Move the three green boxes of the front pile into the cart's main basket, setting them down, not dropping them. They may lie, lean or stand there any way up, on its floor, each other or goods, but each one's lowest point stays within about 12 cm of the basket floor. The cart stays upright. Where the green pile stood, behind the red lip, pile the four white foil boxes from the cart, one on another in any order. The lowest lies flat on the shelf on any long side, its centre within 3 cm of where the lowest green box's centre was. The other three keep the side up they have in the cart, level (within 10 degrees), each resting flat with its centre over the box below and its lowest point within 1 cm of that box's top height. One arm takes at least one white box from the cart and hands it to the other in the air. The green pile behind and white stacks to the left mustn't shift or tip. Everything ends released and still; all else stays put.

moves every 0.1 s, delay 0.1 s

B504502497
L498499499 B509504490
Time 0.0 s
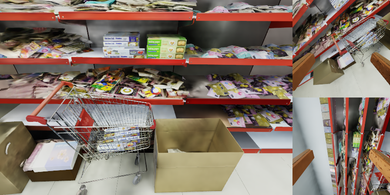C531 R627515267500485599498599515072e687570210 L390521317498548588580554473072e331527281 E500532

L498499499 B513506485
B517507483
B518508481
B518508481
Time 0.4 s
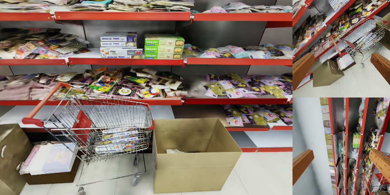C531 R627514265501485599498599515072e687570207 L390521317498548588579554472072e331526280 E500532

B518508480
B518508481
B518508481
B518508480
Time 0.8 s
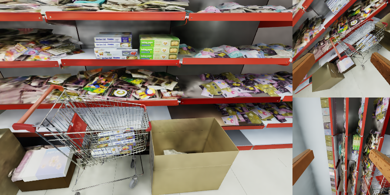C531 R628518266501485599498599515072e688573209 L391524318498548588579554472072e332530281 E500532

B518508481
B518508480
B518508481
B518508481
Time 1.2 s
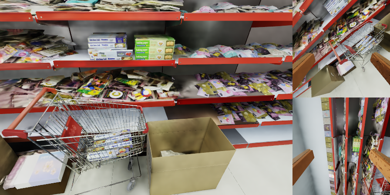C531 R623514264501485599498599515072e683569207 L386520317499548588579554472072e328525281 E500532

B518508481
B518508480
B518508480
B518508480
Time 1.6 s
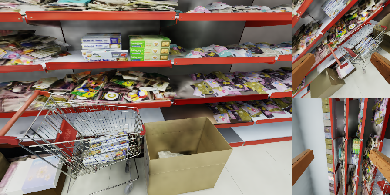C532 R624515266501485599498599515072e684570208 L387521317498548588579554472072e329526281 E500532

B518508480
B518508481
B518508481
B518508481
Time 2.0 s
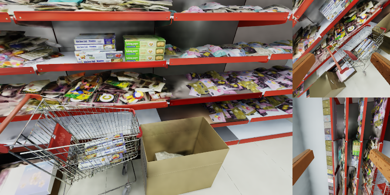C531 R625516265501485599498599515072e686571208 L389522317498548588579554472072e330528281 E500532

B518508481
B518508481
B518508481
B518508480
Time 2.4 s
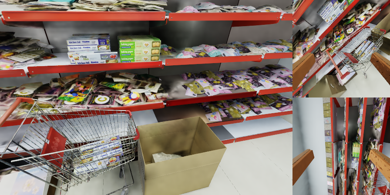C531 R625517266501485599498599515072e686573208 L389524318498548588579554472072e330529282 E500532

B518509480
B518509480
B518509481
B518508481
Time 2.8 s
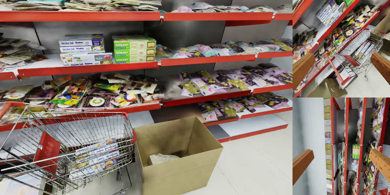C531 R626517271501485599498599515072e686572213 L389523323498548588579554472072e331529286 E500532

B518508481
B518508481
B518508481
B518508480
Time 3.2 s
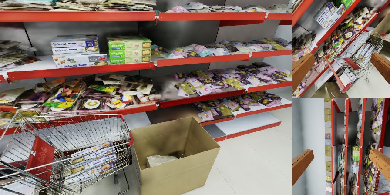C531 R625518265502485599498599515072e685573208 L388524318499548588579554472072e330529282 E500532

B518508480
B518508481
B518508481
B518509481
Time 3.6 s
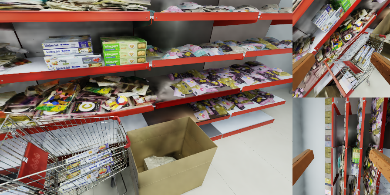C532 R624516263503485599498599516072e683571205 L388522319500548588579554471072e329528283 E500532

B517509481
B517509480
B517508480
B518508480
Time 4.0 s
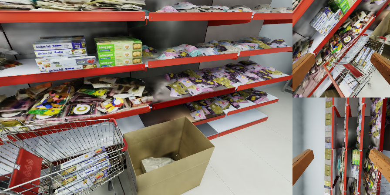C531 R626515266501485599498599515072e686570209 L389521319499548588579554472072e330527283 E500532

B518508481
B518508481
B518508481
B518508481
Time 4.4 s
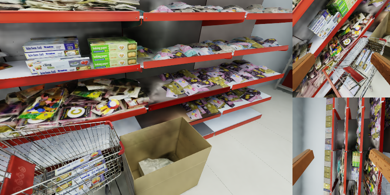C531 R625518267502485599498599515072e685573209 L388524321499548588579554472072e329530285 E500532

B518509480
B518509480
B518509480
B518508481
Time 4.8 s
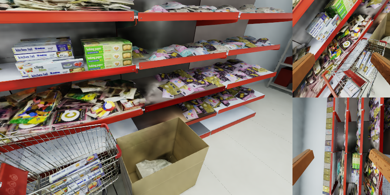C531 R626515267502485599498599515072e686570209 L390521321499548588579554471072e331526285 E500532

B518508481
B518508481
B518508480
B518508481
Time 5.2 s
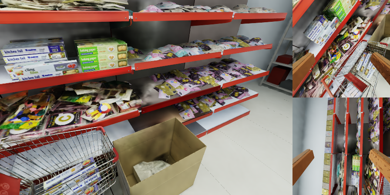C532 R626516265501485599498599515072e687571207 L390523317498548588579554472072e331528280 E500532

B518507481
B518507481
B518507481
B518507480
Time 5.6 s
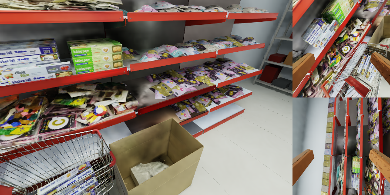C532 R625517264502485599498599515072e686572206 L389523317499548588579554472072e330529281 E500532

B518507480
B518507480
B518507480
B518507481
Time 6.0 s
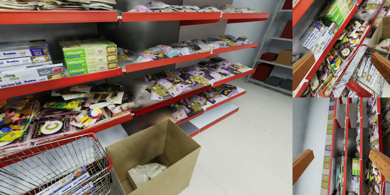C532 R630519268501485599498599515072e691574212 L393526319498548588580554473072e335531282 E500532

B518508481
B518508481
B519508481
B519507480
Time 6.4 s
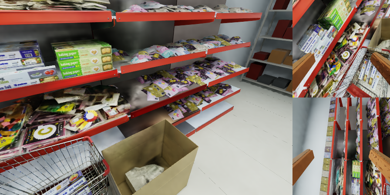C531 R624516267502485599498599515072e684571209 L388522320499548588579554472072e329527284 E500532

B519507480
B518507480
B518507481
B518507481
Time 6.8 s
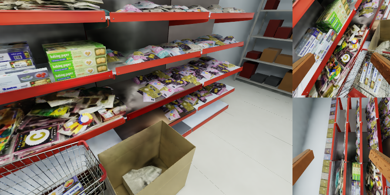C531 R621519270500485599498599515072e682574214 L384525320498548588580554473072e326531284 E500532

B518507481
B518508481
B518508481
B518508480
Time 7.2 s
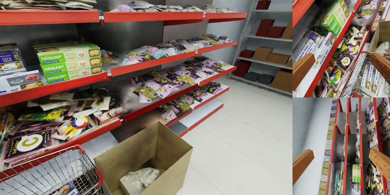C531 R625515269501485599498599515072e685571212 L388522320498548588579554472072e330527283 E500532

B519507480
B519507480
B519507480
B518508481
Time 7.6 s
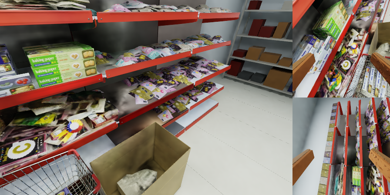C531 R624517266502485599498599515072e685572208 L388523318499548588579554472072e329528282 E500532

B518508481
B514506486
B509504491
B505502496
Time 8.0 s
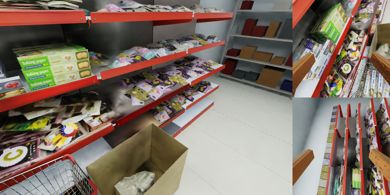C531 R623512267502485599498599515072e684567210 L387518320499548588579554472072e328524283 E500532

hold
hold
E773416
E773416
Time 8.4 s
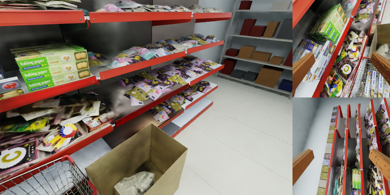C531 R623512267501485599498599515072e684567210 L387518319498548588579554472072e328524282 E506530

E727463
E657494
E585499
E523499
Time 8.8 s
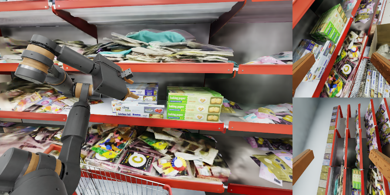C515 R602521165577485562511599511072e597576082 L491527380567548557529554421072e425533402 E551515

hold
hold
L501526500496501504500
L502553500493503508500
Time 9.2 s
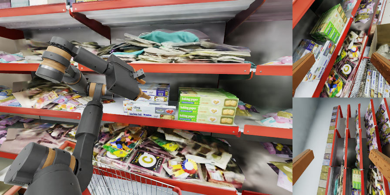C515 R596523151582485556512599511072e583578069 L503531375571549551522553418072e439536403 E555515

L502560501492503510500
L501560501491503510500
L501561500491503510486
L501562501491502510486
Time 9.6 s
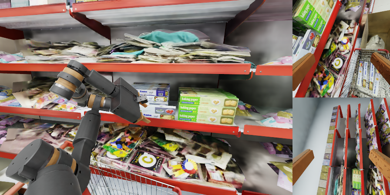C515 R596523151582485556512599511072e583578069 L504556375565564541511546412068e434551406 E555515

L501561501491502510494
L501562501491503510500
L501562500491503510500
L499563500491502511500
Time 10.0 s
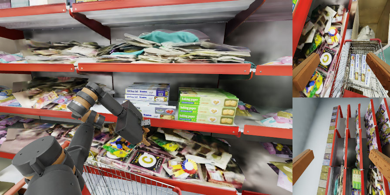C515 R596523151582485556512599511072e583578069 L505582375558577528500535406059e425567407 E555515

L499563499491503511500
L500563499491503511500
L499562500491502511500
L499563500490503511500
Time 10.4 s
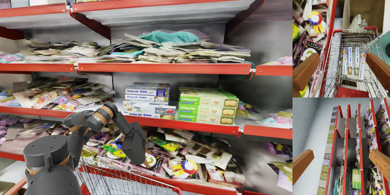C515 R596523151582485556512599511072e583578069 L506608375546587516491522403059e416577403 E555515

L499563498490503511500
L499562499491503510500
L499562499491503510500
L499561499492503511500
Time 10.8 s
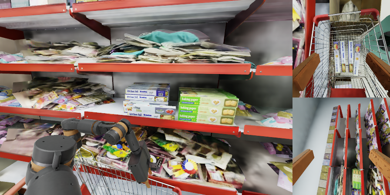C515 R596523151582485556512599511072e583578069 L507634375533594501484507401059e413582401 E555515

L499535498495502507500
L499508498
hold
hold
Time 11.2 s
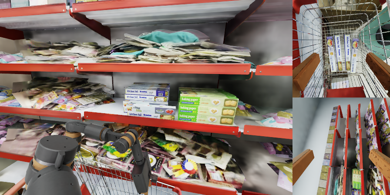C515 R596521157581485556512599511072e584576075 L505646380525597495483500402059e414583406 E555515

L488523503504498502500
L476546505507496504500
L469555502507497506481
L469555502507497506481
L469554501506496505490
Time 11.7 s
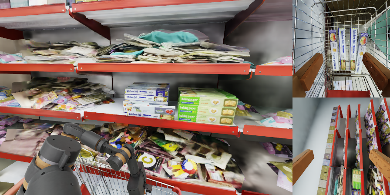C515 R596521157581485556512599511072e584576075 L498663383521597507487510401047e410586404 E555515

L469555502507496505500
L471555502506497506500
L473556500505498505500
L478557501504498504500
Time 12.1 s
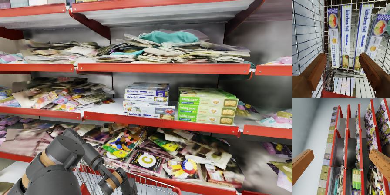C515 R596521157581484556512599511072e584576075 L486686385514597519492520402041e409592402 E555515

L480559499502499503500
L485558500
L488559500501500501500
L493534499
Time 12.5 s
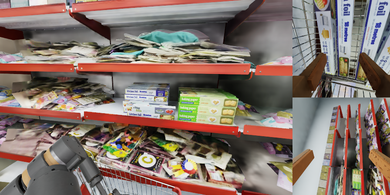C515 R596521157581484556512599511072e584576075 L479711386511597522493523403041e411600399 E555515

L497507498
hold
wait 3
L501508508500499500500
L502515516
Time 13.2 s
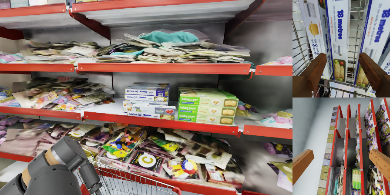C515 R596521157581484556512599511072e584576075 L477719386510597522493523403041e413604398 E555515

L501517511501499500500
L500516503
L501516500
L500517500
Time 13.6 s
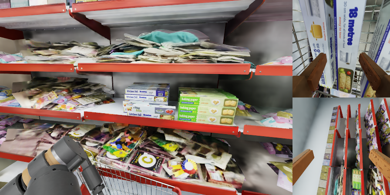C515 R596521157581484556512599511072e584576075 L478724390511597523494524403041e415606398 E555515

L500515500
L499514500
L500511499
L500508500
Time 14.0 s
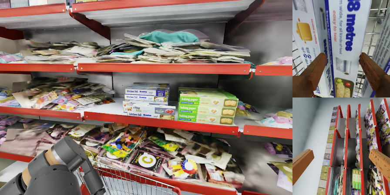C515 R596521157581484556512599511072e584576075 L478731390511597523494524403041e417610397 E555515

L500507500
L500506500
L500504496
L500502492
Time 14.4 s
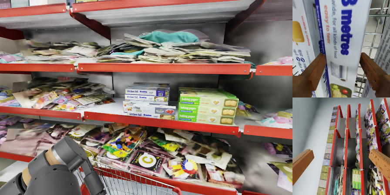C515 R596521157581484556512599511072e584576075 L479733390511596524494525403041e418612396 E555515

L499501491
L499501489
L499501492
L500501496
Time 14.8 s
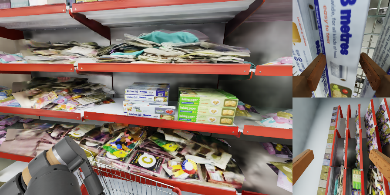C515 R596523151582484555512599511072e583578069 L480735383511596525494526404041e419614391 E555515

L500490498
L499480498
L498481509499500500500
L495486520498500500500
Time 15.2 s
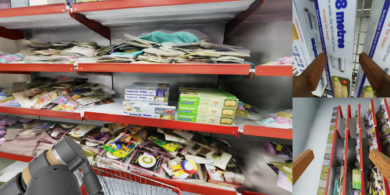C515 R596523151582484555512599511072e583578069 L478731380510597522493523403041e417612392 E555515

L492491529498501500517
L490494534497501500517
L489495536497501501509
L490495538498501501500
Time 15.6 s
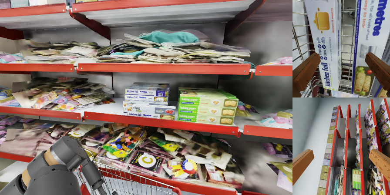C515 R596523151582484555512599511072e583578069 L476727392511598518491519402058e414604395 E555515

L495497522
L500498507
hold
hold
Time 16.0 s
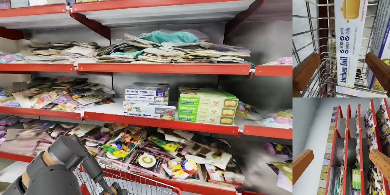C515 R596523151582484555512599511072e583578069 L474726401510598517491518402058e413600396 E555515

hold
L498509496499500499506
L496517492499500499506
L496518495
L500516500
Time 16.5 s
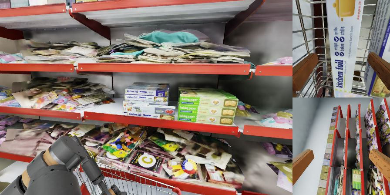C515 R596523151582484555512599511072e583578069 L473730399511598516491517402064e413602395 E555515

L501515502
L501515502
L501514502
L501513502
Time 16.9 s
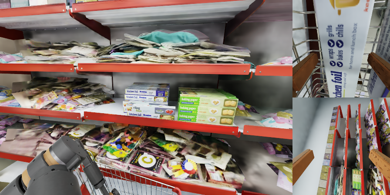C515 R596523151582484555512599511072e583578069 L474737400511598516491517402064e416606394 E555515

L500507501500500500460
L500501500500500500460
L500500500500500500460
L500500500500500500460
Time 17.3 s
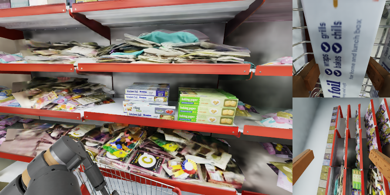C515 R596523151582484555512599511072e583578069 L473739400511598516491517402045e418608394 E555515

L500500500500500500460
L500500500500500500460
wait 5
R529499511499500501500 L499485500
R557498522498500502500 L498471501
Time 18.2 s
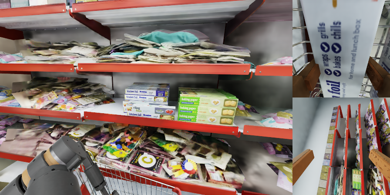C515 R598522152582484555512599511072e585579070 L473739399511598515490516402044e417607394 E555515

R565500526497499503500 L497467500
R566502528497499504500 L498465502
R566502527498500504500 L501458500
R565502527497499504500 L505451499501501500490
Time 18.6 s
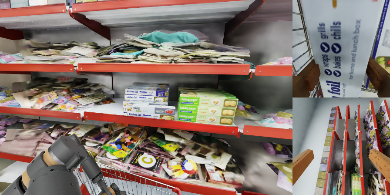C515 R625520162582487555510599508072e594583075 L472724398510598515490516402044e411598396 E555515

R565502528497499504500 L508444498
R566503528497500504500 L510439497
R562504533497499503500 L510437497500501500490
R559506537497499503500e454399485 L511436498
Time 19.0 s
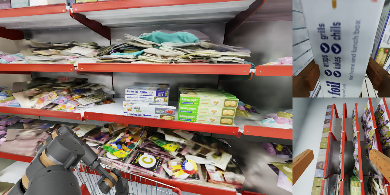C515 R653519175581492558506600505072e594573075 L475700397509598516489517402044e404587396 E555515

R548509545497498502500 L512437498
R539516554494497502500 L513437497501501500490
R522525563495494503500 L518438497
R506526566497493502500 L521439496
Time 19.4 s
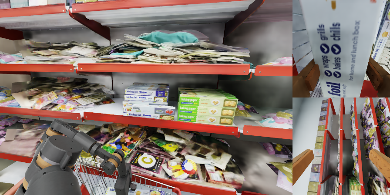C515 R672522196578496562503600503072e588534079 L479673395508598516488517402044e401580396 E555515

R489524566498492501500 L525440495501501500490
R478525564498492501500 L529441495
R470524561498492501489 L534443495
R466525560498491501489 L537445493500502499490
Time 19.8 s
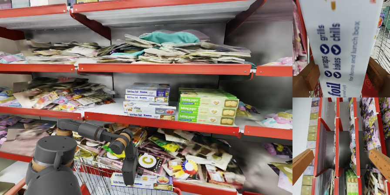C515 R667532223571498570501600501069e604517098 L489648393506598516487517402044e410579400 E555515

R464524558499491500495e532482556 L541447492
R462525559499491500500e532485563 L544447492
R462525558499491501500 L543449492501502500490
R463524558499492500500 L542450492
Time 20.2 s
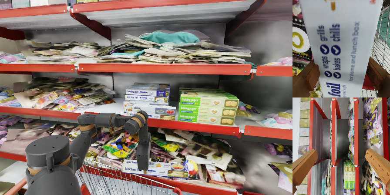C515 R652541248562499579501600501062e616508123 L505625389506599516486516402044e433575407 E555515

R463524558499492500500 L543450491
R462524558499491501500 L542450491501501500490
R462523558500491500500 L543451491
R462523557500491500500 L545452491500502500490
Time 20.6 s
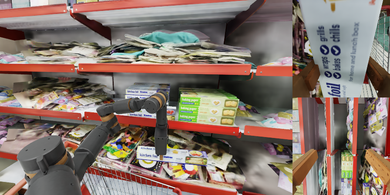C515 R636551274552499586501600500062e623506154 L523604386506598516485517403044e457563407 E555515

R462524557499491500500 L547456490
R462522557499492500500 L549460489
R462522557500492500500e498522559 L552467489
R460522558500491500500e496526556 L553473490
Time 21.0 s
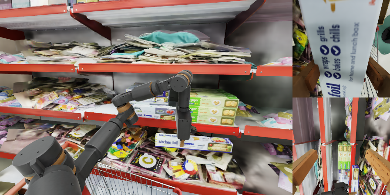C515 R619561302539499592501600500062e623513184 L546584381506599516483516403044e478549399 E555515

R463523557500492500500 L530485494
R462522557500492500500 L507496497
R462522556500492501500
R462520557500492500500
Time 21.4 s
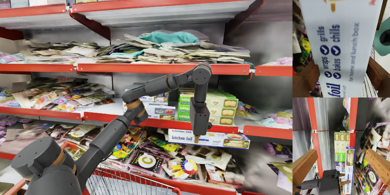C514 R605568330529499596501600500062e620521210 L553579384506599516483517403044e486542399 E555515

R462521556500491500500
R463521555500492500500
R480512532500496500500
R493503508
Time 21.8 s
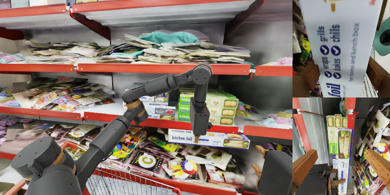C514 R590577352517500599501600500062e612532226 L553579384506599516483517403044e486542399 E555515

hold
hold
hold
R507501527 L500500500498500501490
R514501554 L500500500495500501490
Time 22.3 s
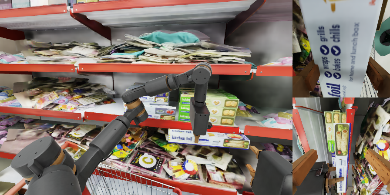C514 R590577356517500599501600500062e611535229 L553579384505599516483516403044e486542399 E555515

R512500548 L500500500497500501490
R506501536
R504501530
R504499526
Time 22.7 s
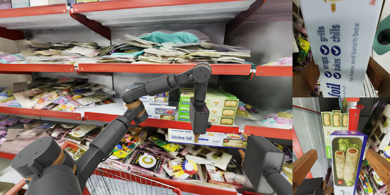C514 R595577374517500599501600500062e605543236 L553579385504599513484513402044e486542399 E555515

R502499514500500500460
R500500503500500500460
R500500500500500500460
R500500500500500500460
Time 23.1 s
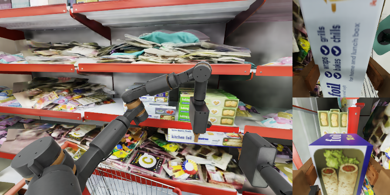C514 R596578379517501599501600499040e603547239 L553578385504599513484513402044e486542399 E555515

R499500500500500500460
R499500500500500500461
R500500500500500500461
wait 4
L500500500500500500520
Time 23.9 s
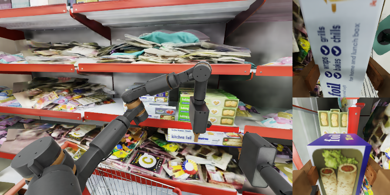C514 R596578379517501599501600499039e603547239 L553578385504599513484513402044e486542399 E555515

L500500500500500500520
R500500500500500500463 L500497499500499500517
R500500500500500500464 L500495499500499500505
R500500500500500501464 L499480500499500497500
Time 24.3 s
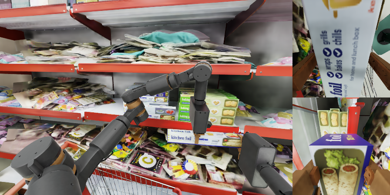C514 R595578379517501599501600499036e603547239 L553578385504599513484513402064e485541399 E555515

R500500500500500500464 L497466500499500495500
L494470511496501485500
L491480521493502475500
R506499490 L487488528493501472500
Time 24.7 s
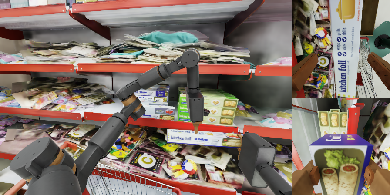C514 R595578379517501599501600499036e603547238 L552567387521598507483511402064e477541402 E555515

R512498480 L487492529493502472500
R522497464 L486493527492502473500
R531496450 L486493527492501473500
R535496446 L486494529493501473500
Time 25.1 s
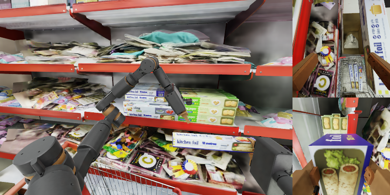C514 R601577367516501599501600499036e611541231 L548562398560580495483507402064e451558412 E555515

R536496445 L486495529492502473500
R535496445 L487496532492502474500
R535496445 L488497537492501474500
R535496445 L492499543492501477500
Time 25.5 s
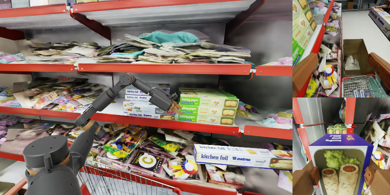C514 R615575344516501599501600499036e626533211 L543557410588545484480504402064e427576412 E555515

R535495446 L494501548492501480500
R535495446e524497443 L501501551495500488500
R536496445e521500440 L506504550497500496500
R532497453 L510500548
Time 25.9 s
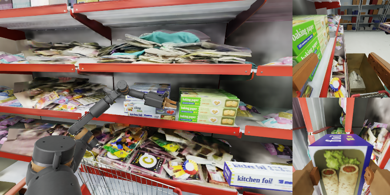C514 R629573320516501599501600499036e636530188 L542557432596521481480501402064e422585409 E555515

R525497462 L512499547
R513498480 L512498546
R504499495 L512498547
L507498527
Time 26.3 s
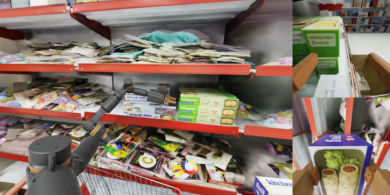C514 R638572308517501599501600499036e640529173 L546557453596519480480500402064e437582412 E555515

L503496504
hold
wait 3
L499485491499498496500
L499470481499497493500
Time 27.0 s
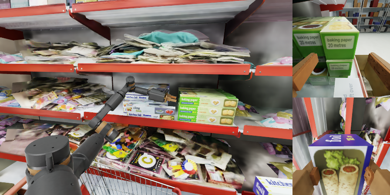C514 R637572308517501599501600499036e640529173 L548555456596518480480500402064e443579413 E555515

L508477481500498495500
L518485486500499496500
L523495490
L526502494
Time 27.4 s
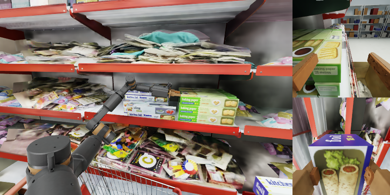C514 R637572308517501599501600499036e640529173 L553546449598510483483501402064e440581413 E555515

L516507497
L506509498
L502510500
L501511500
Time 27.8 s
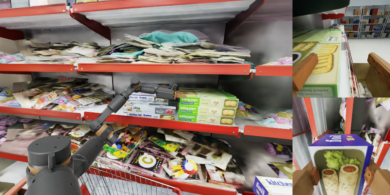C514 R637572308517501599501600499036e640529173 L559548447598509483482501402064e444582413 E555515

L497507500
L493503501
L491502502
L490502502
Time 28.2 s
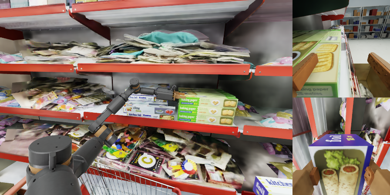C514 R638572308517501599501600499036e640529173 L557548447598508482482503402064e442583412 E555515

L494502502
L497502502
L494491502
L490480502
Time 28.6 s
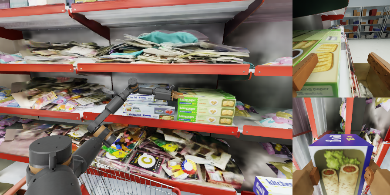C514 R637572308517501599501600499036e640529173 L555548448598509482482501402064e440583412 E555515

L479490507500498501500
L469503511500498502500
L478519519500497506500
L493529525501495508500
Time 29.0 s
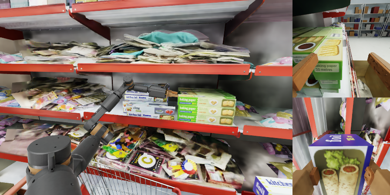C514 R637572308517501599501600499036e640529173 L546548452598513485484500401064e437581413 E555515

L499517514501497505500
L500504503
hold
hold
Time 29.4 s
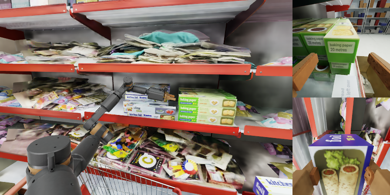C514 R637572308517501599501600499036e640529173 L545554457597519488488500401064e437581413 E555515

hold
L507504500
L515508500500502500500
L516506498
L515502497
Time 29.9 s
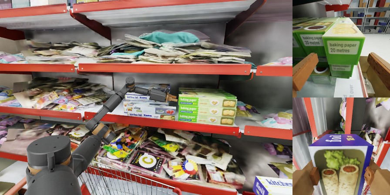C514 R637572308517501599501600499036e640529173 L549556457597519487486500401064e440581413 E555515

L514502497
L515502498
L509501499
L502501499
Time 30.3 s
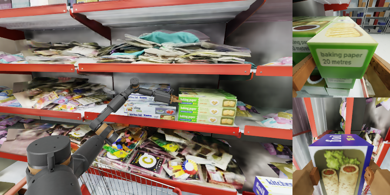C514 R637572308517501599501600499036e640529173 L555557456597519486486500401064e444581413 E555515

L499500496
L498500492
L498501490
L498501491
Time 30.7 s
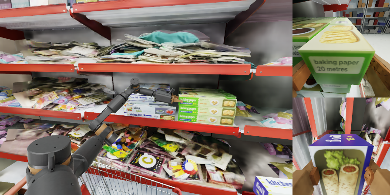C514 R637572308517501599501600499036e640529173 L556556453597519486486501401064e443581413 E555515

L504501494
L509501498
L510501499
L512501498
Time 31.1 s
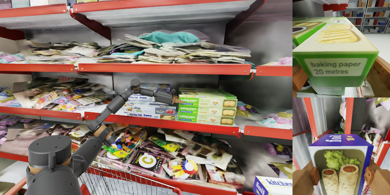C514 R637572308517501599501600499036e640529173 L557557451597519486486500401064e442582412 E555515

L507500499500500500460
L501500500500500500460
L500500500500500500460
L500500500500500500460
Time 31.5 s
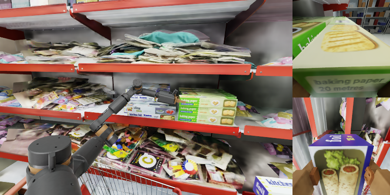C514 R637572308517501599501600499036e640529173 L560557451597519486486500401043e444582412 E555515

L500500500500500500460
L500500500500500500460
L500500500499500500460
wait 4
L497491492500500497490
L494482483500500495490
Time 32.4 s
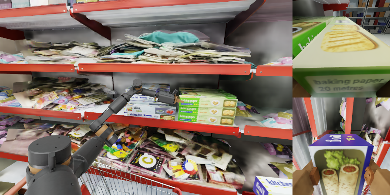C514 R637572308517501599501600499036e640529173 L560557450597519486486500401042e443583412 E555515

L490490464
L486497449
L484502444
L484503443502501502490
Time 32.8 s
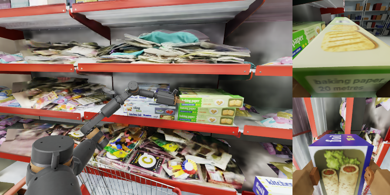C514 R637572308517501599501600499036e640529173 L555553432598515485485500401042e432586411 E555515

L484509449510509509490
L483513455516516515490
L486512464519519517490
L489511472520520517490
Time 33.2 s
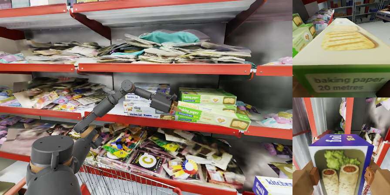C514 R637572308517501599501600499036e640529173 L547560410587540472464516408042e429581411 E555515

L491510477520520517490
L492509479521520517490
L492511480521520518490
L492512480521520518490
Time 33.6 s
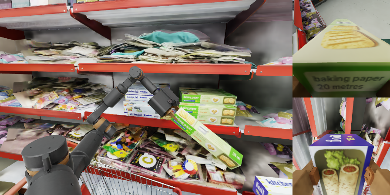C515 R637572308517501599501600499036e640529173 L542566401565568466435526428042e443572413 E555515

L492514480521520518490
L492517481520521519490
L494520480520521519490
L495523479521520519490
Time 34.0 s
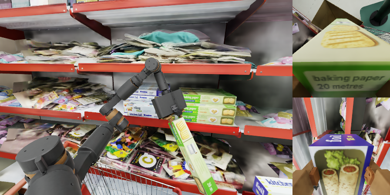C515 R637572308517501599501600499036e640529173 L538573393532592476410521461042e460561412 E555515

L496529479521520519490
L497533478521521519490
L500542477521521519490
L503550476520520518490
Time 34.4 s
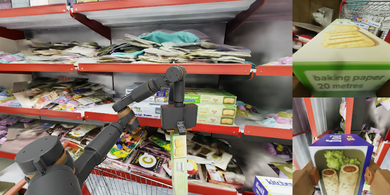C515 R637572308517501599501600499036e640529173 L536586384501600503400501496042e475556407 E555515

L502530485510511510490
L501507495502503503490
hold
hold
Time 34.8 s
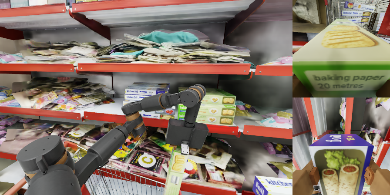C515 R637572308517501599501600499036e640529173 L536597379489598517401488509042e485559403 E555515

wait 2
L501524500
L503548500
L502557500
L501556500499500501490
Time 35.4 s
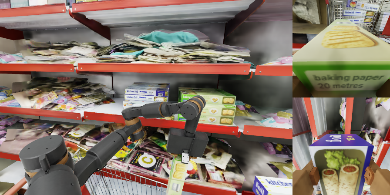C515 R637572308517501599501600499036e640529173 L538613379490598518401488509042e483567404 E555515

L501556500
L501557500
L499551499
L499545499
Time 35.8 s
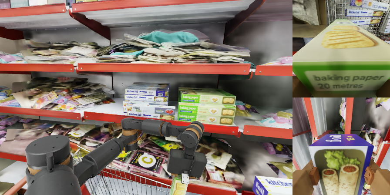C515 R637572308517501599501600499036e640529173 L539633379490598517401488509042e481579404 E555515

L499540500
L498537500
L498537500
L498537499
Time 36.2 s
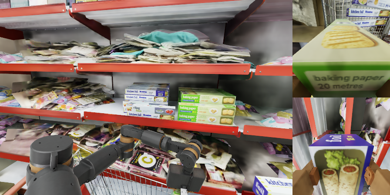C515 R637572308517501599501600499036e640529173 L539650379490598517401488509042e479587403 E555515

L497536499
L497535500499500501490
L497524501499500505490
L497514502500500508490
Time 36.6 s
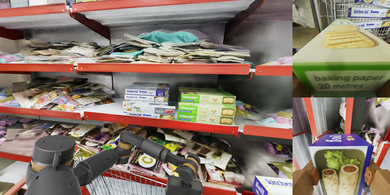C515 R637572308517501599501600499036e640529173 L538665379488598516401486509042e478594401 E555515

L499510501501500507490
L498508501501500507490
L499504500500500504490
hold
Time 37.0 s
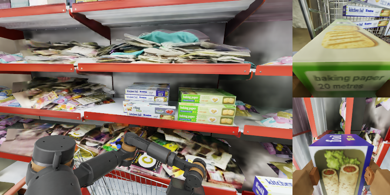C515 R637572308517501599501600499036e640529173 L538669380478596517403477508042e483594399 E555515

hold
hold
L500499500500500501531
L500497500500500500531
L500496500500500500526
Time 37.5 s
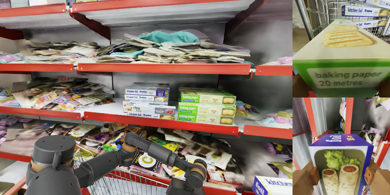C515 R637572308517501599501600499036e640529173 L538669380477596517403476509051e484594398 E555515

L500496500500500500515
L505490499
L509483499
L512474499
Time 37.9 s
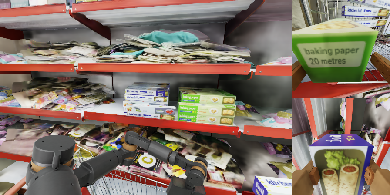C515 R637572308517501599501600499036e640529173 L539666380477596517403476509072e485592398 E555515

L513467499
L512460499
L510456499
L500451503495492494500
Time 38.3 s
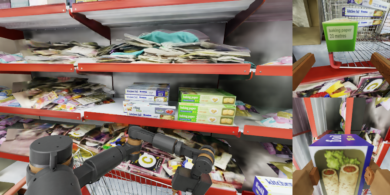C515 R637572308517501599501600499036e640529173 L543651380477596517403475509072e487585399 E555515

L490447508490485488500
L484450511487482485491
L480455512486481485491
L479457512487481485500
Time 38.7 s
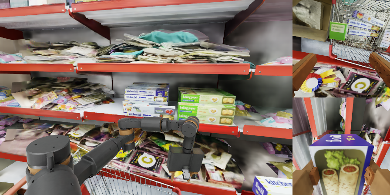C515 R637572308517501599501600499037e640529173 L538627383495600495401494486064e471578407 E555515

L480457512487481485500
L480458513486481485500
L482458514486480485500
L484459515486480486500
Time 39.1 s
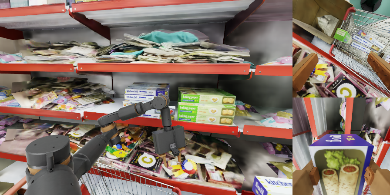C515 R637572308517501599501600499036e640529173 L531611387519596478408509461064e450577412 E555515

L487459516487481485500
L491461518487481485500
L494463520486481486500
L498465522486481486500
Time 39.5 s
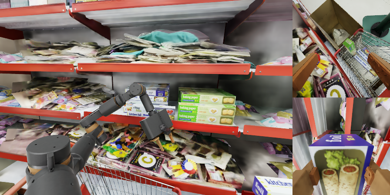C515 R637572308517501599501600499036e640529173 L527593393548582468427517434064e431578412 E555515

L502465524486480485500
L508468527486481485500
L513471529486481486500
L517472534486481486500
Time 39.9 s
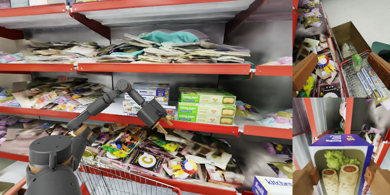C515 R637572308517501599501600499036e640529173 L531576406577558472458512410064e418580409 E555515

L519472540486482486500
L517480543489486489500
L516487544493490492500
L513494545496495496500
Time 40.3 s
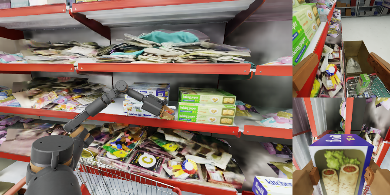C515 R637572308517501599501600499036e640529173 L538567422590540482479502402064e417581408 E555515

L512498545498498499500
L512499547
L512499545
L512498546
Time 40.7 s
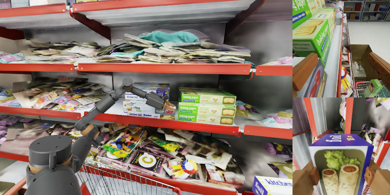C515 R637572308517501599501600499036e640529173 L543565443592537485483500401064e428580411 E555515

L512499546
L508498524
L503497505
hold
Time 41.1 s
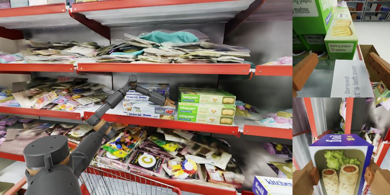C515 R637572308517501599501600499036e640529173 L546566457592537485484500401064e442576413 E555515

hold
hold
L510504499500499502500
L520509499501498504500
L521507498
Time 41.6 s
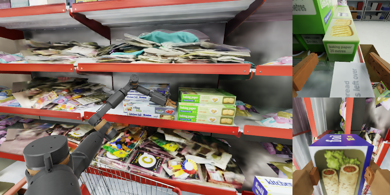C515 R637572308517501599501600499036e640529173 L549567457591539486485500401064e443575413 E555515

L520504496
L511502498
L502500499
L499499495
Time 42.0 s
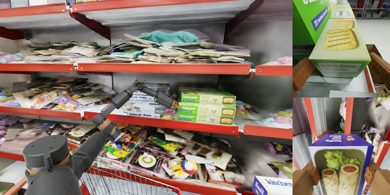C515 R637572308517501599501600499036e640529173 L556568456590540486485500401064e447575413 E555515

L499500490
L498500489
L497501489
L505501493
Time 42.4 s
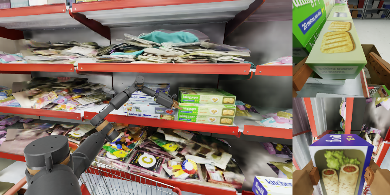C515 R637572308517501599501600499036e640529173 L555568452590540486485501401064e445576413 E555515

L512502497
L514501497
L514500497
L508500498500500500460
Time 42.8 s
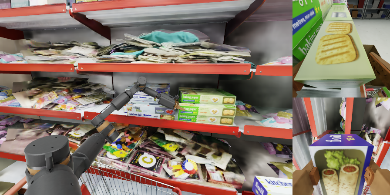C515 R637572308517501599501600499036e640529173 L559569450590541486485500401064e446577413 E555515

L502500499500500500460
L500500500500500500460
L500500500500500500460
L500500500500500500460
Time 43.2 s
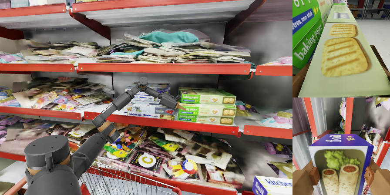C515 R637572308517501599501600499036e640529173 L561569450590540486485500401046e447577413 E555515

L500500500500500500460
L500500500500500500460
hold
hold
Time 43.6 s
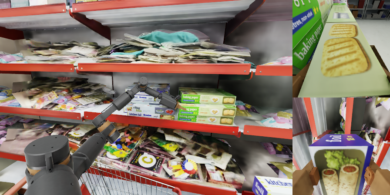C515 R637572308517501599501600499036e640529173 L561569450590540486485500401046e446577413 E555515

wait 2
L497491492499500497490
L494482483499500495490
L490488464
L486496448
L484501442501502501490
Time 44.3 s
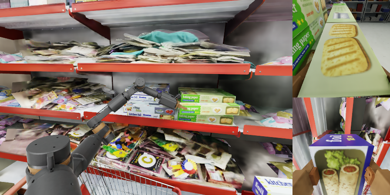C515 R637572308517501599501600499037e640529173 L558565438592537486485499401046e439579413 E555515

L483501444502502502490
L483503442509508508490
L483507444515515514490
L486505454519518516490
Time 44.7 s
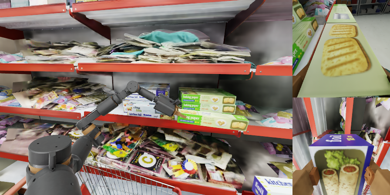C515 R637572308516501599501600499037e640529173 L550567413586548481475506403046e430579412 E555515

L488503462521520517490
L489503465521521518490
L490504466521521518490
L491503466521520517490
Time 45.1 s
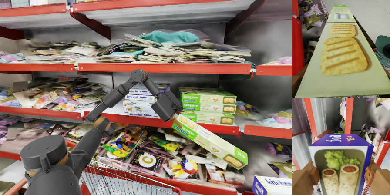C515 R637572308517501599501600499036e640529173 L543570397562576478443523421046e443569413 E555515

L490505466521521518490
L490506467521521519490
L491508467521520519490
L492512467521521518490
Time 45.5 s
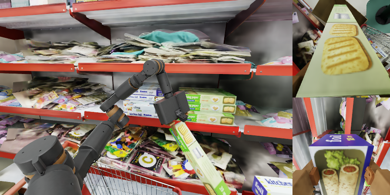C515 R637572308517501599501600499036e640529173 L537574381527596494413522456046e464554410 E555515

L493516468521522518490
L495524469521521519490
L497530469521521519490
L500541472521520519490
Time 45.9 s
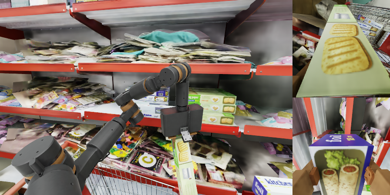C515 R637572308517501599501600499036e640529173 L535582369505599516401507487046e481547403 E555515

L504550474521520519490
L502530485511512511490
L500508494502503503490
hold
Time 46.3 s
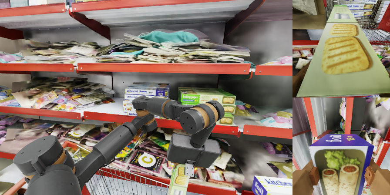C515 R637572308516501599501600499037e640529174 L535597360491592539401487510046e497549393 E555515

hold
hold
L502523500
L503547500
L501556500
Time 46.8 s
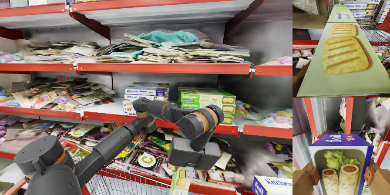C515 R637572308516501599501600499036e640529174 L536603360493592539401488509046e498552393 E555515

L501556500
L500556500
L500555500
L500550499
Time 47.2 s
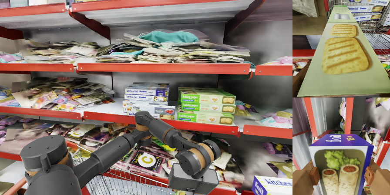C515 R637572308516501599501600499036e640529174 L537627360493592538401488509046e498568395 E555515

L499545499
L498540500
L498537500
L498536500
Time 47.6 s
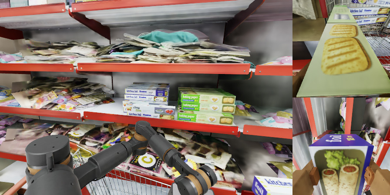C515 R637572308516501599501600499036e640529174 L538646360492592538401488510047e497579394 E555515

L498536500
L497536500
L497535499
L497525500501500504490
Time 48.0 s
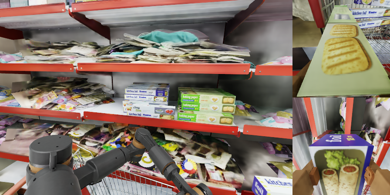C515 R637572308516501599501600499036e640529174 L537662360492592539401487510046e496587393 E555515

L497516501501500508490
L499510502501500508490
L498508501501500507490
L499504500500500504490
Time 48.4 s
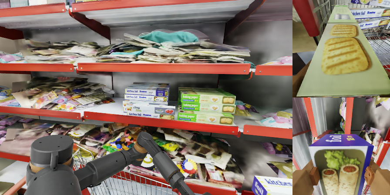C515 R637572308516501599501600499036e640529174 L537668361483590540403478508046e498590390 E555515

hold
hold
hold
hold
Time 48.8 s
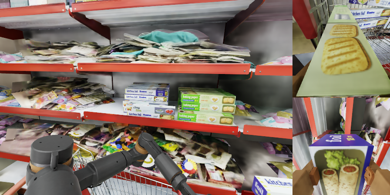C515 R637572308516501599501600499036e640529174 L536669361481590540403476508046e499590389 E555515

L500499500500500500526
L500497500500500500526
L500496500500500500522
L501496500500500500510
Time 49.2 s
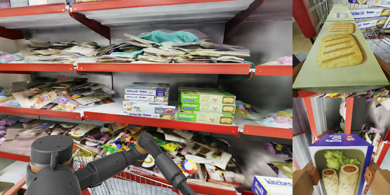C515 R637572308516501599501600499036e640529174 L536668361481590540403476508066e500589389 E555515

L505489499
L510482499
L513473499
L513466499
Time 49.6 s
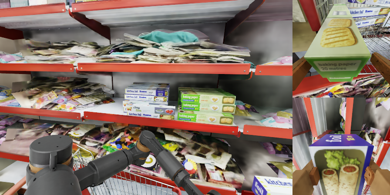C515 R637572308516501599501600499036e640529174 L539662361480589540404475509072e501586389 E555515

L512458500500499498500
L510452501500498497500
L505452509499490490500
L499455517497481483500
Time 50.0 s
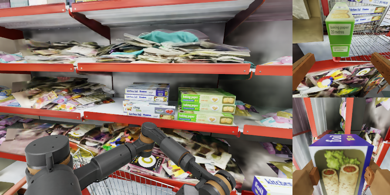C515 R637572308516501599501600499036e640529174 L543644361482590539402479505072e502576390 E555515

L496460520497478482500
L494465521497478482500
L494466521497478481484
L494466521497478481484
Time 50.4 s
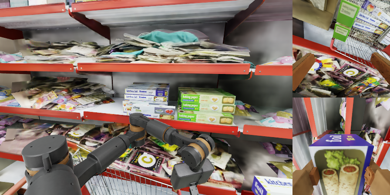C515 R637572308516501599501600499037e640529174 L541625371498595530406508468064e487569401 E555515

L494466522496479482492
L494466522496479482500
L495466523497478482500
L497466524497478482500
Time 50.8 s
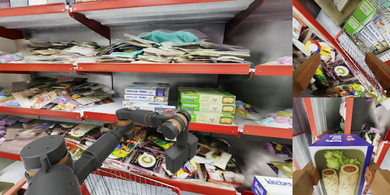C515 R637572308516501599501600499036e640529174 L539613379513595527423527442057e474566408 E555515

L499466526497478481500
L500465528497478481500
L503464531497478482500
L507464534497478482500
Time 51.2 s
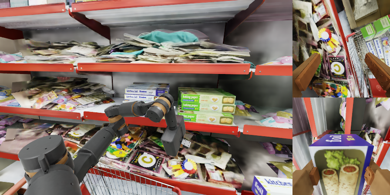C515 R637572308516501599501600499036e640529174 L539598390530591529457541419056e462564411 E555515

L514464539497479483500
L519464544497480483500
L523467547497482485500
L526470547498484487500
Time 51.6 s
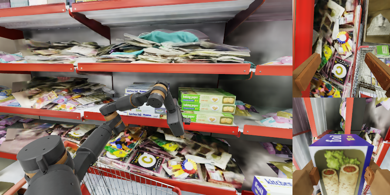C515 R637572308516501599501600499036e640529174 L547582408543583537495543410056e457562412 E555515

L524477547498487490500
L520483546498491492500
L515491545499495495500
L512497543500497498500
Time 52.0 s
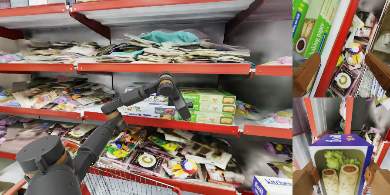C515 R637572308516501599501600499036e640529174 L557573429548577542517539410056e459560412 E555515

L510500543
L509501543
L504501525
L501501504
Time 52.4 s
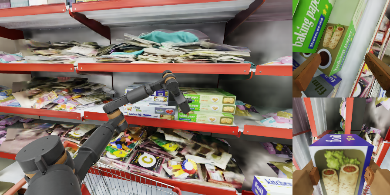C515 R637572308516501599501600499037e640529174 L561572447548576544519539410056e461560411 E555515

hold
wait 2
L506505507
L513510514
L512512512
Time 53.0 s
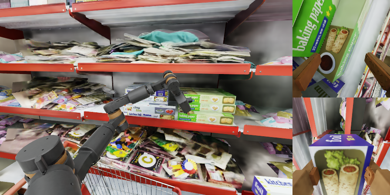C515 R637572308516501599501600499036e640529174 L564574450549576544520539410056e463560411 E555515

L509512510
L505510505
L501509502
L501509501
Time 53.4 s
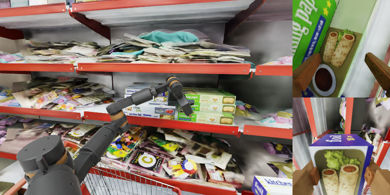C515 R637572308516501599501600499036e640529174 L567578452548576543520539410056e465561411 E555515

L500509500
L499505494
L498502488
L497501486
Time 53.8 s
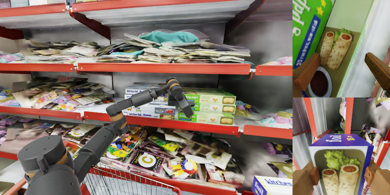C515 R637572308516501599501600499036e640529174 L567579451549575544519540411056e464562411 E555515

L497501486
L498502486
L497501487
L498501492
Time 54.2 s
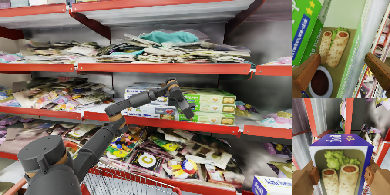C515 R637572308516501599501600499036e640529174 L566579445549575544519540411056e463563411 E555515

L500501498
L500492500499500501500
L499483500499501502500
L495484502498504510512
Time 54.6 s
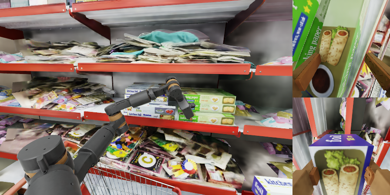C515 R637572308516501599501600499036e640529174 L565578444548576543519539410056e464561411 E555515

L490490504496507518512
L490492505496507520505
L491493503496507520500
L496494501498504510500
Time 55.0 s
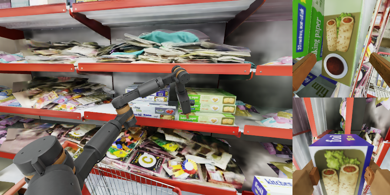C515 R637572308516501599501600499036e640529174 L560575446529589535499537407068e474551407 E555515

L501496500
hold
hold
hold
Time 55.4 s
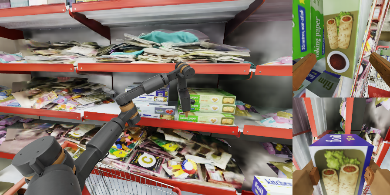C515 R637572308516501599501600499036e640529174 L560573446525591534495536407068e478548404 E555515

hold
L506505501
L511510503501502500500
L511511504501503500500
L511511504501502500500
L508510503
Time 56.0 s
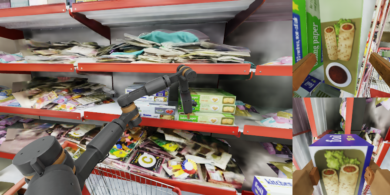C515 R637572308516501599501600499036e640529174 L565578447526590533492537407068e480549404 E555515

L504509502
L502509503
L502509504
L501504502500500500460
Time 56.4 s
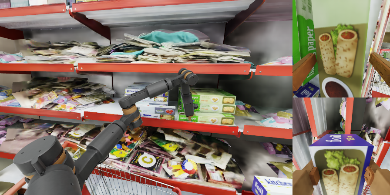C515 R637572308516501599501600499036e640529174 L566581448527590534492537407068e481551403 E555515

L500502501500500500460
L499502502500500501460
L499502500500499501460
L500502500500499500460
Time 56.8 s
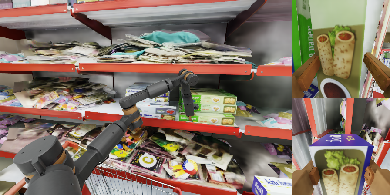C515 R638574302517501599501600499036e640531168 L569583442527590534491537408053e483553398 E555515

L500502500500500500460
hold
hold
hold
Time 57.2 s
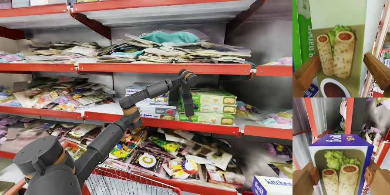C515 R638574302517501599501600499036e640531168 L568583443527590534491538408053e483553398 E555515

hold
L501492500500500498490
L501483500501500495490
L500480500501499494490
L499478500501499494490
L500488500501499496490
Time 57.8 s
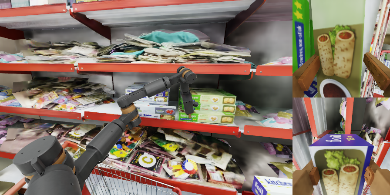C515 R637572308516501599501600499036e640529174 L567576448531588535493539408053e479550404 E555515

L500497501
hold
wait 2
L495499477
L489498453
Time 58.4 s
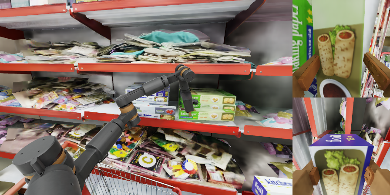C515 R637572308516501599501600499037e640529174 L566574446533587536495539408053e477549405 E555515

L488497448
L489497448
L484500450
L479504451
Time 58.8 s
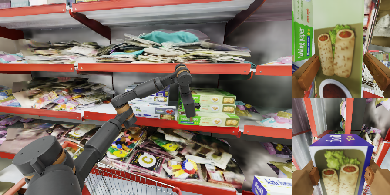C515 R637572308516501599501600499037e640529174 L560573424533587536496540408053e471551408 E555515

L467515463499502500490
L457525474
L451532486499501499490
L449535495
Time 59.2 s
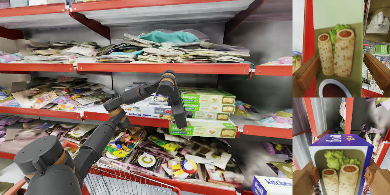C515 R637572308516501599501600499037e640529174 L544580409534587535495539408053e460557411 E555515

L448536497499501500490
L449537497
L448537496499501500490
L447537497498501499490
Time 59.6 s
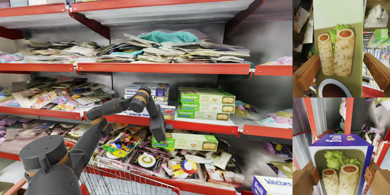C515 R637572308516501599501600499037e640529174 L523596407536588532493537407053e436569412 E555515

L447537497
L446538497499500500490
L449540497
L449544499499500501490
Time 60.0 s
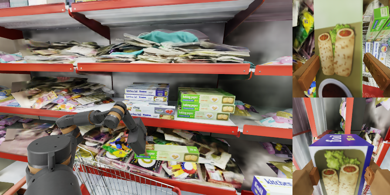C515 R637572308516501599501600499037e640529174 L501611405539587530493535407053e405574403 E555515

L455548498
L456553498
L462557498
L467559499499500502490
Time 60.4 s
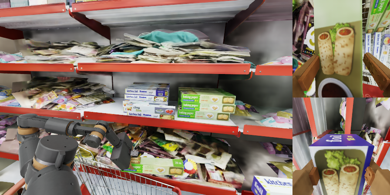C515 R637572308516501599501600499037e640529174 L484631405540587530493535407053e379566386 E555515

L474561497
L478562498
L484563499
L488563499
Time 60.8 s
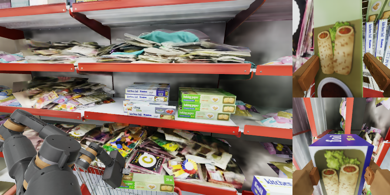C515 R637572308516501599501600499036e640529174 L475657405539587529493535406053e376561382 E555515

L490562499
L491562500
L490563499
L491562500
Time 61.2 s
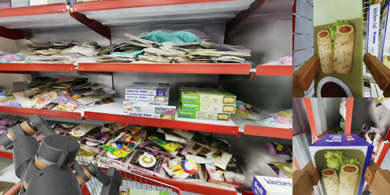C515 R637572308516501599501600499036e640529174 L470684405539587529494534406053e383569390 E555515

L494535500
L499508500
hold
hold
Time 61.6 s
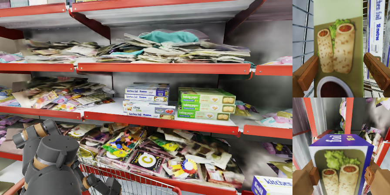C515 R637572308516501599501600499037e640529174 L468696405539588528492534406053e390575395 E555515

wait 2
L500517502499501499490
L501535505498502499490
L501540506498503499490
L501541505498503499490
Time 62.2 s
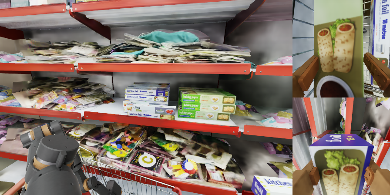C515 R637572308516501599501600499036e640529174 L468705407540588526492532406053e396579399 E555515

L500536504
L500531501
L500529499
L499528499
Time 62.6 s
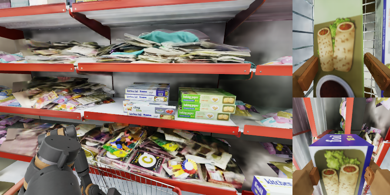C515 R637572308516501599501600499036e640529174 L468720408541588524490531405053e407587404 E555515

L499522499
L500517498
L500514498
L500512499
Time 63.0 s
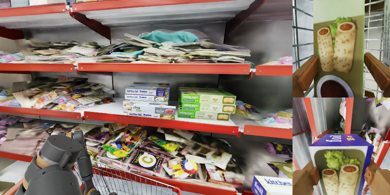C515 R637572308516501599501600499036e640529174 L469728409542587525492531405053e415593405 E555515

L500511499
L499512500
L499507499
hold
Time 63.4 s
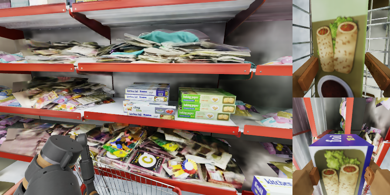C515 R637572308516501599501600499036e640529174 L469733409542587525491531405053e418596405 E555515

hold
hold
hold
L500500500499501500516
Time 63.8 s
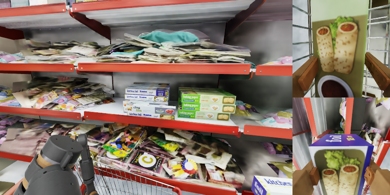C515 R637572308516501599501600499036e640529174 L469733409542587525490531406053e418597404 E555515

L500500500499500500516
L499497501500499499512
L498495499
L492485495
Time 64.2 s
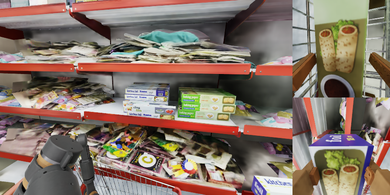C515 R637572308516501599501600499036e640529174 L469733408542588524490531405068e417596404 E555515

L487475493
L492467493499500501500
L498462494498500502500
L511452493496500502500
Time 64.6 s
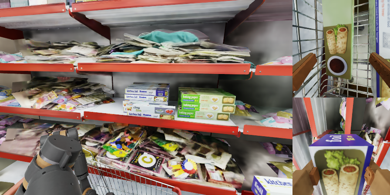C515 R637572308516501599501600499036e640529174 L465719404541589522488529405068e405586402 E555515

L517449497496499502500
L514464498497499500500
L516465497498501500492
L513471497498501501492
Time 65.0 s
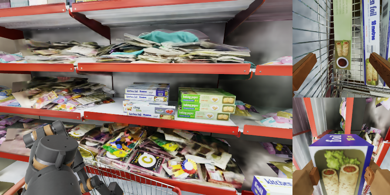C515 R637572308516501599501600499036e640529174 L470704402537591518486525404066e395578399 E555515

L516463496497499501500
L512471497498500501500
L516463495496500500500
L520447494495500503500
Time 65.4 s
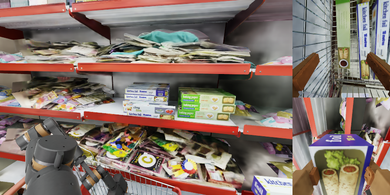C515 R637572308516501599501600499037e640529174 L475690400534593514485520403061e390574395 E555515

L527438495496500501500
L526438496497501501500
R487502520 L527436498497501500500
R475503540 L527437498497500499500
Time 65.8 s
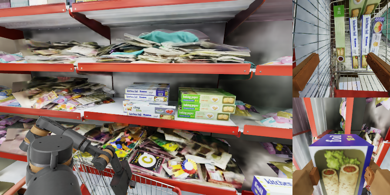C515 R637572309517501599501600499037e639529176 L482666397528596506483512402061e389573394 E555515

R468505550 L528437500499500499500
R464505554 L526438499499500499500
R465504554 L528437499498500497500
R464505554 L527437500498499497500
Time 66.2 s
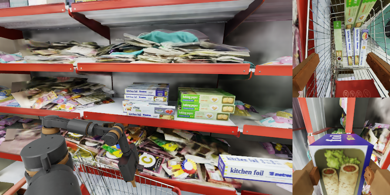C515 R624573331517501599501600499036e633531198 L492640394526596501482506402060e396572399 E555515

R463505555 L527436499499499496500
R462505555 L527437499500500496500
R464504554 L526437499499499496500
R463504554 L526437500499499495500
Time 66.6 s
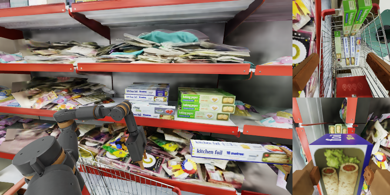C515 R610575354517501599502600499036e621536220 L501614392528596497482502402060e408567406 E555515

R464504554 L526438499499499495500
R464504554 L527438499499499495500
R475503537e471524527 L531440497500499496500
R485503520 L536443497500498497500
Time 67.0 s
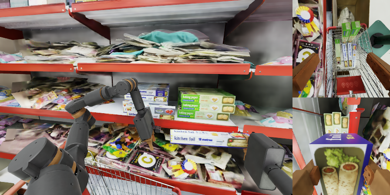C515 R595576377516501599502600499036e606545236 L511589390533594494482501402060e422555410 E555515

R494502509 L545451496500499500500
R499500502 L552458495500499502500
L558468494501499504500
L562475494501499505500
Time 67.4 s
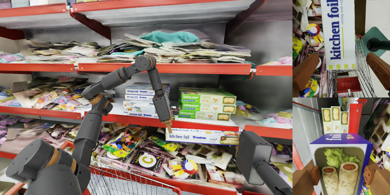C515 R593577380516501599501600499036e602549240 L531569388531595494482500402060e443539409 E555515

L537486495
L510496500
L502498502
L502498502
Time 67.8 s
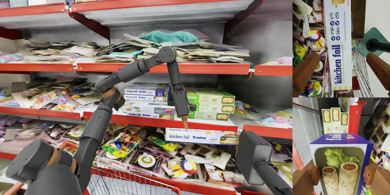C515 R593577380516501599501600499036e602549240 L543565385526596495482500402060e457531405 E555515

L502498502
L501498502
hold
L498510503500498499500
L495520504500496499500
L497519503
L501516501
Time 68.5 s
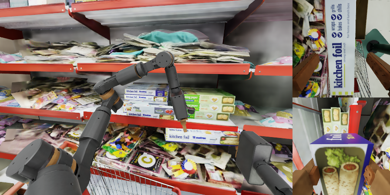C515 R593577380516501599501600499037e602549240 L542570386528596496485500401060e455534407 E555515

L503515500
L503515500
L501508500500499500460
L500501500500499500460
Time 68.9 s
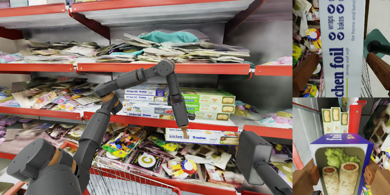C515 R593577380516501599501600499037e602549240 L543576386528596495485500401056e455537408 E555515

L500499500500500500460
L500500500500500500460
L500500501500500500460
L500500501500500500460
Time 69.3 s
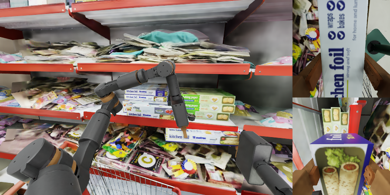C515 R593577380516501599501600499037e602549240 L543576386528596496486500401044e455537408 E555515

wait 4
R499500500501500500526
R499500500500500500526
R499499496500500500521
R499499492500500500510
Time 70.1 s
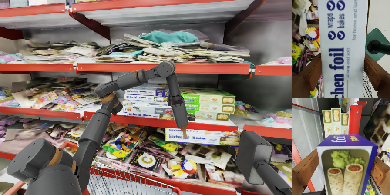C515 R593577380517500599500600500057e603548239 L543577387527596496486500401044e455538408 E555515

R495501472 L504498521501500499490
R492500453 L508496541501500498490
R491502443 L521496547507499496490
R491501439 L532495547515499495490
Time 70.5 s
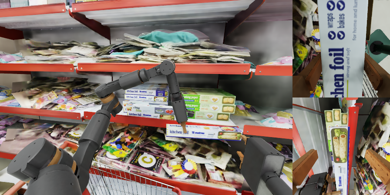C515 R590577366516500599499600500062e609542233 L546575398530595499486503401044e456538408 E555515

R496501465 L538495545519500496490
R500501493 L543496544522500496490
L536498543517501497490
L527501543512501498490
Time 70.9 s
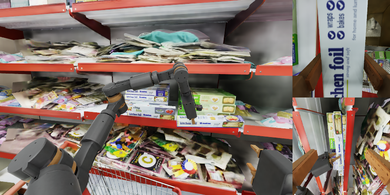C515 R589577353517500599500600500062e614536227 L563573419537590525487532406044e465537406 E555515

L519503543507499499490
L513505543503499500490
L510504544
L507505544
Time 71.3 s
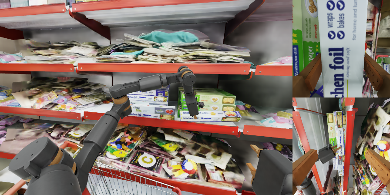C515 R589577353517500599500600500062e614536227 L571575438538586534487542410044e472538404 E555515

L503504524
L500502505
hold
hold
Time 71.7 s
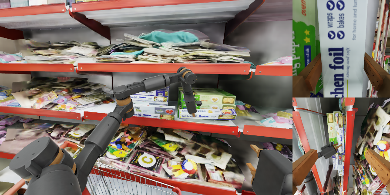C515 R589577353517500599500600500062e614536227 L573576447538586535488542410044e476540403 E555515

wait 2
L499505499501500502490
L499511498502500505490
L499512498502500505490
L499510498501500504490
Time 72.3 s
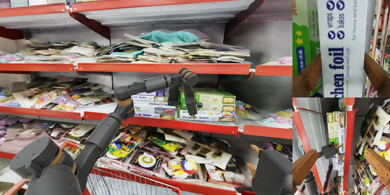C515 R589577353517500599500600500062e614536227 L573578446535587536486542411044e477540403 E555515

L499508499
L500506499
L500503500
hold
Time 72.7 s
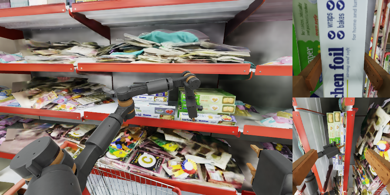C515 R589577353517500599500600500062e614536227 L573582445532588536485543411044e478541403 E555515

hold
hold
L499500501501500500514
L500499501501500500511
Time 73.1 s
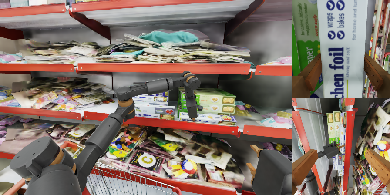C515 R589577353517500599500600500062e614536227 L573582445532587537485543411044e478541403 E555515

L499498499500500500508
L499496498
L497491497
L496487495
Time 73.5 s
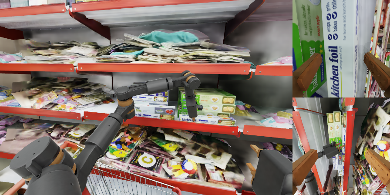C515 R589577353517500599500600500062e614536227 L572580445532587537485544411054e477540403 E555515

L496486495
L496486495
L493487485
L491489476
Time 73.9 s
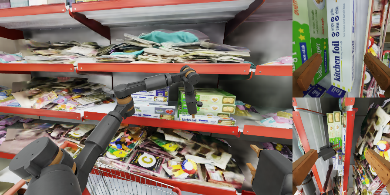C515 R589577353517500599500600500062e614536227 L570575442532587537485544411054e475538403 E555515

L485493464
L479497453
L473508454498500500500
L468519456496500500500
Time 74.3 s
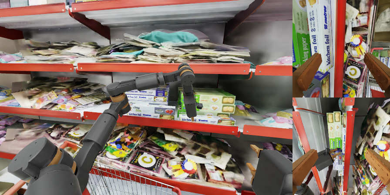C515 R589577353517500599500600500062e614536227 L563573425532587536485543411054e467537405 E555515

L463531465494500500500
L463541474492500500500
L462544477491500501500
L461545478491500501500
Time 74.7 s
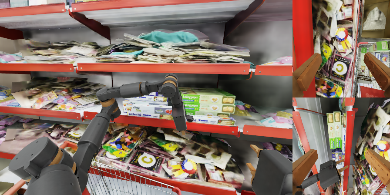C515 R589577353517500599500600500062e614536227 L547587410531591527485533407054e453545410 E555515

L462545478491499501500
L462546479491499501500
L462546479491499501500
L462547480491499501500
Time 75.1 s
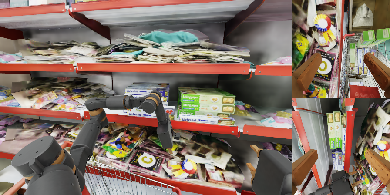C515 R589577353517500599500600500062e614536227 L531606401530594515485520403054e438557412 E555515

L463549482493499502500
L462550482494499503500
L464551485494499503500
L465552487494498503500
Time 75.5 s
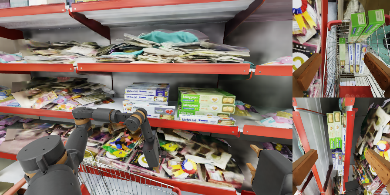C515 R589577353517500599500600500062e614536227 L515626392528596504485509401054e422568410 E555515

L466554489495498503500
L466555490497499504500
L466557492498498505500
L468557493498498505500
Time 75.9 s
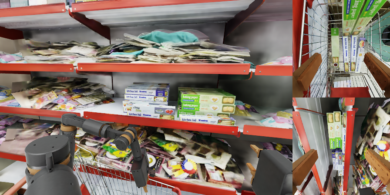C515 R589577353517500599500600500062e614536227 L502650389524597500487503401054e410574406 E555515

L469557496499498506500
L470558497500498506500
L471558497500498506500
L471558497500498506500
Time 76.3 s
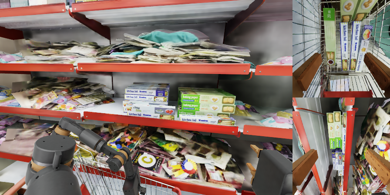C515 R589577353517500599500600500062e614536227 L490674388517599500490502401054e406578404 E555515

L473558497500499505500
L476558498500499504500
L479560498500499504500
L481561499500499503500
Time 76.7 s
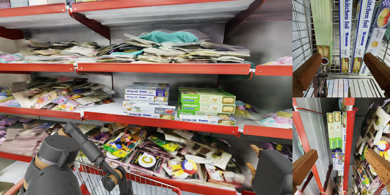C515 R589577353517500599500600500062e614536227 L480700389511599501492502400054e410585404 E555515

L485562497
L488561497
L493535497
L497509496
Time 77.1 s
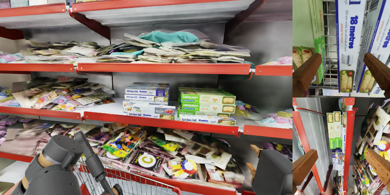C515 R589577353517500599500600500062e614536227 L473726387508600501492501400054e417596404 E555515

hold
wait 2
L507505499
L514511498501499500500
L511512498
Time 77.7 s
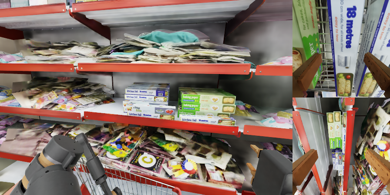C515 R589577353517500599500600500062e614536227 L476728387508600501493502400054e420598404 E555515

L506511498
L502512499
L502512499
L501514500
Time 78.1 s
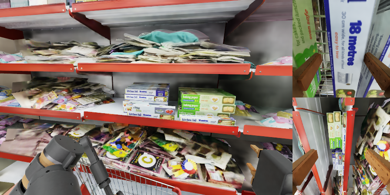C515 R589577353517500599500600500062e614536227 L478732387509600502494503400054e423602403 E555515

L501516500
L501509499500500500460
L500502499500500500460
L500500500500500500460
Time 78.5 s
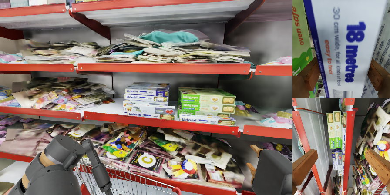C515 R589577353517500599500600500062e614536227 L479737387509600502494503400040e426605402 E555515

L500500500500500500464
L500500500500500500464
L500500500500500500464
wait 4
L497486500
L495471501
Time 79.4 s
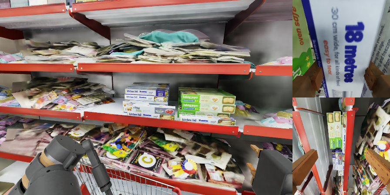C515 R589577353517500599500600500062e614536227 L478736387509600501493502400036e425604403 E555515

L495466501
L496466502
L500458502
L505451501
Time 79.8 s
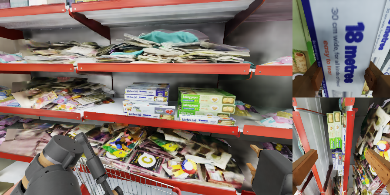C515 R589577353517500599500600500062e614536227 L475719387508600501493502400036e417594404 E555515

L509442501500501500490
L511438501
L513437500500501500490
L513437501
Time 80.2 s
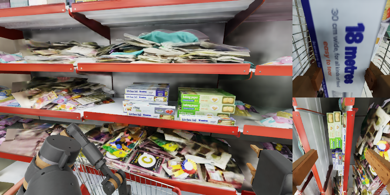C515 R589577353517500599500600500062e614536227 L478697386507600501492502400036e410585405 E555515

L515436501500501500490
L516437501
L520437501501502499490
L523438501
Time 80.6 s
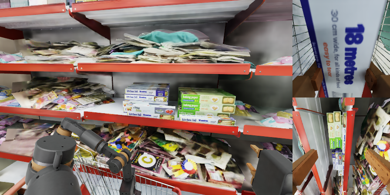C515 R589577353517500599500600500062e614536227 L483670387505600501491501400036e409578405 E555515

L528440501500501500490
L532441501
L537444501501502499490
L540446500501502500490
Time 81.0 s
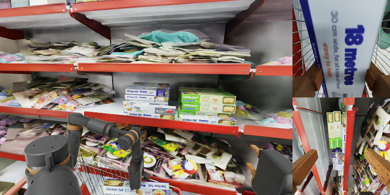C515 R589577353517500599500600500062e614536227 L494645386503600500489501401036e419572409 E555515

L542449500500502500490
L545450500
L545451500500502500490
L545451499
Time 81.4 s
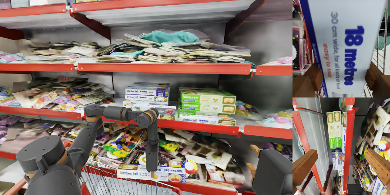C515 R589577353517500599500600500062e614536227 L512623386502600500487500401036e439563413 E555515

L544451499501502500490
L544452499501502501490
L545453498500502501490
L546454497
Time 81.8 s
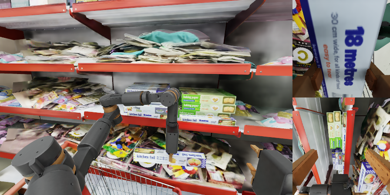C515 R589577353517500599500600500062e614536227 L531603386501600500485500401036e460549410 E555515

L549457497
L551460495500501500490
L554466492
L556472490
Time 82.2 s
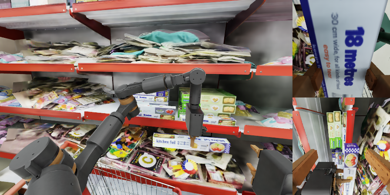C515 R589577353517500599500600500062e614536227 L556583384501600499483499401036e482537399 E555515

L532485493
L508497497
hold
hold
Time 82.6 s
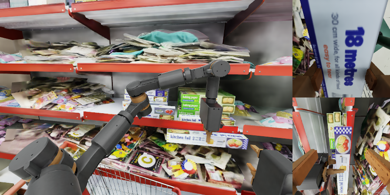C515 R589577353517500599500600500062e613537228 L564579382501600500483500401036e492533391 E555515

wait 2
R504502527 L500499500501500501490
R508503554 L500498500503500501490
R506503550
R505501537
R504500529
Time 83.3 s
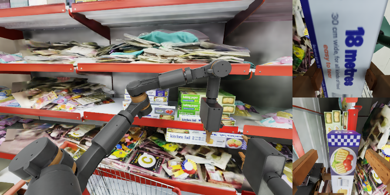C515 R593578371517500599501600500062e607544235 L564579382500600501483501402036e492532391 E555515

R503499526
R502500514501500500460
R500500503501500500460
R500500500500500500460
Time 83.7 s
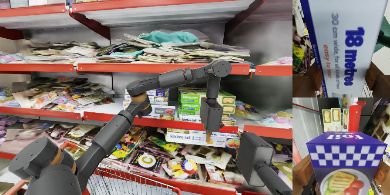C515 R594578379517500599501600500047e603549239 L564579382500600502483502402036e492532391 E555515

R500500500500500500460
R500500500500500500460
R500500500500500500460
R500500500500500500460
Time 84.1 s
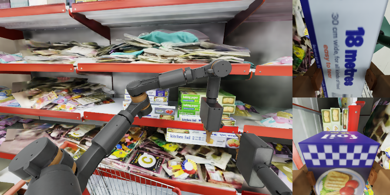C515 R594578379517500599501600500040e603549239 L564578382500600502483502402036e492532391 E555515

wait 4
L500499500500500500528
L500499500500500500528
R500500500500500500462 L499497500500500500524
R500499500500500501463 L499494500500500500512
R500500500500500501463 L502479502501500499500
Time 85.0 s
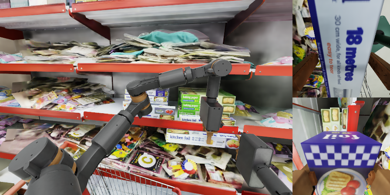C515 R593579379516500599501600499038e603550239 L564578382500600502483502401064e492531390 E555515

L504466504502501498500
L516474523512503492493
L527485542520503486493
L528494548522504485500
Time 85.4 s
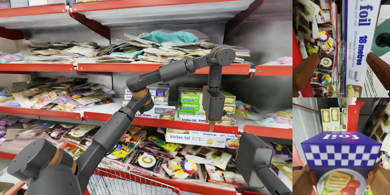C515 R593579379517500599501600500038e603550239 L569567389509598515481516403059e493527388 E555515

L529499553522504486500
L524504551517503489500
L520508547512502492500
L517512546509501495500
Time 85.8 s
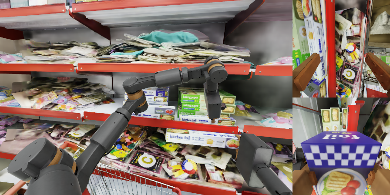C515 R593579379516500599501600500038e603550239 L582566411530586541483547414058e489530392 E555515

L517514545506501496500
L515515545505501497500
L514515545505501497500
L508509525503500498500
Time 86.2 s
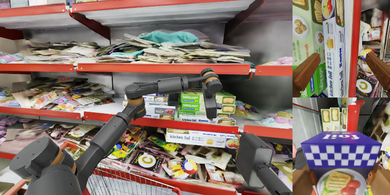C515 R593579379516500599501600500038e603550239 L590572431537579549485557419058e489537395 E555515

L501503505
hold
hold
hold
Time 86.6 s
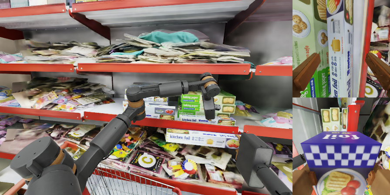C515 R593579379516500599501600500038e603550239 L591574436537578551486559420058e490539396 E555515

L501505511
L503510521
L502509518
L501507513
L501504510
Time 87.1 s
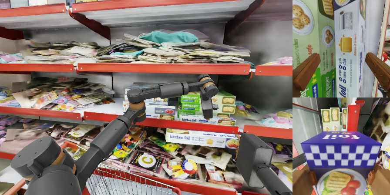C515 R593579379516500599501600500038e603550239 L592576443538577551486559421058e491541396 E555515

L502501508
L502500507
L501500508
L500500505
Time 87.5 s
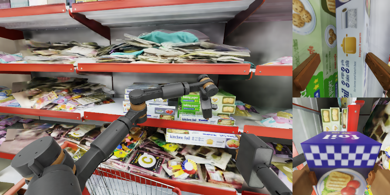C515 R593579379516500599501600500038e603550239 L592577447537577551486559421058e492542395 E555515

hold
hold
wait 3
L498494488
L496489477
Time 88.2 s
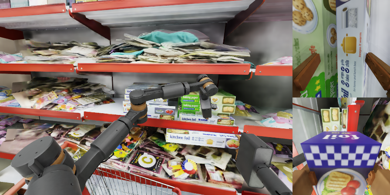C515 R593579379516500599500600500038e603550239 L592577446537578551486559420058e492542395 E555515

L487487472
L478487471
L468487466
L459485464
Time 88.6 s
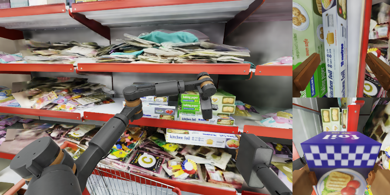C515 R593579379516500599500600500038e603550239 L585573433537578551485559420058e484539398 E555515

L455486464497501498500
L455488464494502496500
L452490467489503491506
L450492469485504488506
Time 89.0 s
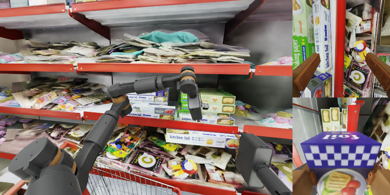C515 R593579379516500599500600500038e603550239 L566568417542579544486554417060e466539405 E555515

L450495473482505486500
L453497477480506484500
L454498479479506484500
L454500482479505484500
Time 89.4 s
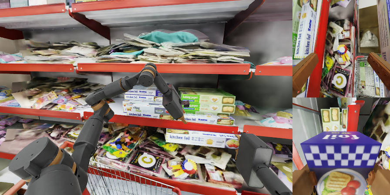C515 R593579379516500599500600500038e603550239 L545566405561577517488530406064e439551411 E555515

L455501480479504484500
L455503479480504485500
L468515476487503491500
L480526475493501496500
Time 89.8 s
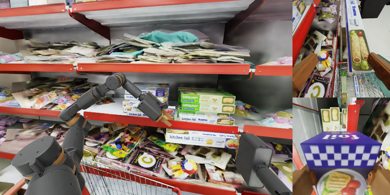C515 R593579380516500599500600500038e603550239 L527567395577563490483505402064e411567407 E555515

L490517485497500499500
L497505498
hold
hold
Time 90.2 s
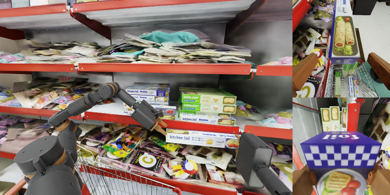C515 R593579379516500599500600500038e603550239 L523573389578561486483500401064e403571404 E555515

L511505497
L521510495
L520511495
L517509496
L509505497500500500460
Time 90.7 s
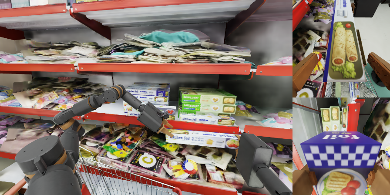C515 R593579379516500599500600500038e603550239 L531575388579560487483501401064e407570405 E555515

L502501499500500500460
L500500500500500500460
L500500500500500500460
L500500500500500500460
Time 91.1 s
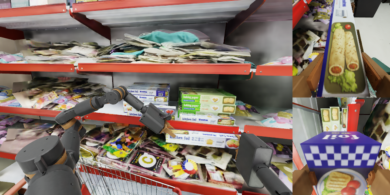C515 R593579379516500599500600500037e603550239 L532576387579560487483501401042e408569406 E555515

L500500500500500500460
L500500500500500500460
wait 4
R500499500500500500525
R499499500500500500525
R499499495500500499521 L500500501
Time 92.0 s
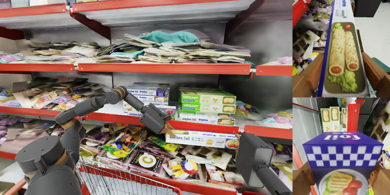C515 R593579379516500599500600500046e603549239 L532576387579560487483500401042e408569406 E555515

R499499491500500499509
R494499471 L504497522500500498490
R492498451 L509494543
R493498445 L521491549505499497490
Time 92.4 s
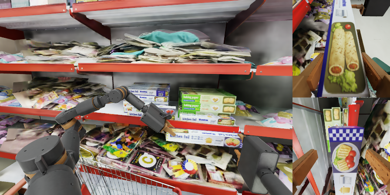C515 R591578370517499599500600501062e607545235 L533576394579560487483501402042e410569407 E555515

R493498445 L532487547509499496490
R497499469 L539486547512499496490
R500500493 L542484546514498496490
L536489545510499497490
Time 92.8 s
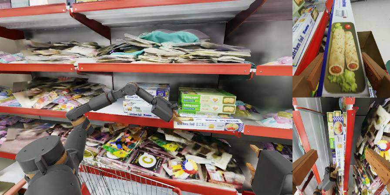C515 R589577353517500599500600500062e614536227 L550570418583556499486519403042e422567410 E555515

L528492545507500497490
L520497544505499499490
L513500544
L510501545
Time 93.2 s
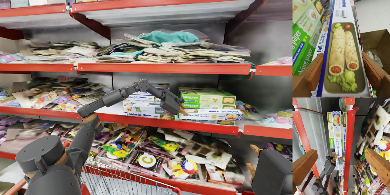C515 R589577353517500599500600500062e614536227 L558569436584554504487527405042e432564413 E555515

L509502545
L505501524
L502500504
hold
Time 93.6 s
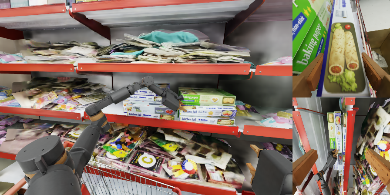C515 R589577353517500599500600500062e614536227 L561569449584554504487527405042e440563413 E555515

hold
hold
L500503501501501501490
L501507501501501502490
L501507500
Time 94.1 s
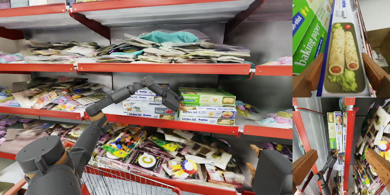C515 R589577353517500599500600500062e614536227 L562570449584555504486528405042e440563413 E555515

L500506500
L499503501
hold
hold
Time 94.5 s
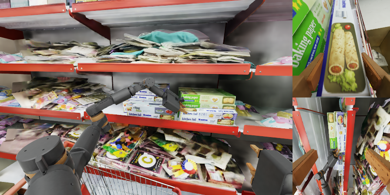C515 R589577353517500599500600500062e614536227 L562572449583555503486527405042e440563413 E555515

hold
L500499500500500500517
L500499500500500500517
L498497500500500499514
L496495500
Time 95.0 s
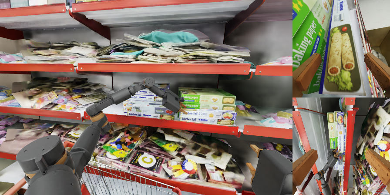C515 R589577353517500599500600500062e614536227 L562572449583555503486528405057e440564413 E555515

L491489501500500496500
L487483501499500493500
L485483499498500493500
L485485495499500494500
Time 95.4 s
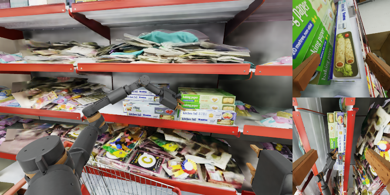C515 R589577353517500599500600500062e614536227 L558565449587549503488528405058e435565413 E555515

L485491479500499497500
L485496465
L483500451
L480502444
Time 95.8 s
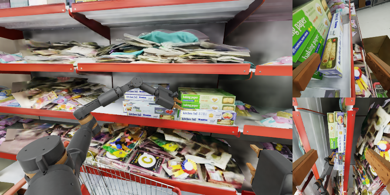C515 R589577353517500599500600500062e614536227 L551562434589545503489527404058e423567411 E555515

L477517446499501506500
L473531454497501511500
L473541465496500514500
L473550473495500516500
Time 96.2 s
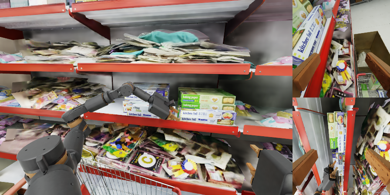C515 R589577353517500599500600500062e614536227 L541570416584554501486523404058e414569408 E555515

L473552475495500517486
L473552475495500518486
L473552475495500517493
L472553475495500517500
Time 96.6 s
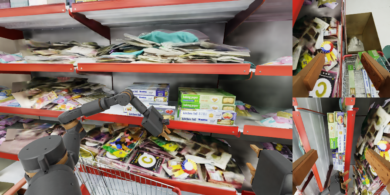C515 R589577353517500599500600500062e614536227 L529593405567574496482512402045e410570407 E555515

L472553477495500517500
L473553478495500516500
L473554480494500515500
L472555481494500515500
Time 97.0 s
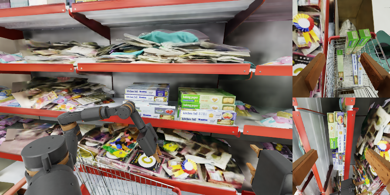C515 R589577353517500599500600500062e614536227 L517616395547588490481499402044e409572406 E555515

L471556483495500514500
L471556484495501513500
L470558486494501512500
L471557489494500511500
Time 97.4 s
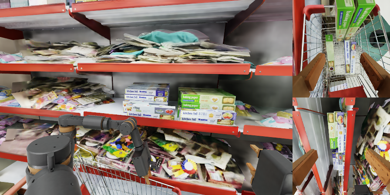C515 R589577353517500599500600500062e614536227 L505641388528594483481488403044e408575405 E555515

L471557492495500510500
L471559493495500508500
L470559494494500508500
L469559495494500508500
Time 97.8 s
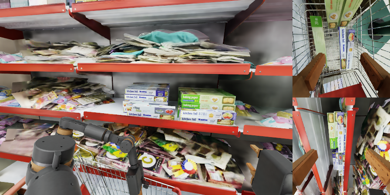C515 R589577353517500599500600500062e614536227 L493666385516596475483478404044e408578405 E555515

L472560495495500507500
L474560494496501506500
L478560494497501505500
L480562491497500504500
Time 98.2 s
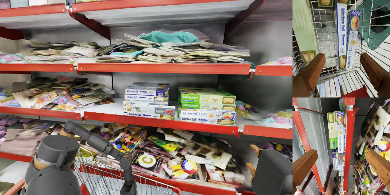C515 R589577353517500599500600500062e614536227 L482691384507595469485470406044e411583405 E555515

L483561490498500502500
L486562489
L491535492
L496507496
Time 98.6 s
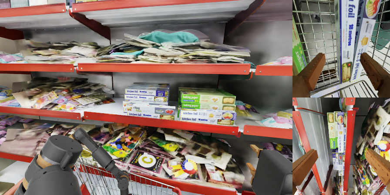C515 R589577353517500599500600500062e614536227 L474718378503594466486467407044e419593405 E555515

hold
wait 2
L501510495
L501520490500499501500
L501521494
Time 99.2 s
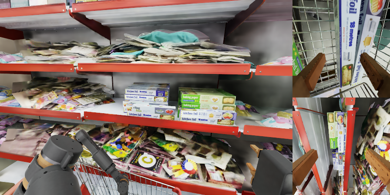C515 R589577353517500599500600500062e614536227 L476720378505594467486468406044e421595405 E555515

L500520498
L500519499
L499519499
L499514499
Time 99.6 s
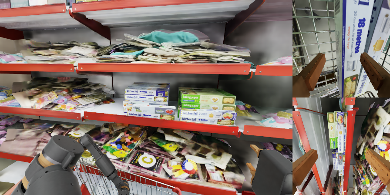C515 R589577353517500599500600500062e614536227 L476729377504594467487468406044e425600404 E555515

L500510499
L500508500
L500508500
L501504504
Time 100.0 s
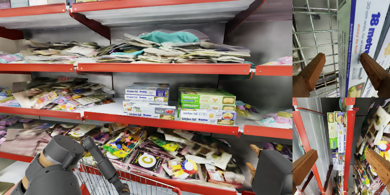C515 R589577353517500599500600500062e614536227 L476733377504594467486468406044e428603404 E555515

L501501508
L501501510
L501501511
L501501511
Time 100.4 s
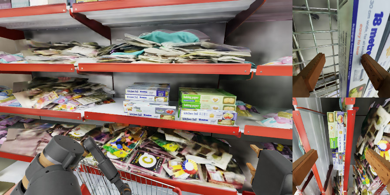C515 R589577353517500599500600500062e614536227 L477734378504594466486466407045e429604403 E555515

L500500500500500500500
L500500500 B500500500
L494503497
L498501496
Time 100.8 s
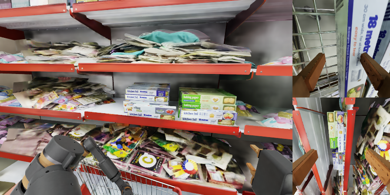C515 R589577353517500599500600500062e614536227 L477734380505594466486467407044e429603403 E555515

hold
L499492500
L499484500
L500479500501500500500
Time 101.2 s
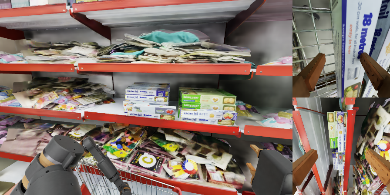C515 R589577353517500599500600500062e614536227 L476732379504594465486466407044e427602404 E555515

L500477500
L500476499501500500500
L500476500
L500487500
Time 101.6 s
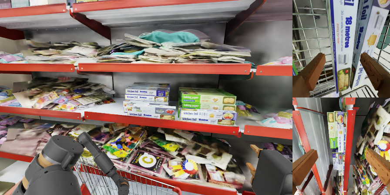C515 R589577353517500599500600500062e614536227 L475722378503594467486468406044e422597405 E555515

L500497501
hold
hold
L501502496510499500514
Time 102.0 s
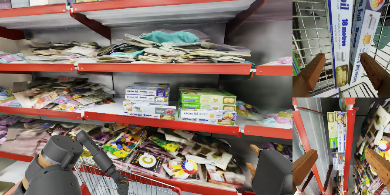C515 R589577353517500599500600500062e614536227 L475720378504594467486468406044e420596405 E555515

L502503492519498499514
L503502487520500497506
L499504486520499498500
L499503490511500499500
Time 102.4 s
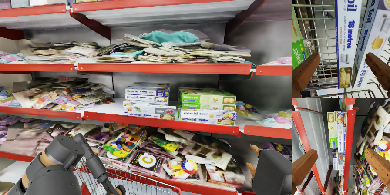C515 R589577353517500599500600500062e614536227 L476721377507600499489499401058e416599402 E555515

L496503492
hold
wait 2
L501510501
L501521502501499500500
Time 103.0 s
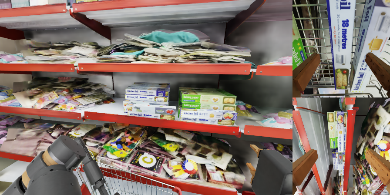C515 R589577353517500599500600500062e614536227 L476722375507600500489500401058e416602401 E555515

L501521501
L501519499
L501518499
L501517499
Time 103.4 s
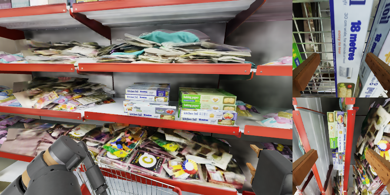C515 R589577353517500599500600500062e614536227 L477730376507600501490502401058e419607399 E555515

L501516500
L501515500
L500509500500500500460
L500502499500500500460
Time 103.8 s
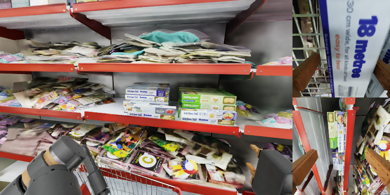C515 R589577353517500599500600500062e614536227 L478737376507600501490502401053e422610398 E555515

L500500500500500500460
L500500500500500500461
L500500500500500500461
L500500500500500500461
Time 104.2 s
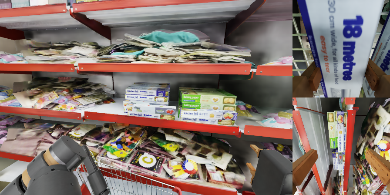C515 R589577353517500599500600500062e614536227 L478737376508600501490501401039e422610398 E555515

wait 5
L497485500
L495471501
L495467502
L496466503
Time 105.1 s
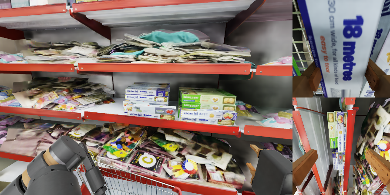C515 R589577353517500599500600500062e614536227 L475730374507600500489501401039e418606399 E555515

L500458505
L505451507
L511444509
L512439510500501500490
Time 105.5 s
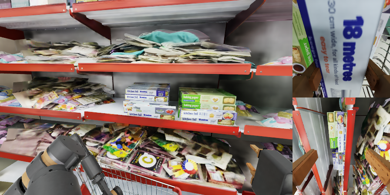C515 R589577353517500599500600500062e614536227 L476711376506600500489501401039e412596402 E555515

L514437512
L515436512501501500490
L515437511
L517437510
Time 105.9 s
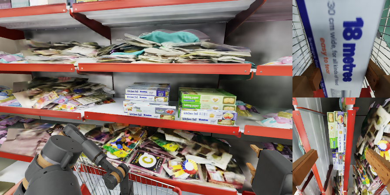C515 R589577353517500599500600500062e614536227 L481684381504600500487500401039e409585404 E555515

L520437510500501499490
L524439509
L528440508501500500490
L532442506
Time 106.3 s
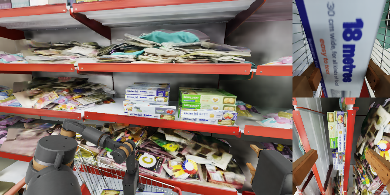C515 R589577354517500599500600500062e614536227 L489655385503600500487500401040e415579407 E555515

L538443504501502499490
L540446503
L543447502500501499490
L544449500500501500490
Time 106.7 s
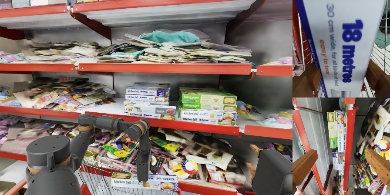C515 R589577353517500599500600500062e614536227 L503634386502600500486500401040e430574412 E555515

L546450500
L545451499501502500490
L544451499
L545450499
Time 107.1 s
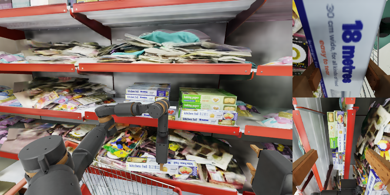C515 R589577353517500599500600500062e614536227 L522613386501600500485501401040e453563412 E555515

L546451498500501500490
L545453498
L548457497500501500490
L551460494
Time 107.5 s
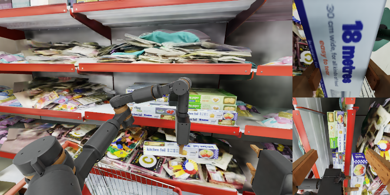C515 R589577353517500599500600500062e614536227 L541592385501600500484500401040e473550406 E555515

L554466493
L557471490
L533484493
L508496497
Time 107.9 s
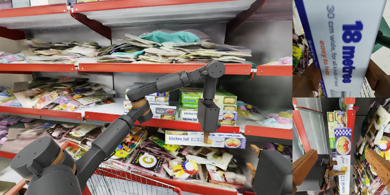C515 R589577353517500599500600500062e614536227 L563579382501600500482500402040e493539394 E555515

hold
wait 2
R505502527 L499498500502500503490
R510504554 L499497500504500505490
R509503549 L500498499503500503490
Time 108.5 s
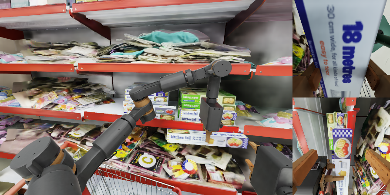C515 R592577365517500599501600500062e611540231 L564578381497600502483502402040e496537391 E555515

R508500536
R505500529
R504500526
R501500514500500500460
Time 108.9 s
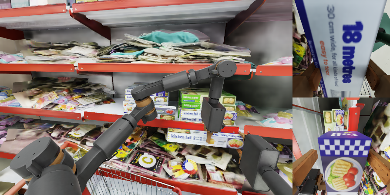C515 R594578377517500599501600500062e605547237 L564578381496600503483503402040e497536389 E555515

R500500504500500500460
R500500501500500500460
R500500500500500500460
R499500500500500500462
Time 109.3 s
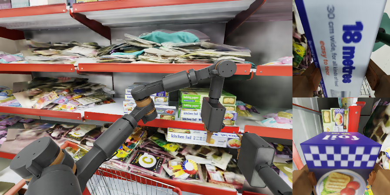C515 R595578379517500599501600500038e603549239 L564578381496600503483503402040e497536389 E555515

R499499500500500500462
R500499500500500500462
L500499500500500500525
L500499500500500500525
L498499500499500498521
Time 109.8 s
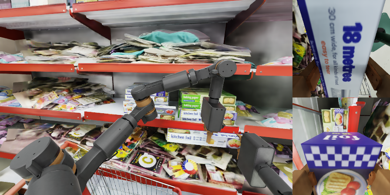C515 R594578379517500599502600499038e603549239 L564578381496600503483503402048e496537390 E555515

L495499501499500497510
L479497505498500489500
L466495506496500481500
L458495509495500477500
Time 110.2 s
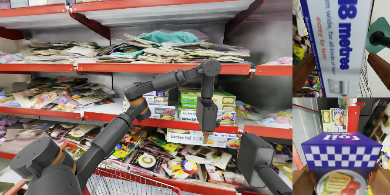C515 R594579379517500599501600499038e603549239 L558577382508600501482503402064e485540397 E555515

L457495509494500475500
L463498509494500474500
L467501509495500473500
L474503506495499473500
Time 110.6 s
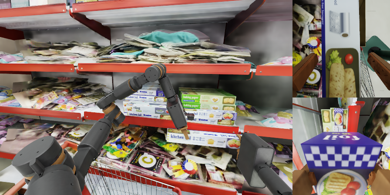C515 R594579379517500599501600499038e603549239 L543575385546588492482501402064e451555412 E555515

L479505506494499473500
L484507505495499473500
L488509505495498473500
L496513503494499474500
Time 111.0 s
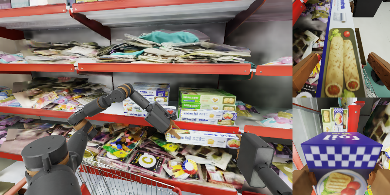C515 R594579379517500599501600499038e603549239 L536575386580558486482501402064e416573408 E555515

L501515503494499475500
L500511502497499487500
L497512502
L500501500
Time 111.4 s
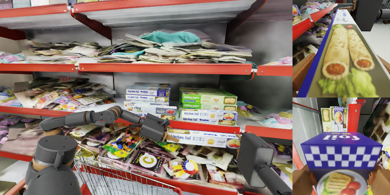C515 R594579379517500599501600499038e603549239 L536579387593533484483500401064e394575398 E555515

hold
hold
hold
L501500500500500500460
L500500500500500500460
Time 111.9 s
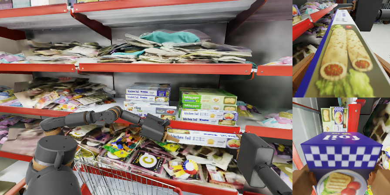C515 R594579379517500599501600499038e603549239 L536579387593533484483500401055e394575398 E555515

L500500500500500500460
L501500500500500500460
L501499500500500500460
L500500500500500500460
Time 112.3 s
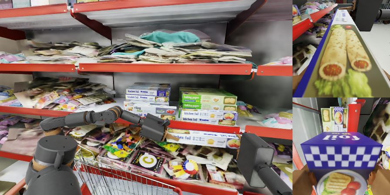C515 R594579379517500599501600499038e603549239 L536579386593533484483500401042e394575398 E555515

L500500500500500500460
R500500500500500500525
R500499500500500500525
R501499497500500500520
R499499495500500500509
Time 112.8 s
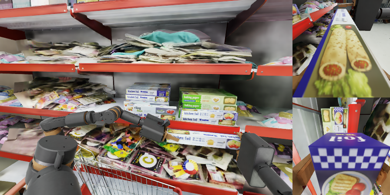C515 R594578379517500599500600500057e604549239 L536579386593534484483500401042e395575398 E555515

R495499479 L503498516
R493499462 L506497532500501498490
R490499451 L514490540499500497490
R490498445 L519486542499499497490
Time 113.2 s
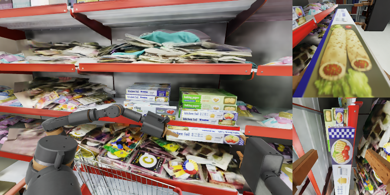C515 R591577368517500599499600500062e608543234 L538578396593532484483500402042e398576400 E555515

R491500461 L528478541500498496490
R497500479 L535472537499498497490
R501499491 L535471538499499497490
L534472540500499497490
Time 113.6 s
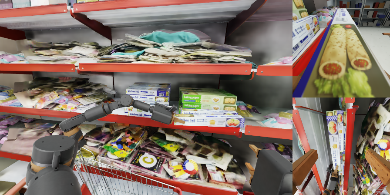C515 R588577354516500599499600500062e613536228 L550570414595529486485500401042e413580407 E555515

L528480539
L521485538499500498490
L515492539
L512496540
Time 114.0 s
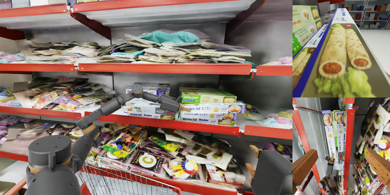C515 R588577353516500599499600500062e614536227 L561563431596526487486500401042e430579412 E555515

L509498540
L507500542
L505499522
L501498505
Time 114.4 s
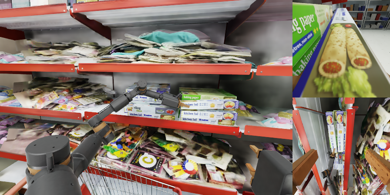C515 R588577353517500599499600500062e614536227 L564563448596526487486499401042e442577413 E555515

hold
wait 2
L500504501501499504490
L501510503502499508490
L501508502501500505490
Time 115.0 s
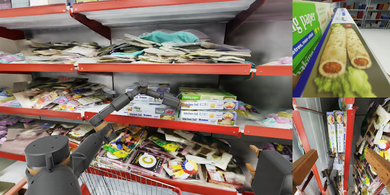C515 R588577353516500599499600500062e614536227 L565564448594530487487500401042e444576413 E555515

L500505501
L500503500
hold
hold
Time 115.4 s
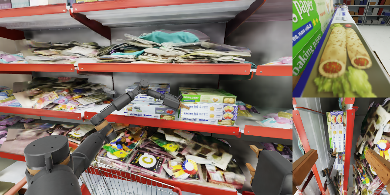C515 R588577353516500599499600500062e614536227 L565567449594533487487500401042e444575413 E555515

hold
L499499500500500500515
L500499500500500500515
L497497500500500500513
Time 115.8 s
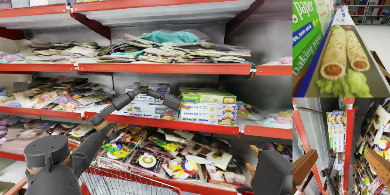C515 R588577353516500599499600500062e614536227 L565566449594533487487500401050e444575413 E555515

L493497501
L483493502500500497500
L473489505500500495500
L469490504499500496500
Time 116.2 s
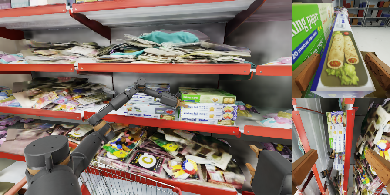C515 R588577353516500599499600500062e614536227 L560562450595529487487501401057e440576413 E555515

L470490501499500496500
L478494483
L485499465
L485503450501502503500
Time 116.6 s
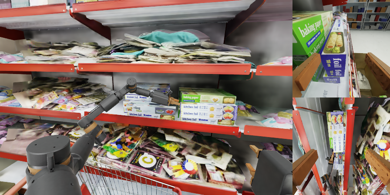C515 R588577353516500599499600500062e614536227 L550559444596525487486500401057e429578411 E555515

L485504440501503505500
L482516443502502509500
L478529450502502513500
L476542461502502516500
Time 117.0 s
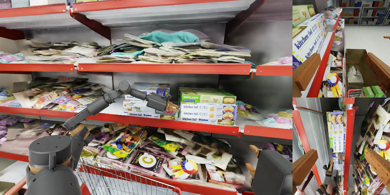C515 R588577353516500599499600500062e614536227 L542562421593534484483500401057e415578408 E555515

L474551473503501519500
L474554475503500520507
L475554474504500520507
L475554476504500521500
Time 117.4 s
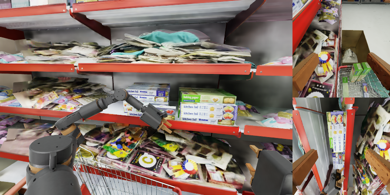C515 R588577353516500599499600500062e614536227 L531585408579560486482500402063e407577405 E555515

L474553474503501521500
L474553474502501519500
L474554476502501518500
L472555477502501517500
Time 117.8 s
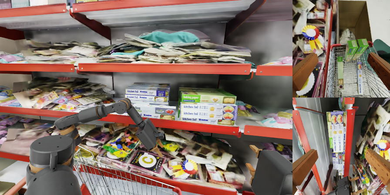C515 R588577353516500599499600500062e614536227 L520609397557581489482499402064e406577405 E555515

L471554478502501516500
L469555477501501515500
L469553479501500513500
L467555480501501513500
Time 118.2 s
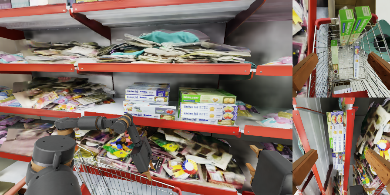C515 R588577353516500599499600500062e614536227 L507632388536593491481498402064e405578404 E555515

L466555480500501512500
L465555482500500510500
L464554483500501508500
L462555482499501507500
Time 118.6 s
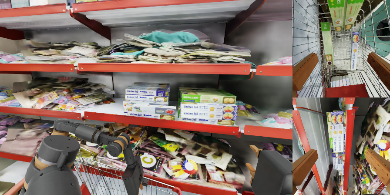C515 R588577353516500599499600500062e614536227 L493656381522597493481497402064e402579402 E555515

L462554484499500507500
L461554484499500507500
L462553485499501506500
L463555484499500506500
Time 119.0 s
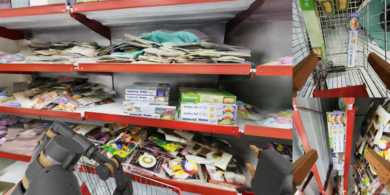C515 R588577353516500599499600500062e614536227 L479679375514599493480495402064e399581400 E555515

L466556484499500505500
L471558481499501504500
L474559482500500504500
L480559481
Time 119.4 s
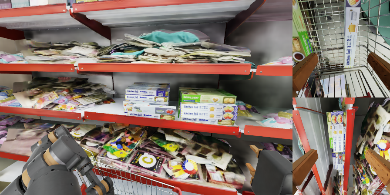C515 R588577353516500599499600500062e614536227 L466703369508599493481494402064e401588399 E555515

L484560480
L490534489
L496508494
hold
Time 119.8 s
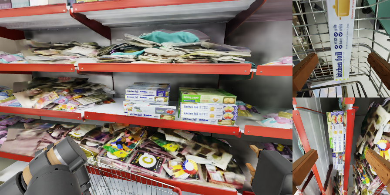C515 R588577353516500599499600500062e614536227 L459722362505599491481492402064e406599398 E555515

hold
L511508500495500500500
L522515498491500501500
L519517500495500500500
L510518499
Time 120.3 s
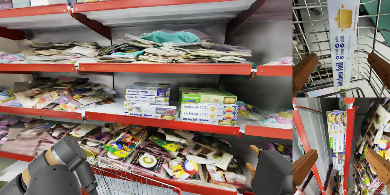C515 R589577353517500599499600500062e614536227 L466726362506599484480486403064e410601399 E555515

L502519497
L501519496
L501518496
L501516496
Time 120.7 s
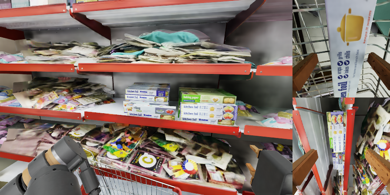C515 R588577353516500599499600500062e614536227 L467734361506598484481485403064e415607398 E555515

L500509498500501500460
L500502500500500500460
L500500500500500500460
L500500500500500500460
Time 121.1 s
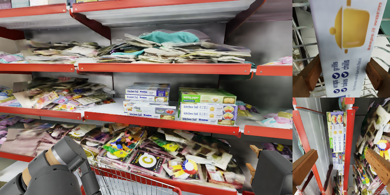C515 R588577353516500599499600500062e614536227 L467737360506598483480485403044e416609397 E555515

L500500500500500500460
L500500500500500500460
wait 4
L499486500
L498472501
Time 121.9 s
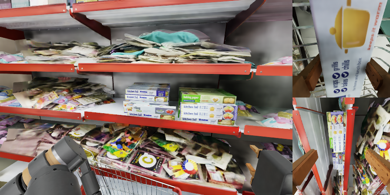C515 R588577353517500599499600500062e614536227 L467736360506598483480484403044e415608397 E555515

L498467500
L499467503
L503462508
L507456514
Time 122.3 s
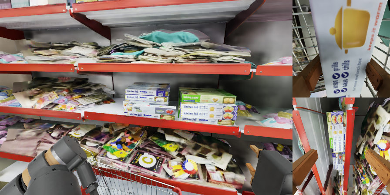C515 R588577353516500599499600500062e614536227 L465722360505598483480484403044e410600399 E555515

L511450519
L514445522500500501490
L516444524
L517443524
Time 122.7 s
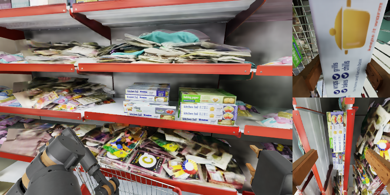C515 R588577353516500599499600500062e614536227 L469701367503598482480483404044e405588401 E555515

L516443524
L516443524
L518443522501499500490
L521443522
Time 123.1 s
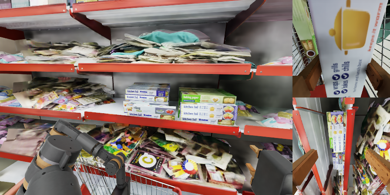C515 R588577353516500599499600500062e614536227 L475676377502598482481483403044e402579402 E555515

L525444518
L527445516
L532445512501500500490
L534446510
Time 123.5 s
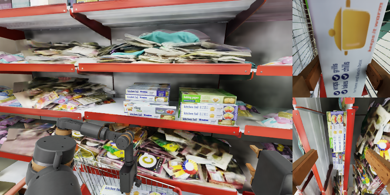C515 R588577353516500599499600500062e614536227 L484653384501599483482483403044e408577405 E555515

L539449507
L539451505
L543451502500500500490
L543453500
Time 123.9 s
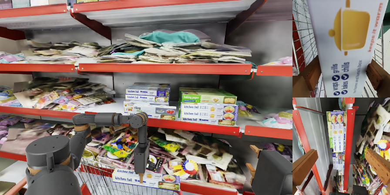C515 R588577353516500599499600500062e614536227 L500631386500599483482483403043e425574411 E555515

L544453499
L544453499
L543454499501501500490
L542454499
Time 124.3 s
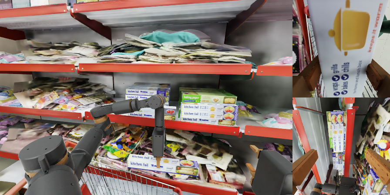C515 R588577353517500599499600500062e614536227 L518611386500599483482483403043e447564413 E555515

L543455498500500501490
L544456498
L548459496
L550462494
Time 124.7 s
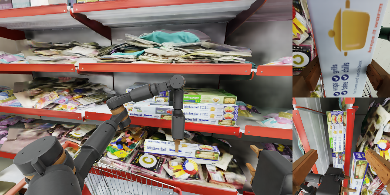C515 R588577353517500599499600500062e614536227 L537592386499599483483483403043e469551408 E555515

L553468492
L554473491
L531485494
L507496496
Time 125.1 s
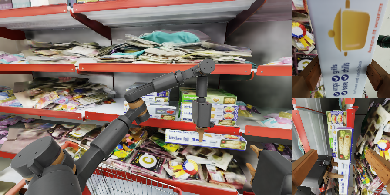C514 R589577353517500599499600500062e613536227 L559579382499598483482483403043e489541397 E555515

hold
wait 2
R504502527 L500499500
R509504554 L500498500500499500490
R509502549 L499498500
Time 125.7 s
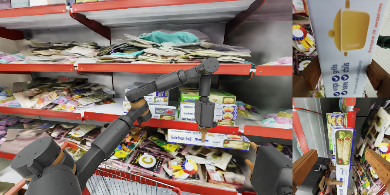C514 R591577361517500599501600500062e611539230 L559579382498599483482483403043e491540395 E555515

R506500536
R505500529
R505499525
R502499514500500500460
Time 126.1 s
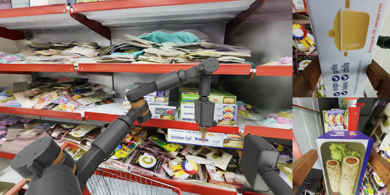C514 R594578377517500599501600500062e605547237 L559579382498599483483483403043e491540395 E555515

R501499503500500500460
R500500500500500500460
R500500500500500500460
R500499500501500500461
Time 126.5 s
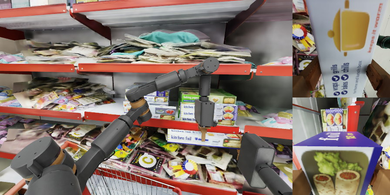C514 R594579379517501599500600499040e603549239 L559578382498599483482483403043e491540395 E555515

R500499500501500500461
R500500500500500500461
L500499500500500500522
L500499500500500500522
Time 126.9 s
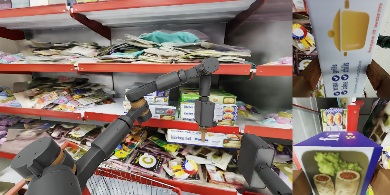C514 R594579379517501599500600499039e603549239 L559579382498599483483483403045e491540395 E555515

R500499500500500500462 L497499501501500498518
R500500500500500500464 L494498501501500496506
R500500500500500500464 L479494504503499487500
R500500500500500501464 L465492506506499477500
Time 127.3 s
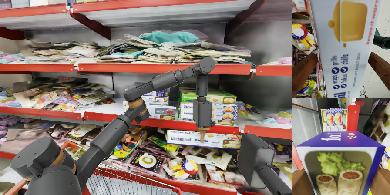C514 R594579379517500599501600499037e603549239 L557578382504599485483486403064e484541399 E555515

L461493509504498473500
L464494509503498471500
L470498507501498471500
L476501505498499472500
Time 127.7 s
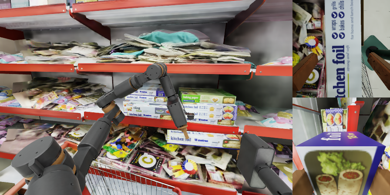C514 R594579379517500599500600499036e603549239 L543574385545589490482498402064e450554411 E555515

L481504505496499472500
L484505505495499472500
L486509504495499473500
L489510504495499473500
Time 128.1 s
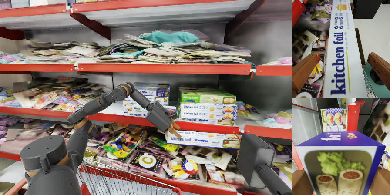C514 R594579379517500599500600499036e603549239 L537574386580559485482500402064e416571408 E555515

L495512504495498473500
L501515502494499474500
L501511502496500487500
L499509504
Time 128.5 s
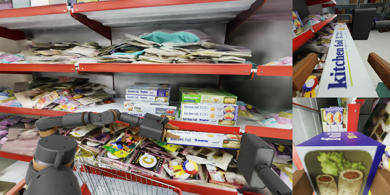C514 R594579379516500599500600499036e603549239 L536576386596521483482501402064e391573396 E555515

hold
hold
L495501498500499500500
L489503496
L493502497501499500460
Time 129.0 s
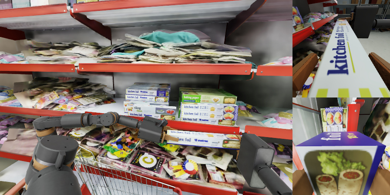C514 R594579379517500599500600499036e603549239 L534578386596521483483499401064e389572395 E555515

L499501500501500500460
L500500500500500500460
L500499500500500500460
L500500499500500500460
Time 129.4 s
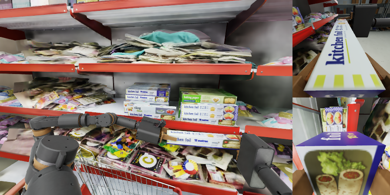C514 R594579379516501599500600499036e603549239 L533578385596521484484501401044e387571393 E555515

L500500500500500500460
R500499500500500499527
R500499500500500499527
R499499496500500500522
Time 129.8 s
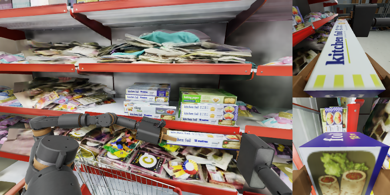C514 R594579379517500599500600500051e604549238 L533579385596522484483500401044e387571393 E555515

R498498492500500500510
R494498473 L504497520500500499490
R492498455 L508495540500500498490
R489499445 L517483545500499497490
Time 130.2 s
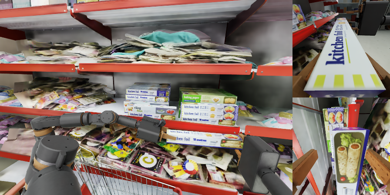C515 R591578371517500599499600501062e607545235 L534579392596522484484500401044e390572395 E555515

R490498442 L524473543500499497490
R495499467 L530463537
R500500492 L534459534499499498490
L533457535500499497490
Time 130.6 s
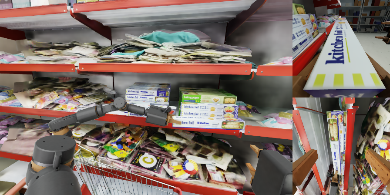C515 R589577353517500599499600500062e614536227 L547565411597519485485499401044e406577404 E555515

L533458536500499497490
L529467538
L523476540
L517485542
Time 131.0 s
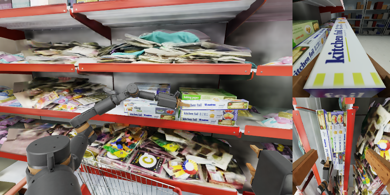C515 R589577353517500599499600500062e614536227 L558553427598517487487500401044e424576411 E555515

L513492542
L510497542
L509499542
L506500524
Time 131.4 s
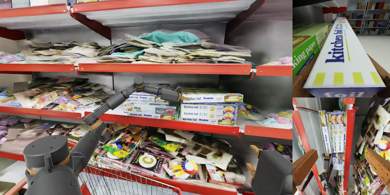C514 R589577353517500599500600500062e614536227 L563551448598517487487500401044e438574413 E555515

L502498504
L500499499
hold
hold
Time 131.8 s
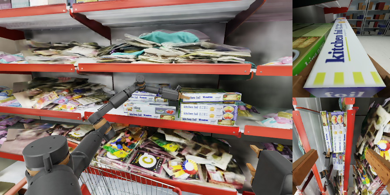C514 R589577353517500599500600500062e614536227 L564551449598517487487500401044e442573413 E555515

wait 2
L498505501501499502490
L496510501501499506490
L497509500500500504490
L499505501
L500504500
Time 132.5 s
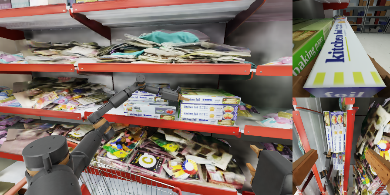C514 R589577353517500599500600500062e614536227 L564554449597521487487500401044e442573413 E555515

hold
hold
hold
L499499500500500500514
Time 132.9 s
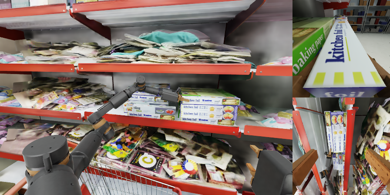C514 R589577353517500599500600500062e614536227 L564555449597521487487500401044e442573413 E555515

L499499500500500500514
L498499501500500500511
L496498501
L485496502
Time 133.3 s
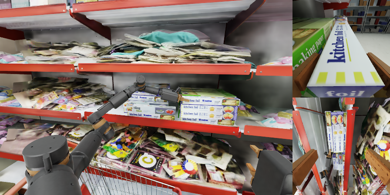C514 R589577353517500599500600500062e614536227 L563554449597521487487500401057e441573413 E555515

L474495504500500499500
L471495505500500498500
L471495505
L477496490
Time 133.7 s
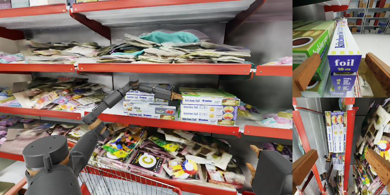C514 R589577353517500599500600500062e614536227 L553552451597519487487500401057e434574413 E555515

L483497474
L485501459501502501500
L486502449501502502500
L486503445500502503500
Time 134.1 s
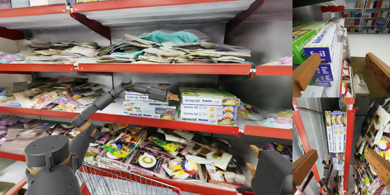C515 R589577353517500599500600500062e614536227 L546550437597519485485500401057e422576410 E555515

L485503444501502504500
L491502469
L497500494
hold
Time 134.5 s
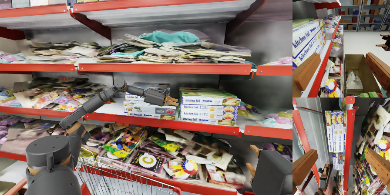C515 R589577353517500599500600500062e614536227 L541551419596523483483500402057e412576407 E555515

hold
hold
hold
hold
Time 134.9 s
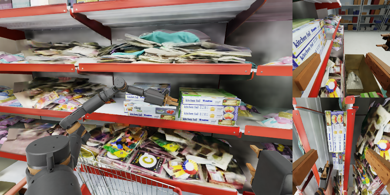C515 R589577353517500599500600500062e614536227 L541551420596523483483500401057e412576407 E555515

hold
hold
hold
hold
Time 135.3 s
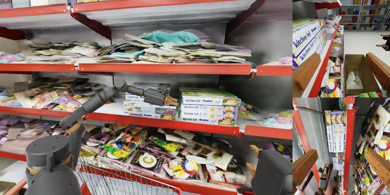C515 R589577353517500599500600500062e614536227 L541551420596523483483500401057e412576407 E555515

hold
hold
hold
hold
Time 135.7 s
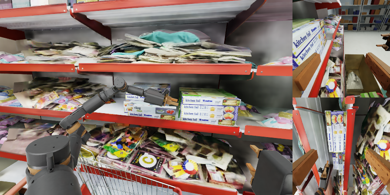C515 R589577353517500599500600500062e614536227 L541551420596523483483500401057e412576407 E555515

done
